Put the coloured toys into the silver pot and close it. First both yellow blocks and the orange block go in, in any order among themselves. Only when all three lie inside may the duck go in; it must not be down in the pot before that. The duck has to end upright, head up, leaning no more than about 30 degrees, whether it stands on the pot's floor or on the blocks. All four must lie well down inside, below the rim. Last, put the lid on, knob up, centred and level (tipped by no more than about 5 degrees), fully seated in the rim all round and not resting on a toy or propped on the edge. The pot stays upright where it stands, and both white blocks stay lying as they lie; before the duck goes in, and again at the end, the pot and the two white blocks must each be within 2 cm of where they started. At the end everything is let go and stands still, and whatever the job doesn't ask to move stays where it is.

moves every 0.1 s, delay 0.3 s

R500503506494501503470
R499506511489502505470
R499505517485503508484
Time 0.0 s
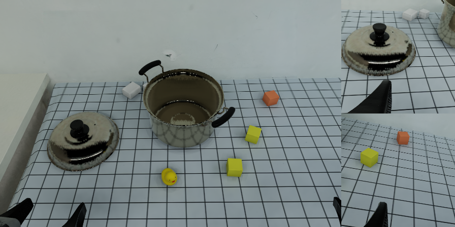C548 R581610297498532595598483508100 L444614295517533593598490486100

R498500521486503509500
R499500525485505509500
R499503528484505509500
R498505531482506509500
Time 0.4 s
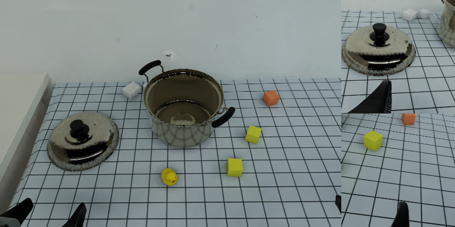C548 R581615300497549587599491509070 L444614295517533593598490486100

R496507533482506509500
R494508535481506509500
R492510536481505508500
R490512536480505507500
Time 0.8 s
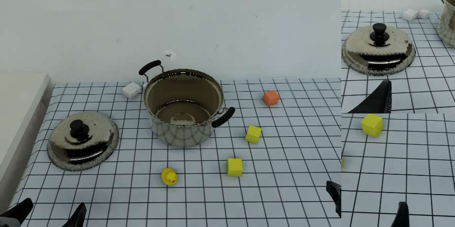C548 R580618308496568573600503503070 L444614295517533593598490486100

R488514535479506506500
R486515536478507505500
R486516536478507504500
R486515536479508502500
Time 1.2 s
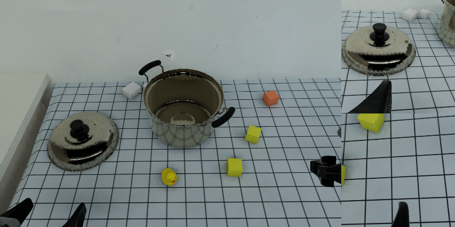C548 R577622319493583556599512495070 L444614295517533593598490486100

R485516535478509501500
R485515535479510499500
R485515534479510498500
R484515533481511497500
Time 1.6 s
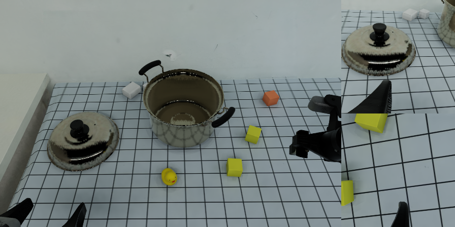C548 R571627332494594534598513483070 L444614295517533593598490486100

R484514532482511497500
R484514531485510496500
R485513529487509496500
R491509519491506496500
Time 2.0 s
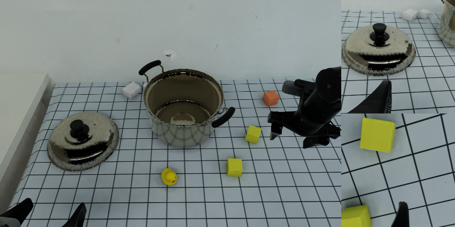C548 R565632344498599513595506469070 L444614295517533593598490486100

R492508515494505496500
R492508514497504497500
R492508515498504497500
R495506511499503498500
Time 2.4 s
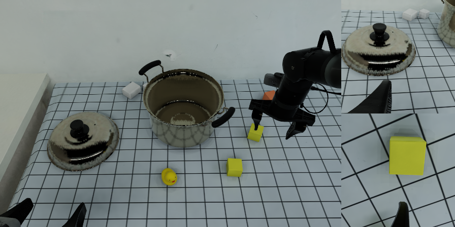C548 R560636352502600503592500461070 L444614295517533593598490486100

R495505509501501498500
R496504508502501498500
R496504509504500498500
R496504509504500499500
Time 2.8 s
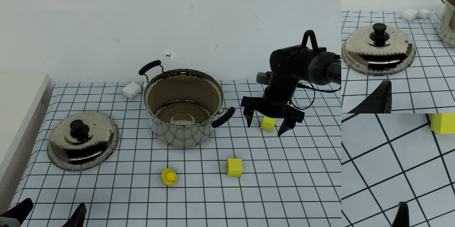C548 R557638355503600502591498458070 L444614295517533593598490486100

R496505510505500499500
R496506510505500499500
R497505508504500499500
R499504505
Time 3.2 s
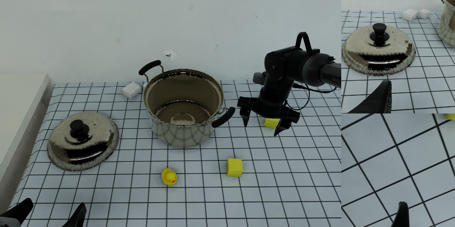C548 R555639357504600504590498457070 L444614295517533593598490486100

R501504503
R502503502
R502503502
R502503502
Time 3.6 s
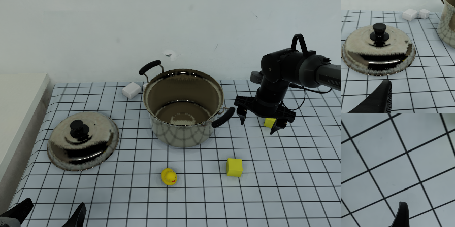C548 R554640359504600508590500457070 L444614295517533593598490486100

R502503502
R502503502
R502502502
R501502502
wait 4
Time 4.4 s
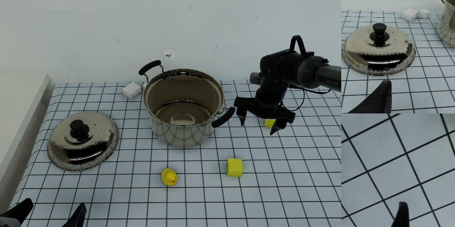C548 R554641359505600507590499457070 L444614295517533593598490486100

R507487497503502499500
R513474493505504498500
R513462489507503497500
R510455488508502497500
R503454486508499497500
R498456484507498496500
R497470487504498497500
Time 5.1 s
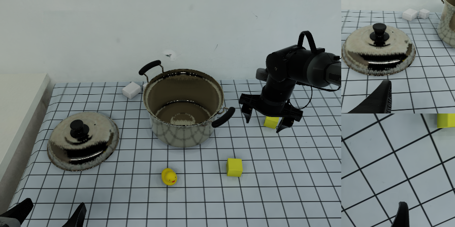C548 R558632357508599514589499455070 L444614295517533593598490486100

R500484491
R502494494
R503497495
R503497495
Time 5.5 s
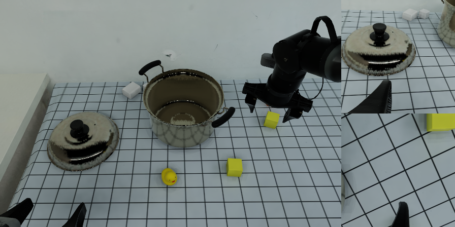C548 R556621354510597521590500457070 L444614295517533593598490486100

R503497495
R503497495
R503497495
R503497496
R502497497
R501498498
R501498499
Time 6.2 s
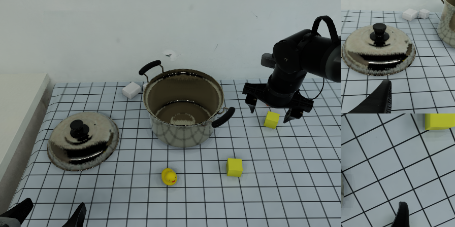C548 R556621353510597521590500457070 L444614295517533593598490486100

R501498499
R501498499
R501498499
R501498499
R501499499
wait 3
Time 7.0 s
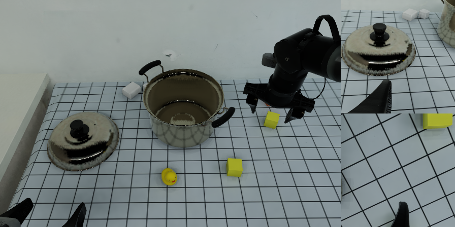C548 R556621353510597521590499457070 L444614295517533593598490486100

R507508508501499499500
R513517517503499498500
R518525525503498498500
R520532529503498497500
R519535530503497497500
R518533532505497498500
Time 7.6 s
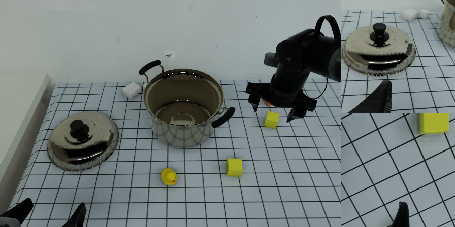C548 R560623356512597522590499457070 L444614295517533593598490486100

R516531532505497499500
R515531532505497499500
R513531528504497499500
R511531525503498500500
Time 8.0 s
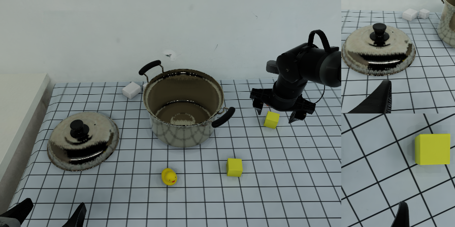C548 R566635364514596525591497458070 L444614295517533593598490486100

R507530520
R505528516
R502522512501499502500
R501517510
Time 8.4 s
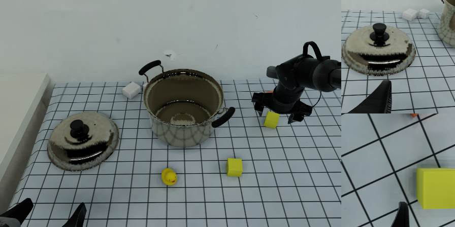C548 R570645371515595527591497459070 L444614295517533593598490486100

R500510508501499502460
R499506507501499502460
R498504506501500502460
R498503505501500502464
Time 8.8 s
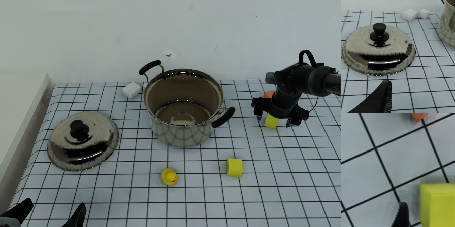C548 R571650372514595526592497460055 L444614295517533593598490486100

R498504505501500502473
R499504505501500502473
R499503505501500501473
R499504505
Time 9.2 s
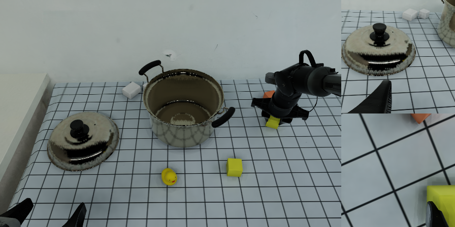C548 R571650373514595526592498460028 L444614295517533593598490486100

R498504505
R498504504
R498503504
R498491504502498499490
R497479504502495496490
R491465504502492495490
R486455504502490494490
R478453504502489496490
R473454504502488497490
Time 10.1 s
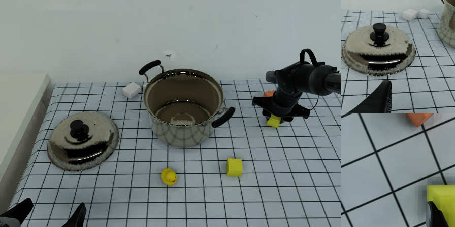C548 R572646373516595528593495463028 L444614295517534593598490486100

R480470503502492498490
R488484502501495500490
R494494502
R498497502
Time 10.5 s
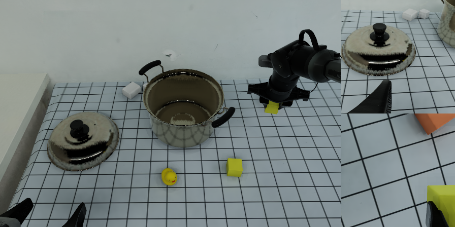C548 R565632374517594531596491474028 L444614295517534593598490486100

R497497503
R497498503
R497498503
R497498503
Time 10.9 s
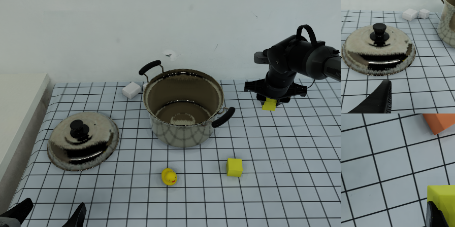C548 R564631373517594531597491476028 L444614295517534593598490486100

R497498503
R497498503
R497498503
R497498503
R498499502
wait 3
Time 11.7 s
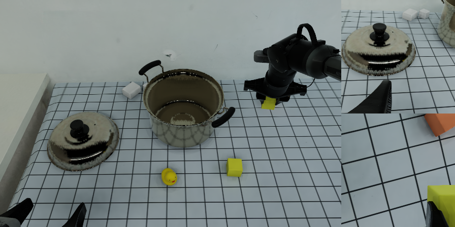C548 R563631374516594532597492476028 L444614295517534593598490486100

R488491501501497500490
R477482502502493500490
R468475502502490500490
R461472501503488501490
R461471500503487501490
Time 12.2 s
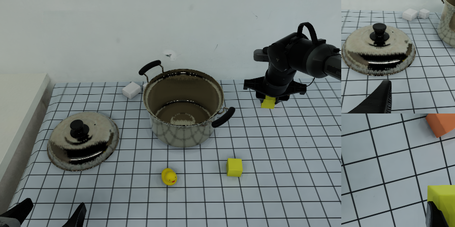C548 R561629375515593532597492478028 L444614295517534593598490486100

R462472500503488501490
R460475500502488500490
R459478500502488500490
R458483500502487500490
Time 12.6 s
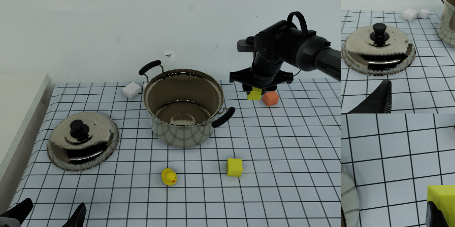C548 R549620376509592537599494491028 L444614295517534593598490486100

R457495500500487500490
R455502500499487500490
R459505499499488500490
R461513499499489499490
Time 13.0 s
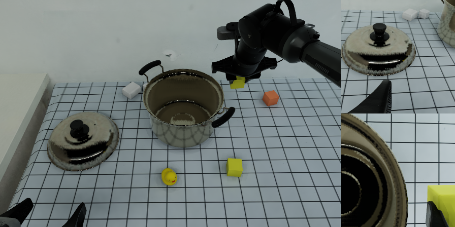C548 R535612377503591542600495505028 L444614295517534593598490486100

R461520499498489499490
R464523499498490499490
R468529498497491499490
R470533499497491499490
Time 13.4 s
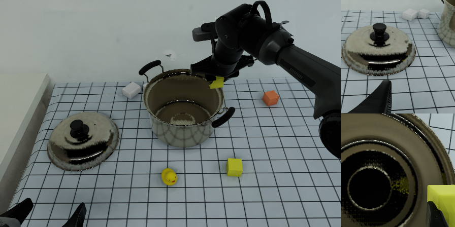C548 R522614377497591542598495518028 L444614295517534593598490486100

R473535499497492498490
R475539499496492498490
R477541499496493498490
R480538498496494499490
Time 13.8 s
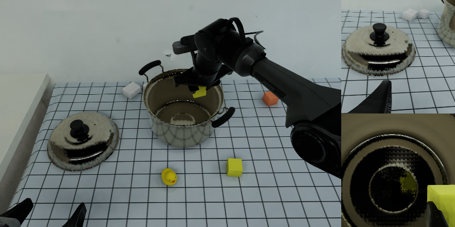C548 R512623377494592539596495528028 L444614295517534593598490486100

R484540497496496499490 L506502503492502497470
R486541497496496499490 L511504505485503495470
R488540498496498500490 L516503509481504493484
R491538498496499501490 L519500511480504491500
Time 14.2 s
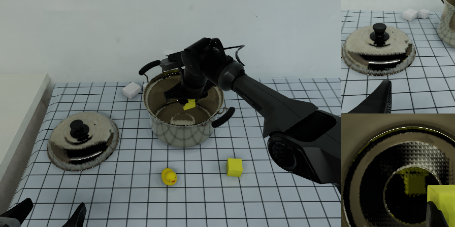C548 R506636377493594534594495534028 L444615295517536592598490486086

R494528498497500503490 L522501513480505491500
R496519499498501504490 L523502513480505490500
R497511501499501503521 L525503513479506490500
R499506502500501502521 L528505512479508490500
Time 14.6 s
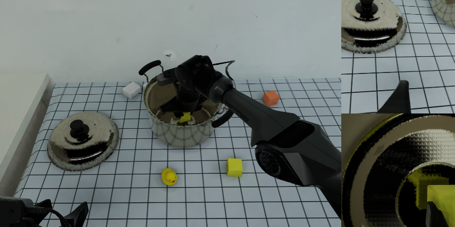C548 R504647375493595529593496536028 L449617297525556579597479485070

R500504502500501501516 L532507511480508492500
R500504502 L536508511481508494500
R501492502502499500500 L540510512483507497500
R501480502504496499500 L541511513485506499500
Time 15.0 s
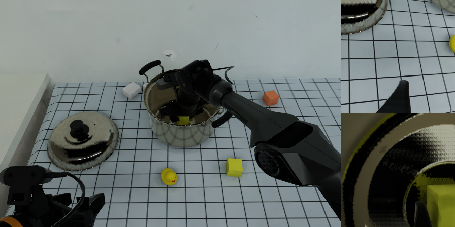C548 R503649375491595528594499535047 L458618301536570562593466484070

R505467502505495499500 L539511514489505502500
R508457503507495499500 L536510515492504503500
R509463503506496499500 L527508512494502503500
R514465503507497499500 L526507512496501503500
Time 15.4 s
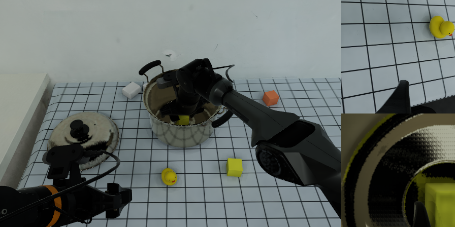C548 R503645375490595529593498538047 L471622304542580543591462483070

R520466503507498499500 L528508512497501504500
R521468503506499499500 L527507512497501503500
R525467504507500500500 L527507513498501503500
R528467503507501500500 L528508512499501504500
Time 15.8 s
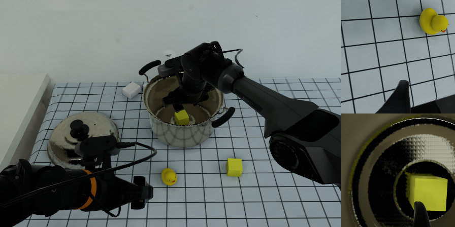C548 R506633375489594534591496541047 L480626306539585536592465483070

R529469502506501500500 L528508511499501504500
R533472502506502500500 L528508512500501504500
R537474502506503500500 L529508512500501504500
R538477502505504501500 L528509511500501504500
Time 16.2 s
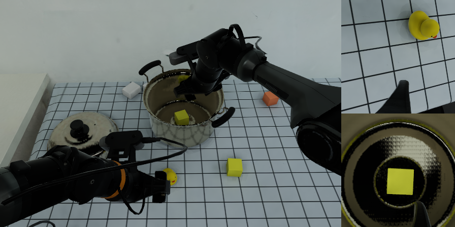C548 R515622375489592539591494540047 L487628310535588533594469482070

R540480502505505501500 L528510510500500505500
R542483502504506501500 L527510509500499506500
R542485501504506501500 L526510508500499506500
R543488501503507502500 L526511509501499506500
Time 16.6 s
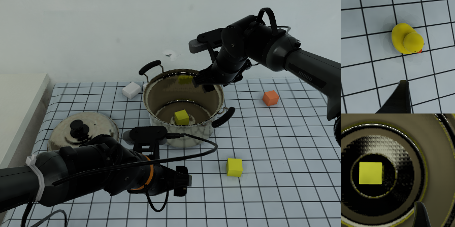C548 R527614375490590543593493535047 L497631314532589534595474481070

R543490500503507502500 L526511509501499506500
R543491500503508502500 L526511509502498506500
R542492500503508503500 L525510509502498506500
R542493500502509503500 L525511509503498506500
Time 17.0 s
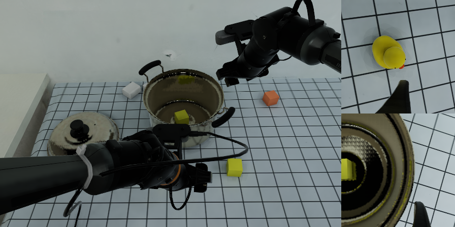C548 R542610375493589545596493528047 L505633317526590535596480481070

R543494500502509503500 L525511509503498506500
R543495499502509502500 L525511509504497505500
R543496499503508502500 L525510509505496505500
R543496499503508502500 L525510509505496506500
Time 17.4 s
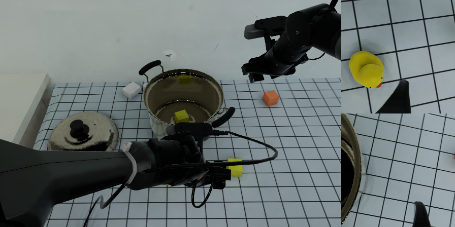C548 R556608374496588547598495517047 L514636321520590539597486482070

R543497500503508502500 L525509510505496506500
R542497499503509502500 L524509510506496505500
R539497499503508502500 L521509509506496505500
R528498500503506501500 L515507506504497504500
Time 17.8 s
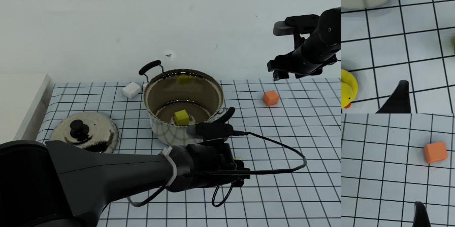C548 R571607374499588548600497507047 L523639325515588545598491485070

R523498500503505501500 L512506505503497503500
R520498500502504501500 L511506504503497503500
R519498500502504501500 L511506504503497503500
R517498500502503500500 L509505503503498502500
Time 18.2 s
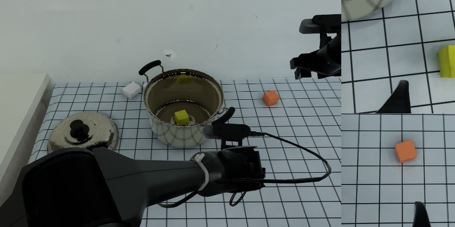C548 R582607373502587550600498499047 L529641327510586550599495487070

R514498500502502500500 L507504502503498502500
R511498500502502500500 L506504502502499502500
R510499500502502501500 L506503502502499502500
R509499501502502501500 L506504501
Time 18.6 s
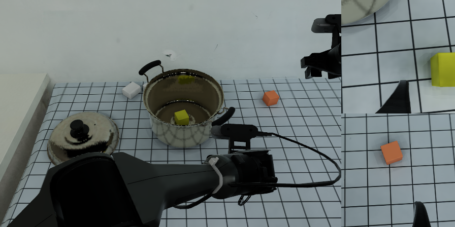C548 R588606373504587550600498495047 L533642329508585553599497490070

R509499501 L505504501502499502500
R508499501502502500500 L504504501
R505499501 L503503500
R503499501 L501502500
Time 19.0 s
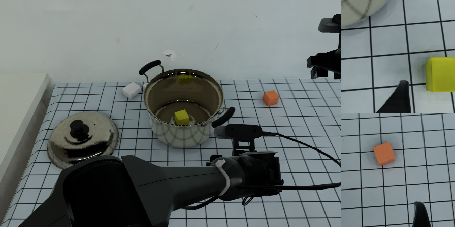C548 R591606373504586550600499493047 L535643330507584554599498490070

R502499500 L500502499
R502499500 L500502499
L500502499
R501499501 L500502499
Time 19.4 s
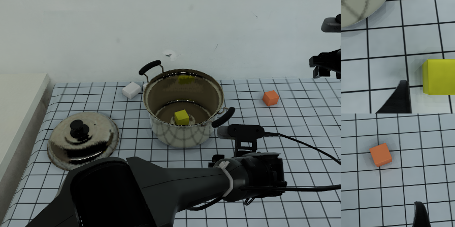C548 R592606373504586550600499493047 L535643330507583555600498490070

R501499501 L500502499
L500502499
L500502499
hold
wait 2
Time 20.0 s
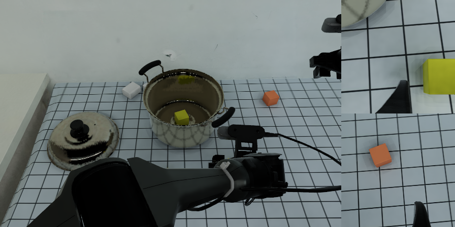C548 R592606373505586551600499493047 L535643330506583555600499491070

hold
L501506507501499500500
L503512514
L502518516
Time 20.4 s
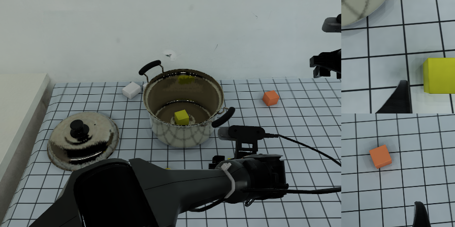C548 R592606373505586552600499492047 L535643330505583555600500491070

L501520515500499499500
L500516512
L501513509
L503506506500499498460
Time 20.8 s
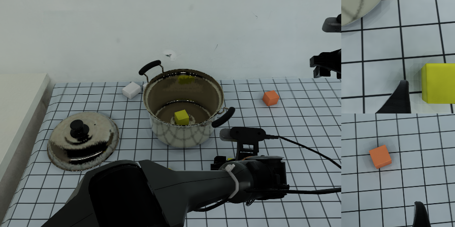C548 R592606373505586552600500492047 L536649333503583556600502492070

L503502505500500498460
L503500503500500498460
L502500502500500498464
L502500502500500498472
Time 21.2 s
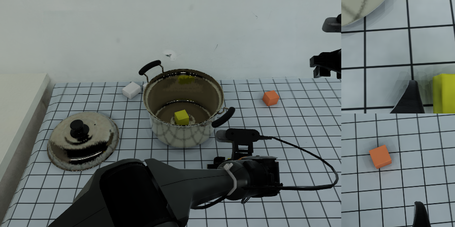C548 R592606373505586552600500492047 L535652335503583556600501493036

L501500502500500498472
L501500502500501499472
L501500502
L501500502
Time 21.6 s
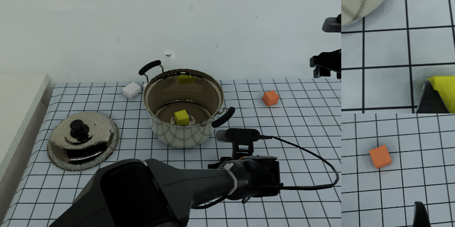C548 R592606373505586552600500492047 L535652335503583556600501494029

L501500502
L501500502
L502488501498504498490
L502476500496507498490
L502464499495510497490
L503456499495511496490
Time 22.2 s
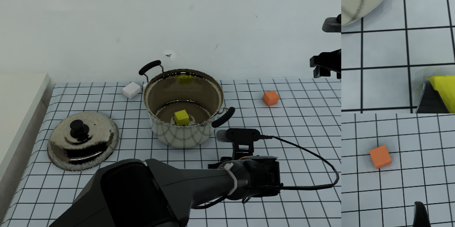C548 R592606373505586552600500492047 L536652335504583556600501492028

L503453498495513495490
L503453498495514495490
L503453500495515494490
L503452501495516494490
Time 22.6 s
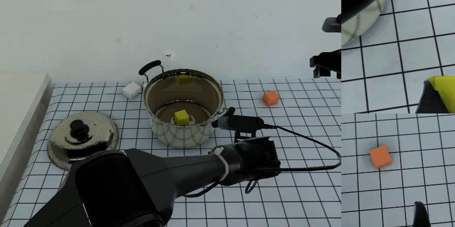C548 R592606373505586552600500492047 L536640335512586550598497480028

L501452503496516494490
L499452504497517494490
L495456506498517495490
L493459508498517496490
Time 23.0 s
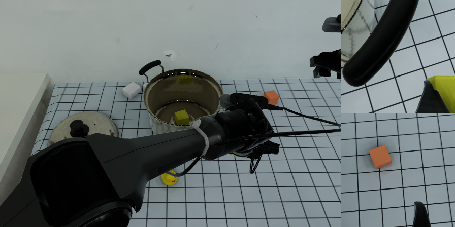C548 R592606373505586552600499492047 L537626336525587542593490464028

L495472505498512497490
L498483501499506498490
L500492497
L502494495
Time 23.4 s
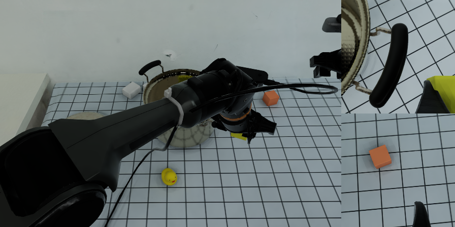C548 R592606373505586552600499492047 L535614340536587534584486448028

L502494495
L502494495
L502494495
L502494495
L502494495
L502495496
L501497497
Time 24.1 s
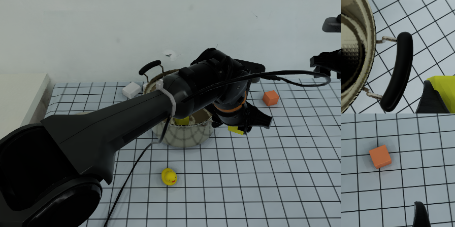C548 R592606373505586552600499492047 L535613340536587534584486447028

L501499498
L501499498
hold
hold
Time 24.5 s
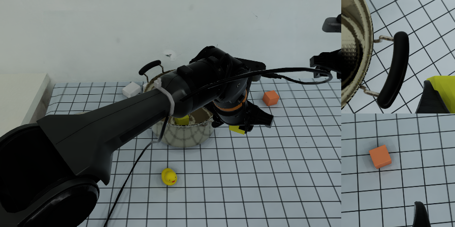C548 R592606373505586552600499492047 L535612340537587533584485448028

L493494511502504499490
L485488522503507498490
L481485530505508498490
L476486538506508498490
L476490538506508498490
L478494535505508498490
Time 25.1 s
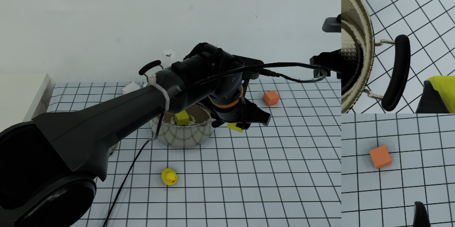C548 R592606373505586552600499492047 L532610344540586532580484442028

L479504536504509499490
L480514537503511501490
L482519533501510502490
L483526530501512502490
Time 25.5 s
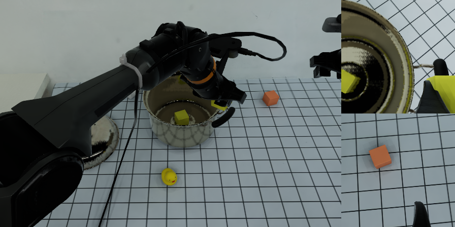C548 R592606373505586552600499492047 L525606355546582534574486434028

L485530529501514502490
L487531526501514502490
L491535523501515501490
L493539521501515501490
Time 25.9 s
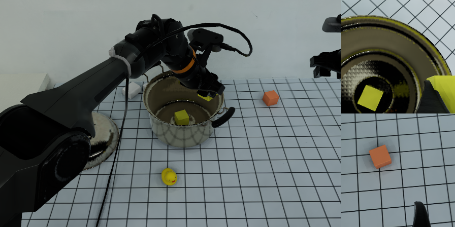C548 R592606373505586552600499492047 L519612366549582529565488425028

L495539519501515501490
L497542516501515501490
L500544513502516501490
L500539511502514500490
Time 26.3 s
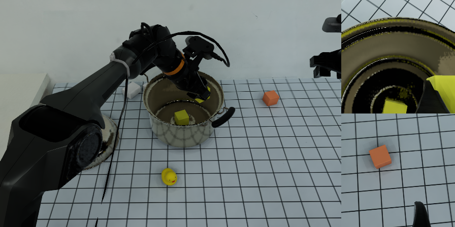C548 R592606373505586552600499492047 L516623373553582522551490415028

L502540508503514500490
L503542506503514500490
L503541504504513501490
L502540501504512503490
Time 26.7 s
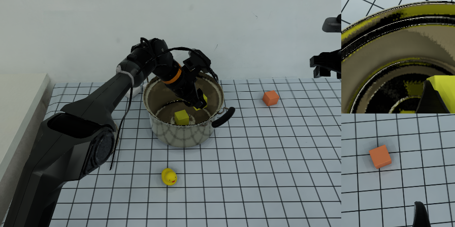C548 R592606373505586552600499492047 L517636377556582515537492407028

L500530500504509503490
L499521502504507503490
L498512504503503502520
L498508504502501501520
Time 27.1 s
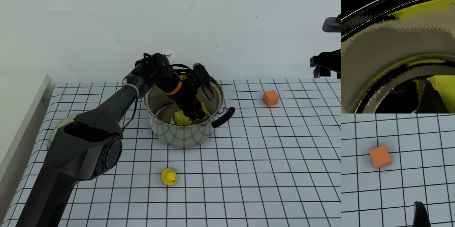C548 R592606373505586552600499492047 L518648377556583510523497403028

L498506502501500501515
L498506502
L498506503
L498506503
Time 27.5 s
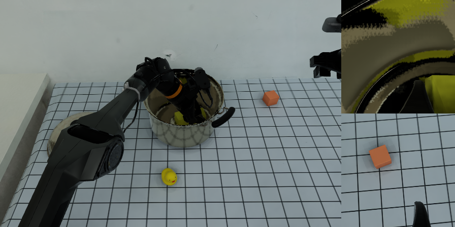C548 R592606373505586552600499492047 L518649377555583510520499402047

L498505503
L498506502
L498506502
L497494502500497500500
L496480502499494499500
L491468502499491498500
L487460502499488498500
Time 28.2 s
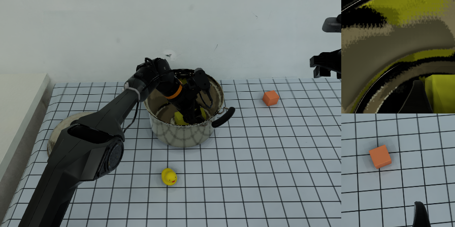C548 R592606373505586552600499492047 L517650377555583510520498402047

L487469503499490499500
L481473503499488500500
L472475501499486502500
L471478501499486502500
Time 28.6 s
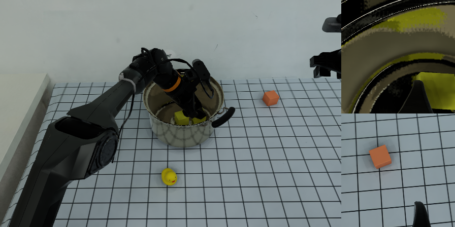C548 R592606373505586552600499492047 L516638376556582513528496404047

L467477503500485502500
L464477503500484502500
L463479502500484503500
L460480502500483503500
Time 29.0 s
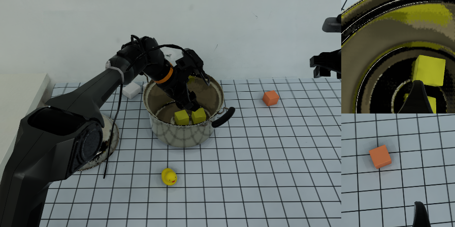C548 R592606373505586552600499492047 L509629374552583518540495409047

L458481502500482502500
L458482502500482502500
L456484503500482501500
L455485503501482501500
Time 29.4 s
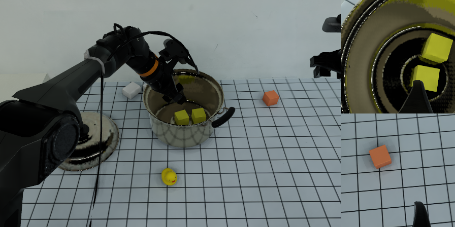C548 R592606373505586552600499492047 L497622373545585526555496417047

L455486503501482501500
R497508505500498500523 L454488503501481502500
R493515510500495500523 L453489503501481502500
R490521513500494500511 L454491503500482502500
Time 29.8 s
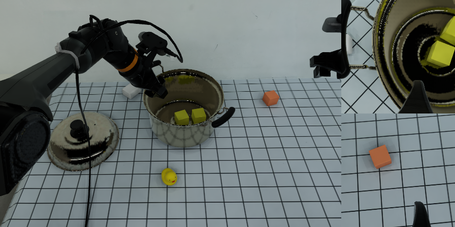C548 R592606373505586552600499492047 L484616372539586533570496429047

R487528515499493501500 L453492503501482501500
R485530516500493501500 L452493503501481501500
R484528516500493501500 L454494502501482501500
R483528517500493501500 L454495502501482501500
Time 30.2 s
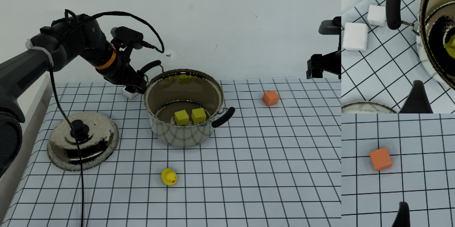C548 R591610376503585552600498496070 L470612372530587539582497443047

R483529517500493501500 L453495502502482502500
R484526517500493501500 L455496502502482502500
R484526517501493501500 L454496501502482501500
R484526518501493501500 L453496501502481501500
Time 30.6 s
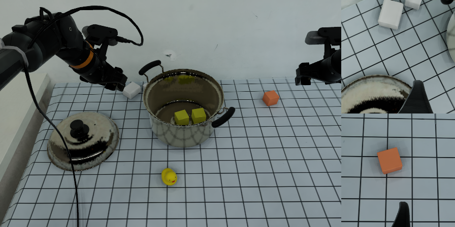C548 R588619380499585552600499503070 L456610371521588544592498460047

R485525517501494501500 L455496501502482501500
R484526517501494501500 L455496500503482501500
R484525517501494501500 L457496500503483501500
R485524516501494501500 L460497500503484500500
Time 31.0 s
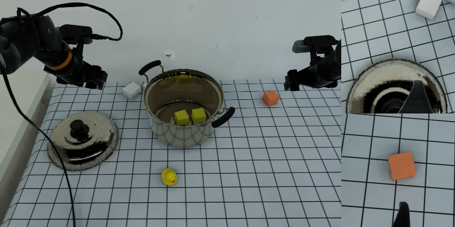C548 R584627385495585552599499510070 L443609370511587547598499479047

R488518511501496501500 L471498501502488500500
R489515510501496501500 L475498501502490500500
R490513509501497501500 L478498501502491501500
R490513509501497501500 L479498501503492501500
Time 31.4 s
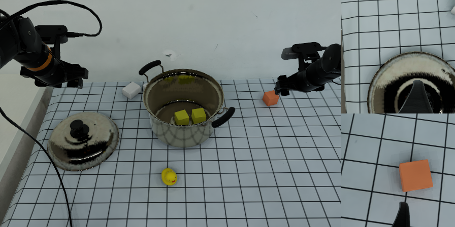C548 R581634389492585553599499516070 L431608370503587549600499496047

R491512508 L481498501503493501500
R491511507501497501500 L483499502502494501500
R492510507 L484499502502494501500
R492509506 L485499502502495500500
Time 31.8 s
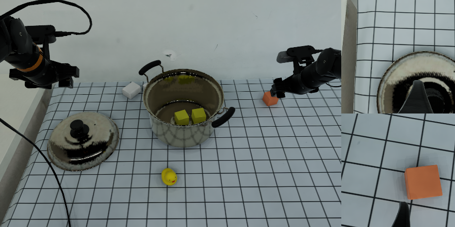C548 R580637391491584553598499518070 L426607369499586550600499504047

R492509506 L485498502502495500500
R492509506500498501500 L486498502502495501500
R493507505 L490499502502496501500
R494506503 L493498502502497501500
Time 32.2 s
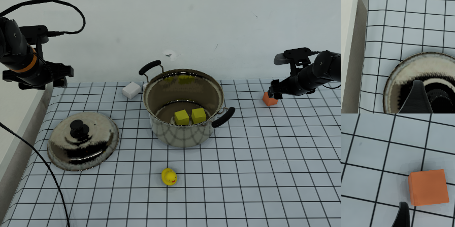C548 R579639392490584554598499520070 L423607369496586550600499509047

R494505502 L494499502
R494504502 L494499503
R494504502 L495499503
R495504502 L495499503
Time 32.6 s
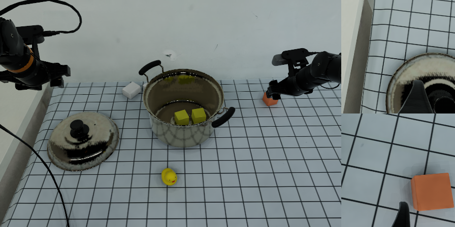C548 R578640393489584554598499521070 L421607368495586551599499512047

R495504502 L495499503
R495504502 L495499503
R495505502 L495499503
R495505502 L495499502
R494505501 L496500501
R494504501 L498501501
R495504502
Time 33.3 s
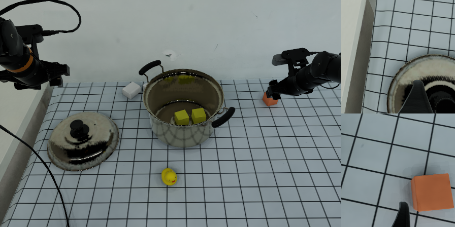C548 R578640393489584554598499521070 L421607369494586552599499513047

R495504502
R495504501
R494504501
R494504501
R495504501
R495504501
R495504501
R495504501
R495505501
R495504501
R497503501
R498501502
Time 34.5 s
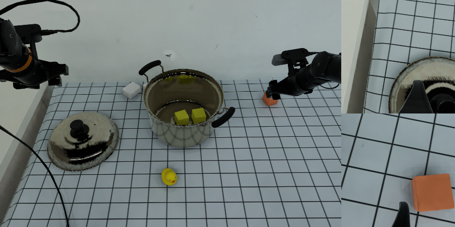C548 R578640393489584554598499521070 L420607369494585552599499513047

R498501502
R498501501
R499501501
R499501501
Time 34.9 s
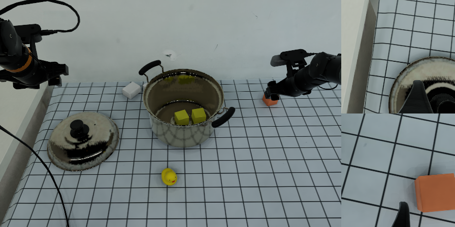C548 R577641393489584553598500522070 L420607369494585552599499513047

R495509507501498500500
R491518514501496501500
R490524515501495500500
R491526513500495500500
R494520509500496500500
R496514507501496499500
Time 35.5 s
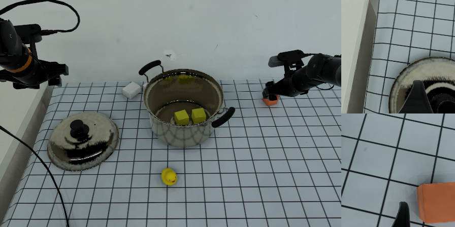C548 R576645396487583554597500525070 L420607369494585552599499513047

R497507505501497499460
R498502504501498500460
R498501502500499500460
R498500501500500501464
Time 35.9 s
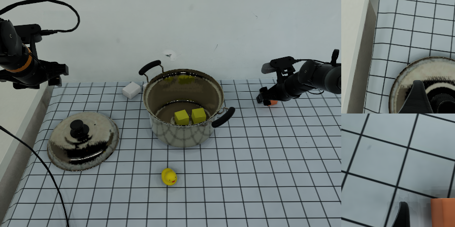C548 R574651398485583553596499529055 L420607369494585552599499513047

R499501500500500501468
R499502500500500500469
R499502500499500500469
hold
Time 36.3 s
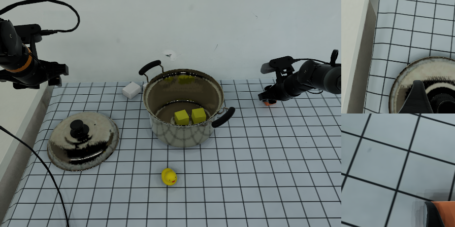C548 R574651399484583553595499530032 L420607369494585552599499513047

hold
R499502499
R499502499
R499490498500498499490
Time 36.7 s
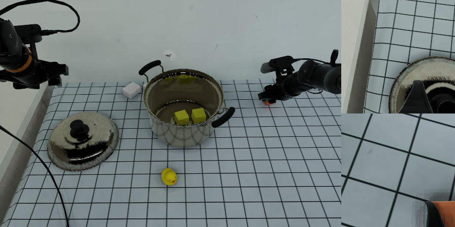C548 R573650399484583554596499530032 L420607369494585552599499513047

R498478498500497497490
R493464496500495497490
R488452496501494497490
R477447494501492499490
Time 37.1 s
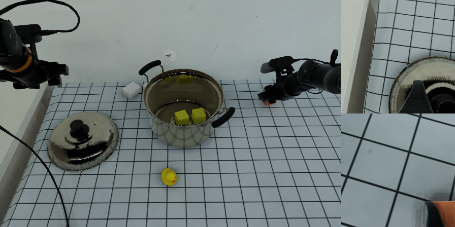C548 R574650398484584553595499531032 L420607369494585552599499513047

R468448492500490500490
R459453488499487502490
R453456485499485503490
R454462485500485503490
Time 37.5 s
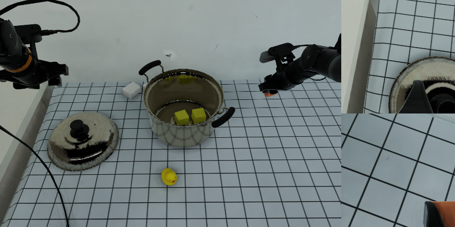C548 R568636397482584551592497538032 L420607369494585552599499513047

R456467486500486503490
R459471488501487504490
R459474487501487504490
R459475487502487504490
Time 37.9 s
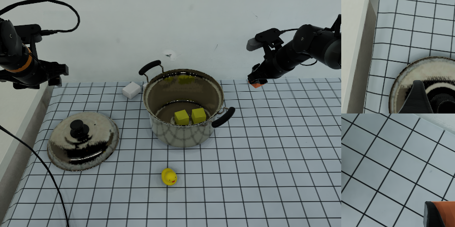C548 R553625393472584547585500552031 L420607369494585552599499513047

R459475487502486504490
R458477486503486504490
R456479485503485503490
R456481485503485503490
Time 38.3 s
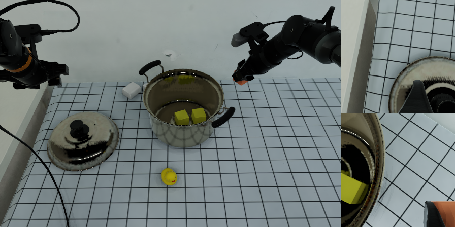C548 R540619390463583542577502564031 L420607369494585552599499513047

R455484484503485503490
R455489484502485503490
R457493484502486503490
R457498483502485503490
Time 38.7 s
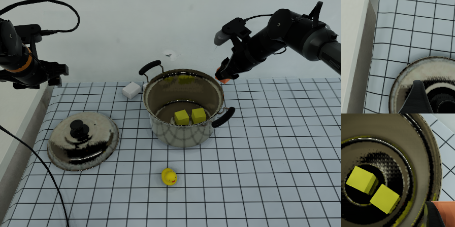C548 R526614385454580538566502575031 L420607369494585552599499513047

R459502483501486502490
R463503485501487502490
R472502488501490502490
R477502490501492502490
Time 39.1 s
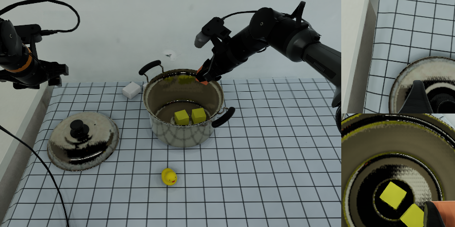C548 R512612380446578533553501585031 L420607369494585552599499513047

R481502492501493501490
R483502493501493501490
R484502493501494501490
R486501493500495501490
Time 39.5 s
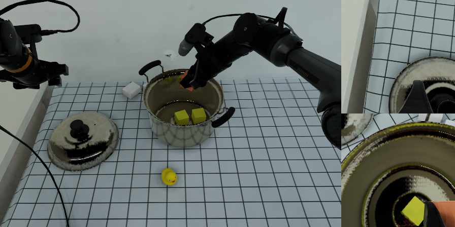C548 R504613377443577528544500590031 L420607369494585552599499513047

R488501494500496501490
R489501495500496502490
R490501495500496502490
R489501495500496501490
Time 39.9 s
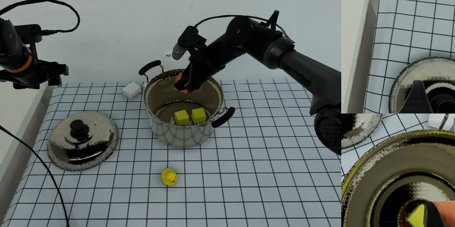C548 R500614376441576527540499592031 L420607369494585552599499513047

R491500496500497501490
R495500496
R497500497
R498500497
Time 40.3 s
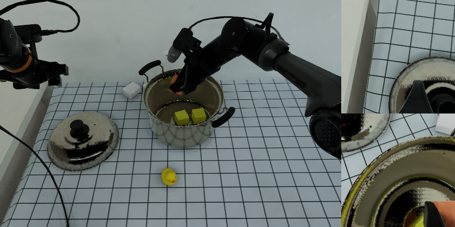C548 R497614375440576525537499593031 L420607369494585552599499513047

R498500497
R498500497
R498500497
R498500497
R498500498
R499501498
hold
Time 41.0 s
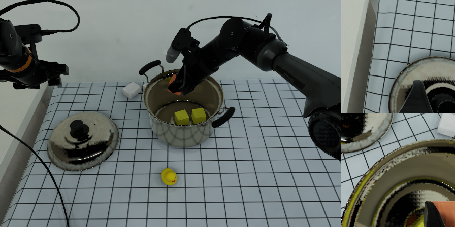C548 R496614374439575525536498593031 L420607369494585552599499513047

hold
R495515500499496500490
R489529502499493500490
R486537503499491500490
R485541502499490500490
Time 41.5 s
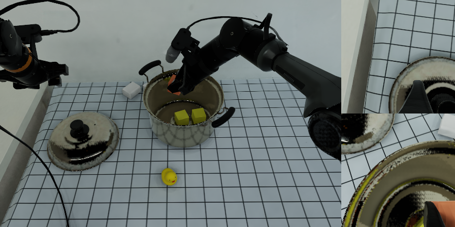C548 R496615374438575524535499594032 L420607369494585552599499513047

R484539502499490501490
R485534502500491501490
R486534501501491501490
R486535500501491501490
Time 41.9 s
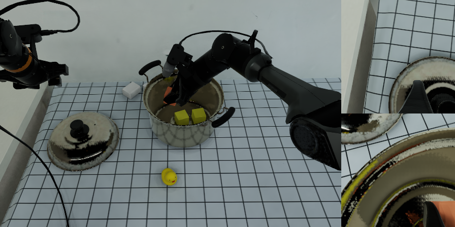C548 R491629375436575516525501597032 L420607369494585552599499513047

R489533500502492501490
R492532499501494500490
R495523499501496499490
R497514499
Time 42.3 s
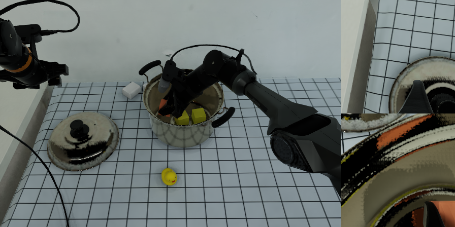C548 R487641375434575510516501599032 L420607369494585552599499513047

R499505500501499499517
R500501501501499499517
R500500501501500499513
hold
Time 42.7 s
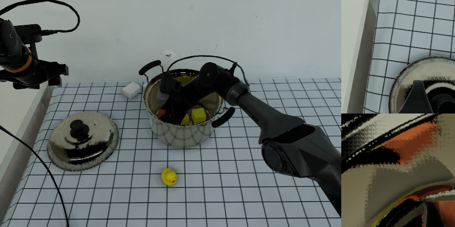C548 R486648375434575508513500599034 L420607369494585552599499513047

hold
hold
R502499501
R501498501
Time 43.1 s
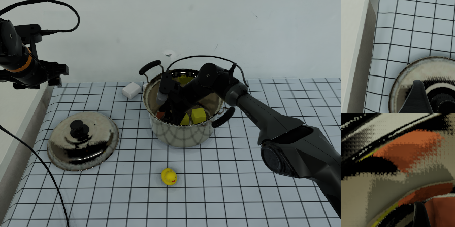C548 R486648375434575508512500599047 L420607369494585552599499513047

R502485502499503501500
R503473503497507503500
R506462502495511503500
R508457503495515503500
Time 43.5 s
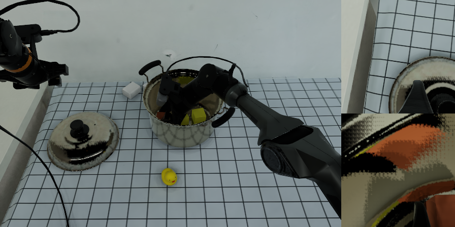C548 R486649374435576508513500599047 L420607369494585552599499513047

R511457502495519502500
R513460500496521500500
R514463496497523498500
R513466492499523498500
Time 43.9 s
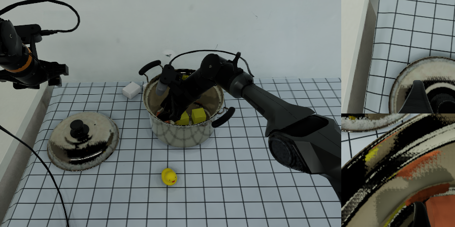C548 R488637373435576511525508596047 L420607369494585552599499513047

R511468486500523498500
R510470483501522499500
R509472481502522499500
R509474480503521500500
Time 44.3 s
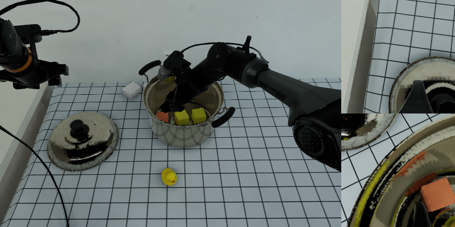C548 R493626370443579523549510587047 L420607369494585552599499513047

R508477478503519500527
R508480477504518500527
R507483475504516501513
R505486474505514501500
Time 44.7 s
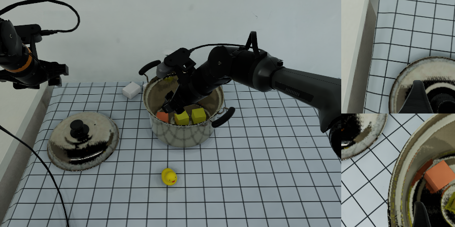C548 R496619361452580535567508573060 L420607369494585552599499513047

R503491474504512501500
R502494474504510501500
R501499473504509501500
R500503473503508501500
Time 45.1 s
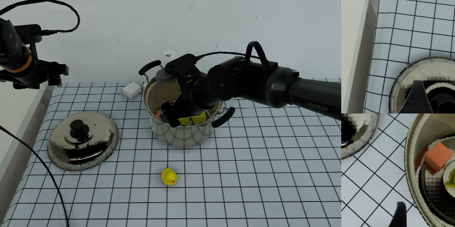C548 R498616351460580545578505562073 L420607369494585552599499513047

R499509475503507501500
R498513476502506501500
R497517477502505501500
R495520478501504501500
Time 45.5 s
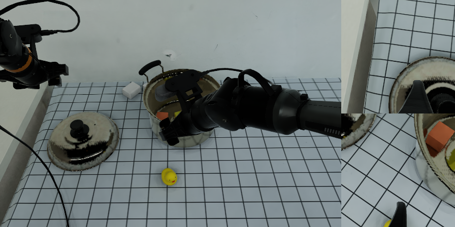C548 R499618340466580550584502554073 L420607369494585552599499513047

R494522479500504502500
R493524481500504502500
R494518488500503501500
R495520490500503500500
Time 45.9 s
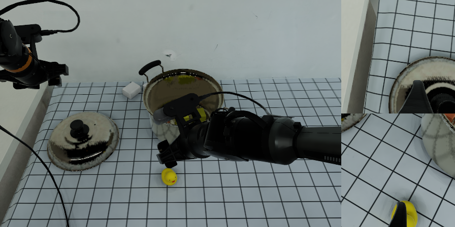C548 R499625332470580552587501549073 L420607369494585552599499513047

R495521491499503499500
R496522491499504499500
R497518493
R499515495499503499500
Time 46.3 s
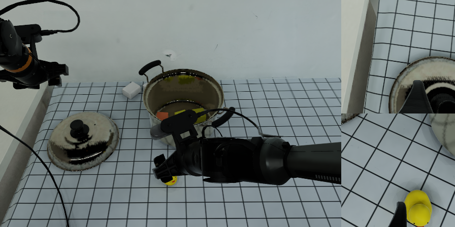C548 R497630328471579554589502545073 L420607369494585552599499513047

R499514496500503498500
R499514497500503498500
R500514498500503498500
R500513498500503497500
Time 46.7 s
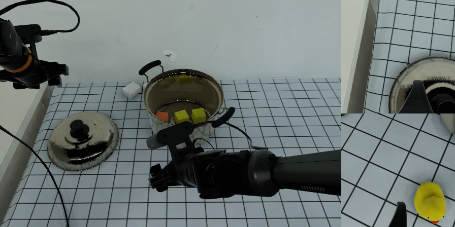C548 R495634325472580554590503543073 L420607369494585552599499513047

R500512498500503497500
R500511499500503497500
R500507501500503499500
R499503502
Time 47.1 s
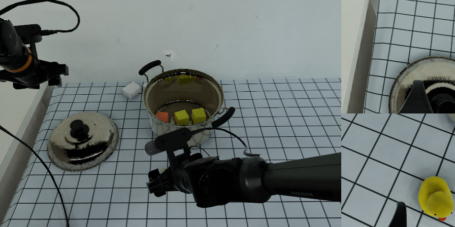C548 R495638324475581554592502540073 L420607369494585552599499513047

R499501503
R499501503
R500501503
R500501503
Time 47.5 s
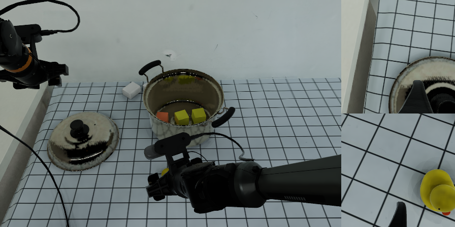C548 R495639323476581554592502538073 L420607369494585552599499513047

R499501503
R500501503
R500501503
R499501503
R499501503
R500501503
R500501503
R500501503
R499501503
R499501503
R500501503
R500501502
R500501502
R500501502
R500501502
R500501502
R500502502
R499501502
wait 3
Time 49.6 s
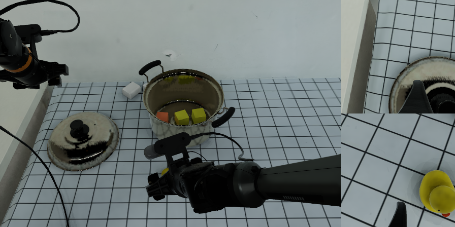C548 R495640323477581554592501538073 L420607369494585552599499513047

hold
hold
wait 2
R497511506500499499500
R494522512499499499500
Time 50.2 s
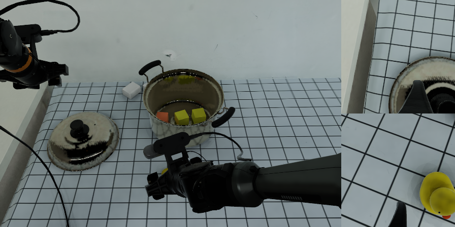C548 R495640324477581554593501538073 L420607369494585552599499513047

R493529515498500499500
R494529515497500500500
R495521511
R496514507498500501500
R497507504499500501460
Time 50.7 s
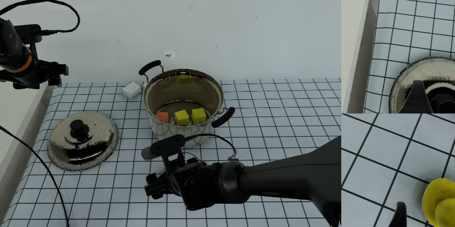C548 R494648328480582553593498538073 L420607369494585552599499513047

R498503502499500501460
R498500501499500502460
R499500501499500502461
R499500501499500502465
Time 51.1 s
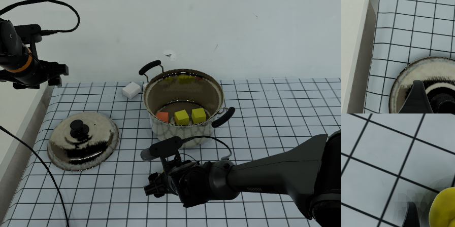C548 R493652329480583553592498538039 L420607369494585552599499513047

R499499501499500501465
R499500501499500501465
hold
hold
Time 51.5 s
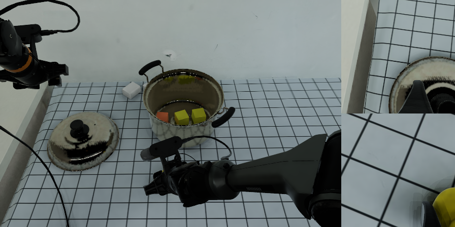C548 R493652329480583553592498538036 L420607369494585552599499513047

hold
hold
R500487501500500503490
R499475502501500504490
R499456507504500506490
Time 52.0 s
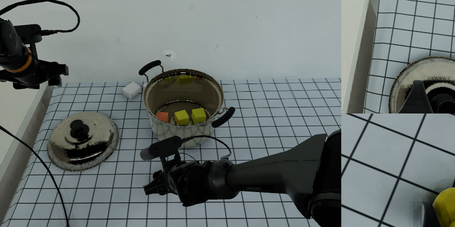C548 R493652329480583552593498538036 L420607369494585552599499513047

R500443510506500507490
R502434517508500507490
R504431522509501506490
R506434529510502505490
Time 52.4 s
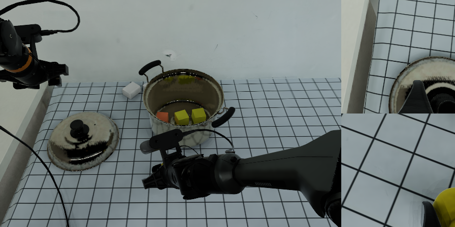C548 R491642331475580554592503539036 L420607369494585552599499513047

R506438532510502505490
R506459522506502503490
R505477511503501502490
R503490502
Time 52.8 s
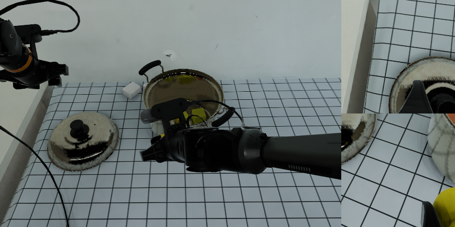C548 R492621340470572562592505538036 L420607369494585552599499513047

R502494500
R501493500
R501493500
R501493500
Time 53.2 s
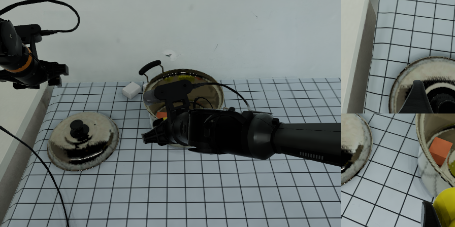C548 R493618343470571564593505538036 L420607369494585552599499513047

R501493500
R501493500
R501494500
R501496500
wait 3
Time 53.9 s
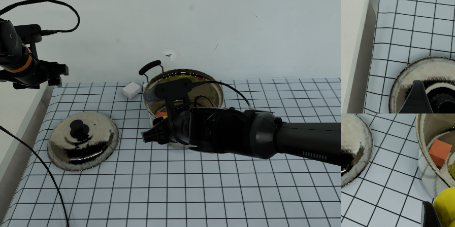C548 R493616343469570564592506538036 L420607369494585552599499513047

R504497515501503499490
R507495529503505499490
R508496538503506499490
R509505541501507498490
R509512542500507498490
R508515540500507498490
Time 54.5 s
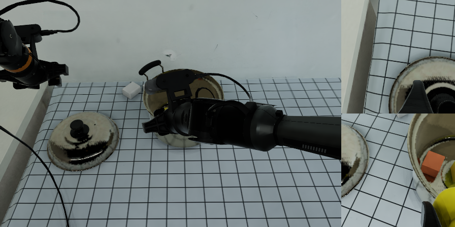C548 R494612350472568568594506534036 L420607369494585552599499513047

R508520539499506497490
R508523539498506497490
R508526538498505497490
R508529536497505498490
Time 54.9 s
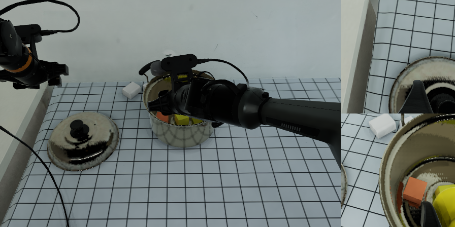C548 R497615364478567571597504526036 L420607369494585552599499513047

R507532535496505498490
R506533532496505498490
R506536530496504498490
R506538528495504498490
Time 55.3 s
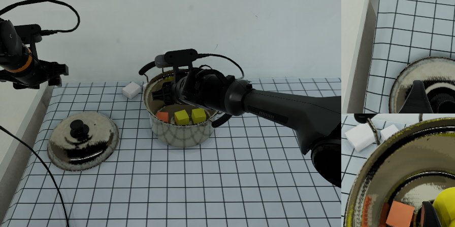C548 R499622377484569571598503519036 L420607369494585552599499513047

R505535523496503498490
R505538518494503498490
R504542516493502498490
R503542511492501498490
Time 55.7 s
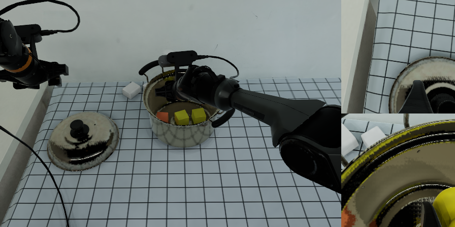C548 R501632387488572568599502514036 L420607369494585552599499513047

R503542506491500497490
R502533502492499497490
R500525499493498497490
R500515499496499498490
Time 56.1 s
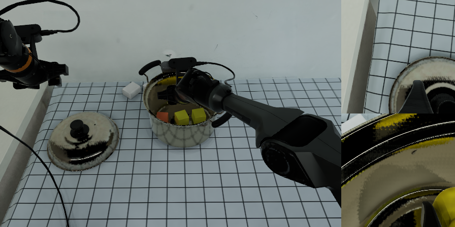C548 R502643391491577563599502512036 L420607369494585552599499513047

R500510499
R500507500499500499519
R500507500499500499519
R500507499499499499515
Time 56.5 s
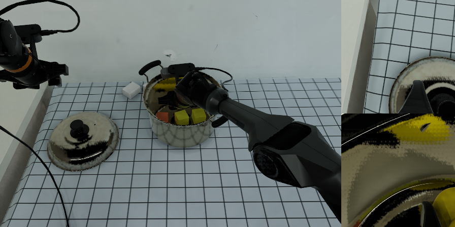C548 R502648391492580559599500513036 L420607369494585552599499513047

R500508499
R500509499
R500508499
R501508499
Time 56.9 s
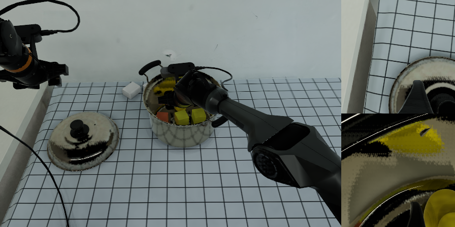C548 R502647391492580559599500513053 L420607369494585552599499513047

R501508499
R500508499
R501496497501501499500
R501484496502502498500
R503471493503502497500
R504460490504501496500
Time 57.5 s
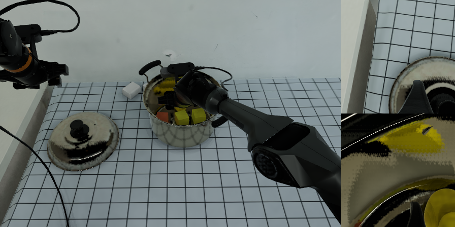C548 R502647391493581559599499514053 L420607369494585552599499513047

R502469490503500496500
R506471488502499496500
R511472486500499495500
R511477487500499495500
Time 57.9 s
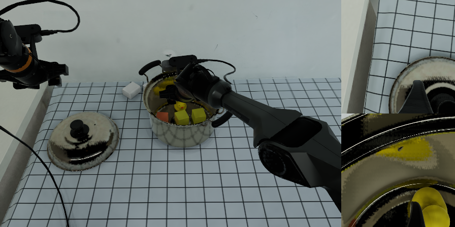C548 R504636389496579561599496511053 L420607369494585552599499513047

R516475488500499495500
R520474486500498494500
R519480488500498495500
R524480490500498496500
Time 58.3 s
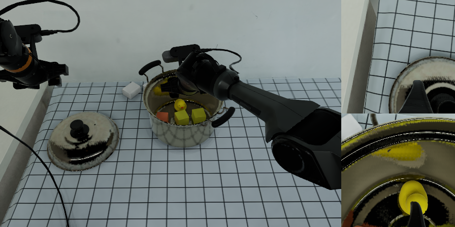C548 R507627385498579561599493512053 L420607369494585552599499513047

R529480491499498496500
R535481491499497497500
R537481492499497498500
R538486492498497500500
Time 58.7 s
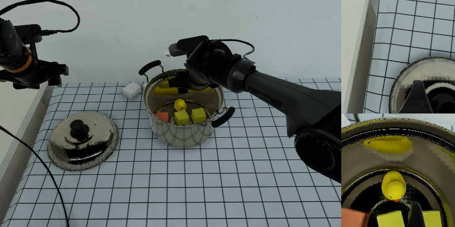C548 R515619381501580561598488514053 L420607369494585552599499513047

R538489493498498501500
R538492493497498502500 L505509495502498500524
R538493494497499503500 L509519490503496500524
R539494494498499504500 L512525487504494500511
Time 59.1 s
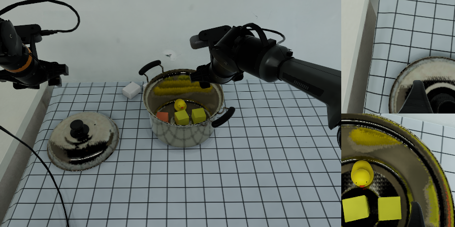C548 R529612378501581558598487516053 L420607369494585552599499513047

R539494494498499504500 L516522488506495500500
R539495495498500504500 L517521489507495500500
R539495495498500504500 L517520489506496499500
R525497497499500504500 L512510494505497499500
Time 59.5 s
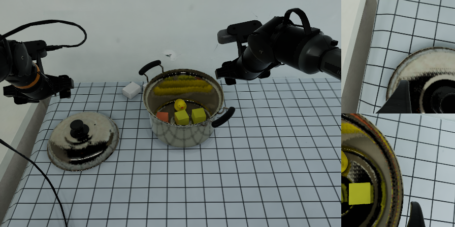C548 R543609376499584555598491516053 L422617364490585552598500519070

R522498498500500503500 L512509495503498499500
R521499498500500503500 L511508496502498499500
R522499498 L512510495
R516499499 L509506497
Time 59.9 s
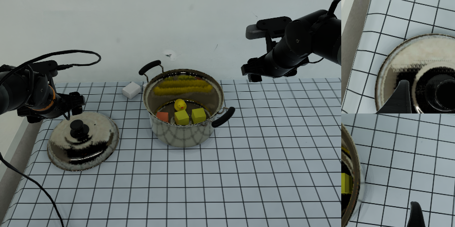C548 R554607374496585553599495515053 L426624361488583554597499524070

R512499499500500502500 L508505498500498500500
R510500500 L507505498
R511500499500501501500 L507506498498498500500
R510501499 L505508496497498500500
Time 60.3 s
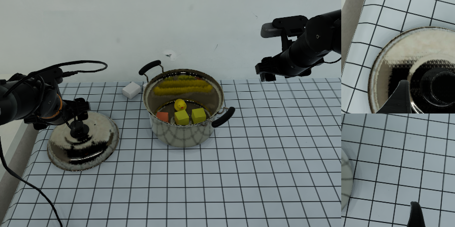C548 R560607373495585552599497515053 L428627359487583554597498526070

R509501499 L505508496497499501500
R509501498 L504507496497499501500
R509502498500501501500 L503507496497498501500
R508501498 L503508495496498501500
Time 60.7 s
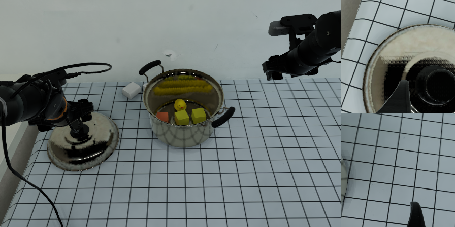C548 R564606373495585552599497514053 L430629359486583553596498528070

R505502499 L502506496497499501500
R502502500 L502504497
R500502501 L501501498
R500502501 L501501498
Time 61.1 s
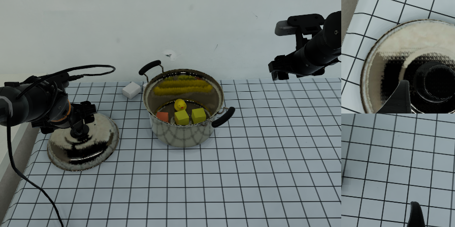C548 R567605372495585552599498513053 L431631358485585551596498530070

R500502501 L501501498
R500502501 L501501498
R500502501 L501501498
R500502501 L501501498
R499502501 L500501498
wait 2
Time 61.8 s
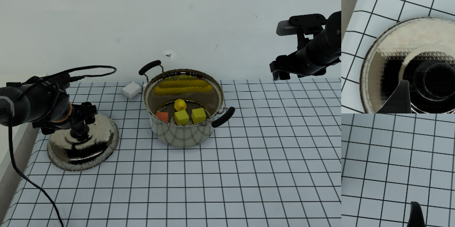C548 R567606372495585552599498513053 L431631358485585551596499529070

hold
L498508506
L496516512
L496521514
L496521516
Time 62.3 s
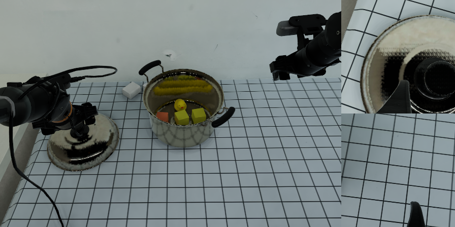C548 R567606373495585552599498513053 L431632358485585550596500529070

L498515514
L498510511
L499503509503500499460
L499499507503500499460
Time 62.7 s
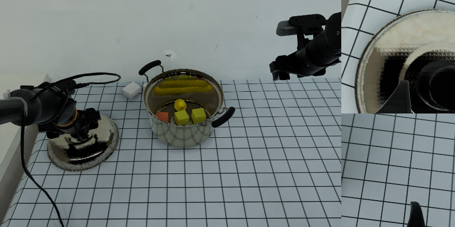C548 R567606373495585552599498513053 L430640360484586548596502529070

L499497506502500499460
L500497504502500499462
L500500502501500498466
L500500502501499498466
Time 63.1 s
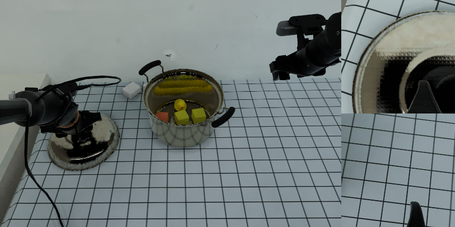C548 R567606373495585552599498513053 L430641362484585549596502528034

L500499502501499498466
L501499502501499498490
L501499502
L500499502501499498490
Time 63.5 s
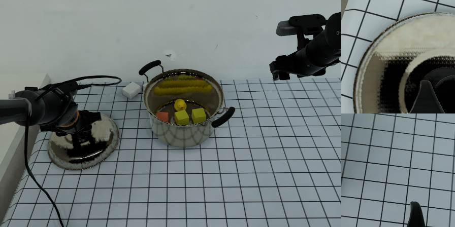C548 R567606373495585552599498513053 L430641362484585549596503527034

L500499502501499498490
L501487502502498498490
L502475502503497499490
L507460503505497498490
L512446506508499498490
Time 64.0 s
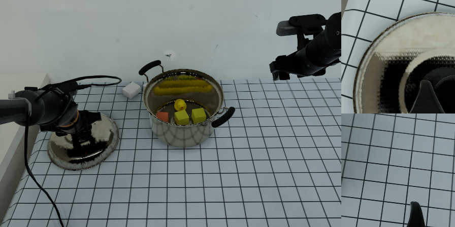C548 R567606373495585552599498513053 L430641362484586549596503527034

L521438509510502498490
L526436509510503497490
L530438508508504496490
L532441508508505495490
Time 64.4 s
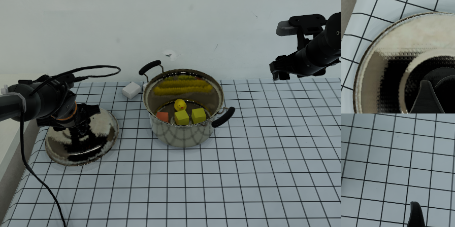C548 R567606373495585552599498513053 L432630362483584551595500530034

L522458506506504496490
L512473504505503498490
L504484502503502499490
L502487502503501499490
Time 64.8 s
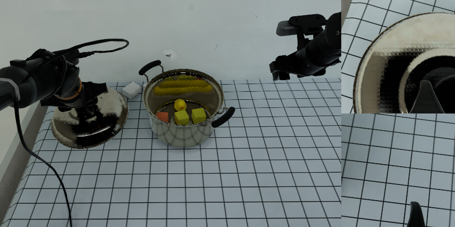C548 R567606373495585552599498513053 L442615365489581557596495526034

L502486503503501499490
L502486504504500499490
L502486504504500499490
L502486504504501498490
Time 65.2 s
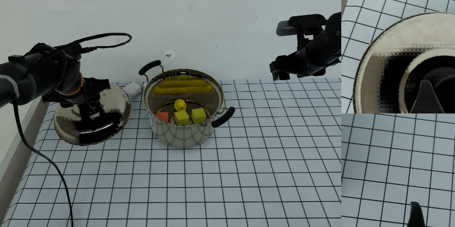C548 R567606373495585552599498513053 L442614364489582556597496525034

L502486504504501499490
L502486504504501499490
L501486504505500499490
L501486504504500499490
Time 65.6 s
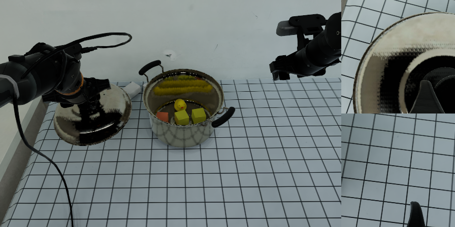C548 R567606373495585552599498513053 L442614364489582556597495525034

L501486504504501499490
L501486504504501499490
L501486504504501499490
L501486504504500499490
L501486504505500499490
L502486504505500499490
L502486504504501499490
L502486504504501499490
L502486504504501499490
L502486504504501499490
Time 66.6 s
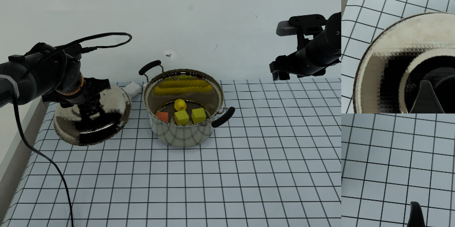C548 R567606373495585552599498513053 L442614364489582556597496526034

L502486504504501499490
L502486504504501499490
L502486504504501498490
L510476506505503498490
L517468508504505498490
L526464510504507498490
L532463510503509498490
L536468509502511499490
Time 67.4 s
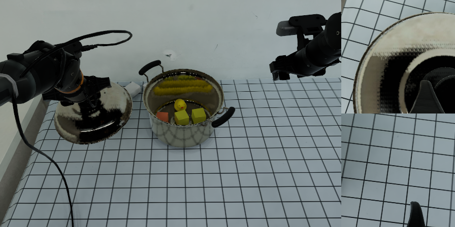C548 R567606373495585552599498513053 L444611365491581557597495523034

L538473510501513500490
L540481511500514502490
L541486511499515503490
L543489511498516504490
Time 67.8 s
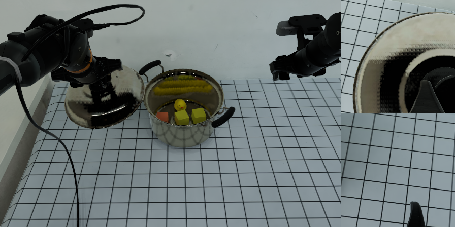C548 R567606373495585552599498513053 L455600369498580560599493512034

L543490511498516504490
L544492511498517504490
L544493511499517504490
L544495510499517503490
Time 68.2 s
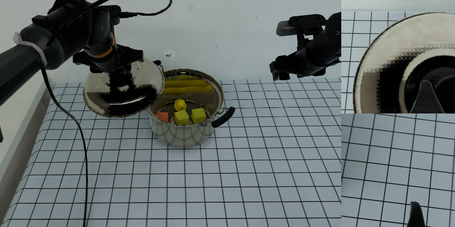C548 R567606373495585552599498513053 L468597373504582557600498495034

L543496509499517503490
L542498507499516502490
L540500505499515501490
L528500503499511500490
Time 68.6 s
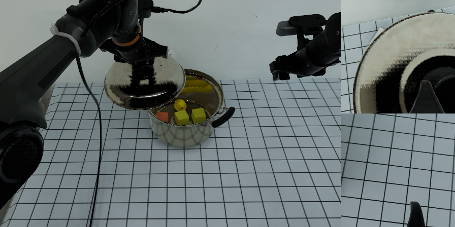C548 R567606373495585552599498513053 L483596376511584554597502476034

L524500501500509499490
L522500500500508499490
L521500500500507499490
L518499500501506498490
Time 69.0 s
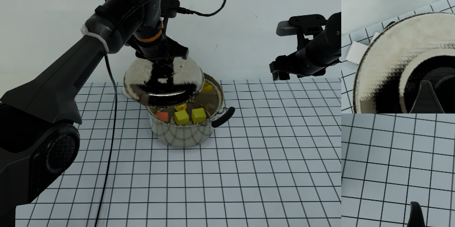C548 R567606373495585552599498513053 L493598378517585550593503463034

L515499499501505498490
L513499499501504498490
L512498499501503497490
L512498499501503497490
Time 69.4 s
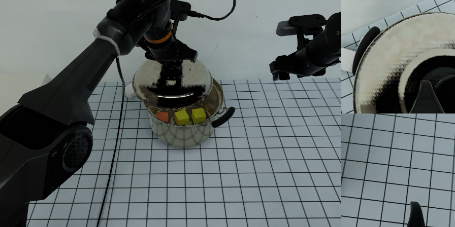C548 R567606373495585552599498513053 L498599377520586547591502458034

L512498499501504497490
L512498500501504497490
L511498500502503497490
L509496501502502498490
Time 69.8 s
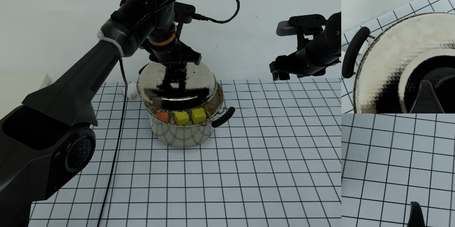C548 R567606373495585552599498513053 L500600376522586546589501455034

L507495502502501498490
L505493503503501497490
L504494502502501498490
L503494502502501498490
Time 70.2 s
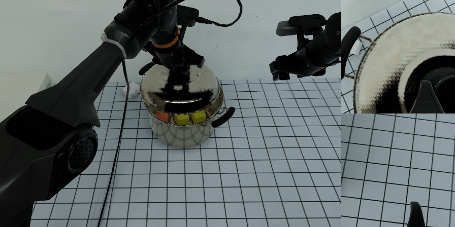C548 R567606373495585552599498513053 L502602376523586545588500453034

L503492503503501498490
L503493503503500498490
L503493502502500498490
L504493502502501498490
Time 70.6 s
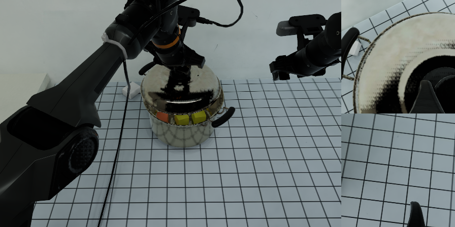C548 R567606373495585552599498513053 L502602376523586545588500453034

L503493503503501498490
L503493502503501498490
L503493502502500498490
L503492503503500497490
L504490503503500497490
L503491503503501498490
L503490503503501498490
L503490503503501498490
L503491503503500497490
L503492502502500498490
L503492502502500498490
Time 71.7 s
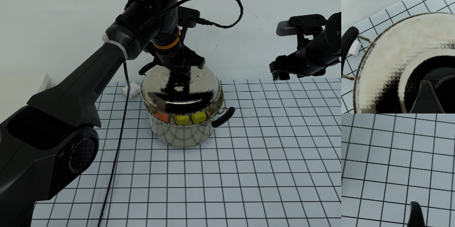C548 R567606373495585552599498513053 L502602376523586545588500453034

L503492502503501498490
L503493502502501498490
L503494502
L503492502502500498490
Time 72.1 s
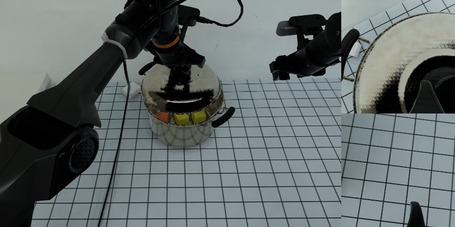C548 R567606373495585552599498513053 L502602376523586545588500453034

L503493502502500498490
L503493502502500498490
L503494501
L503494501
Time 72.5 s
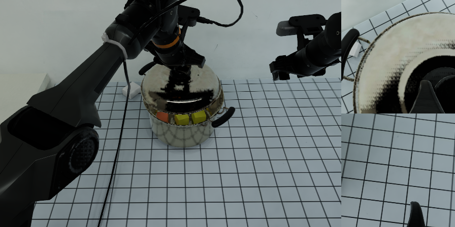C548 R567606373495585552599498513053 L503602376523586545588500453034

L505501501
L507507500502501498490
L507511501503500498490
L507508502504500497490
L506503504505500496490
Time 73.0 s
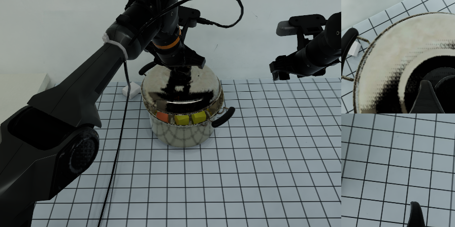C548 R567606373495585552599498513053 L503605375523587543588500453034

L504500505506500496490
L503499505505499497490
L502501505504499498490
L501502504
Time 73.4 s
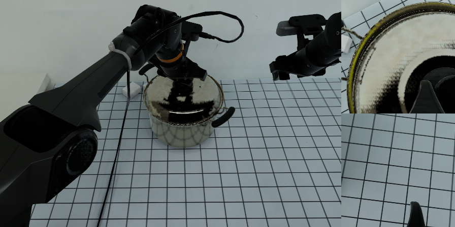C548 R567606373495585552599498513053 L504610375524586544588500452034

L501502502
hold
hold
L501500501501500499536
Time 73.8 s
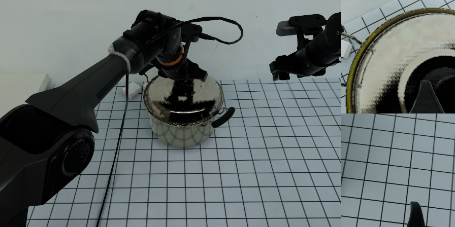C548 R567606373495585552599498513053 L505611376525585547588500453034

L501500501500500499536
L501499501500500499529
L501499501501500499509
hold
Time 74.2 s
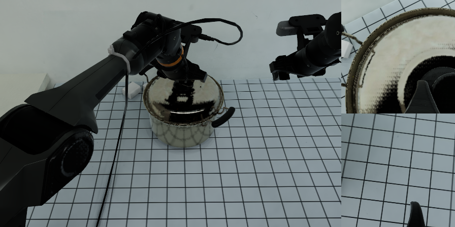C548 R567606373495585552599498513053 L505611376525585547588500453060

hold
L501498501
L501497501
L501497501
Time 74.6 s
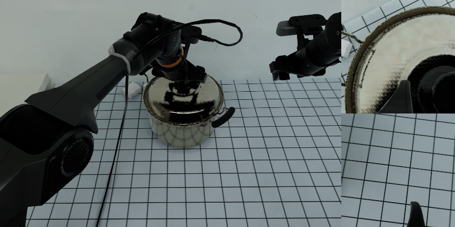C548 R567606373495585552599498513053 L504612376525585547588500453068

L497486496
L494476491
L491465485
L488459481501500499500
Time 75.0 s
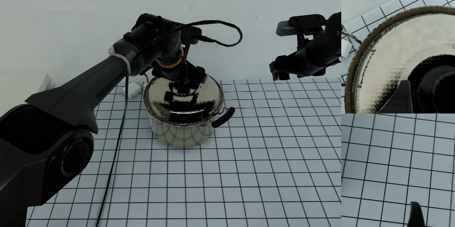C548 R567606373495585552599498513053 L504612375525585547588500453068

L487457477501500499500
L487457475
L487458474501500499500
L488458474501501499500
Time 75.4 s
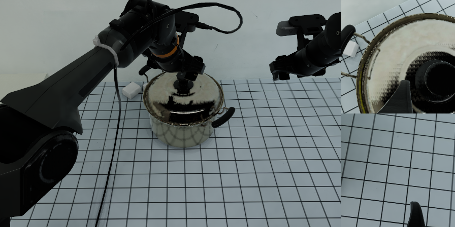C548 R567606373495585552599498513053 L502598371526583550588500453068

L492473482
L496488489
L499498495
L500501496
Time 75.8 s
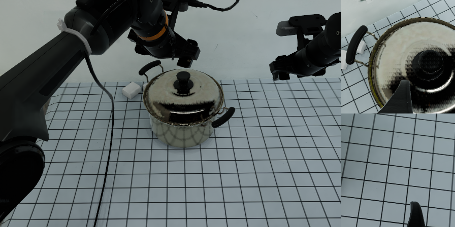C548 R567606373495585552599498513053 L498584364527581552589500454068

L500501496
L500501497
L500501497
L500501497
L500501497
L500501497
L500500497
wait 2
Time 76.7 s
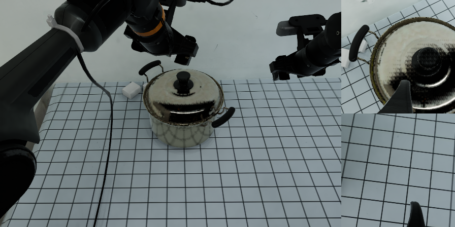C548 R567606373495585552599498513053 L498584363527581551588500453068

hold
hold
hold
hold
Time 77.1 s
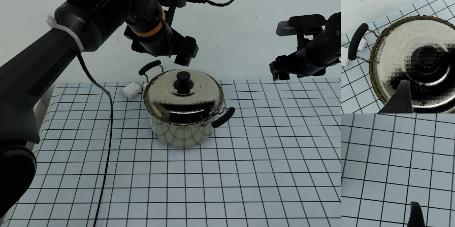C548 R567606373495585552599498513053 L498584363527582551588500453068

hold
hold
hold
hold
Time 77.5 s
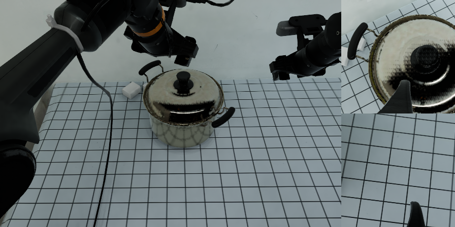C548 R567606373495585552599498513053 L498584363527582551588500453068

hold
hold
hold
hold
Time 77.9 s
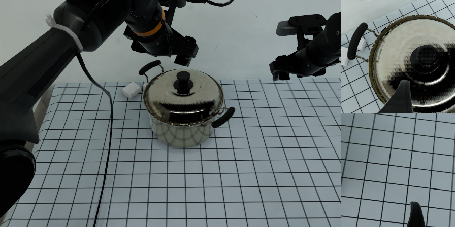C548 R567606373495585552599498513053 L498584363528582551588500453068

done
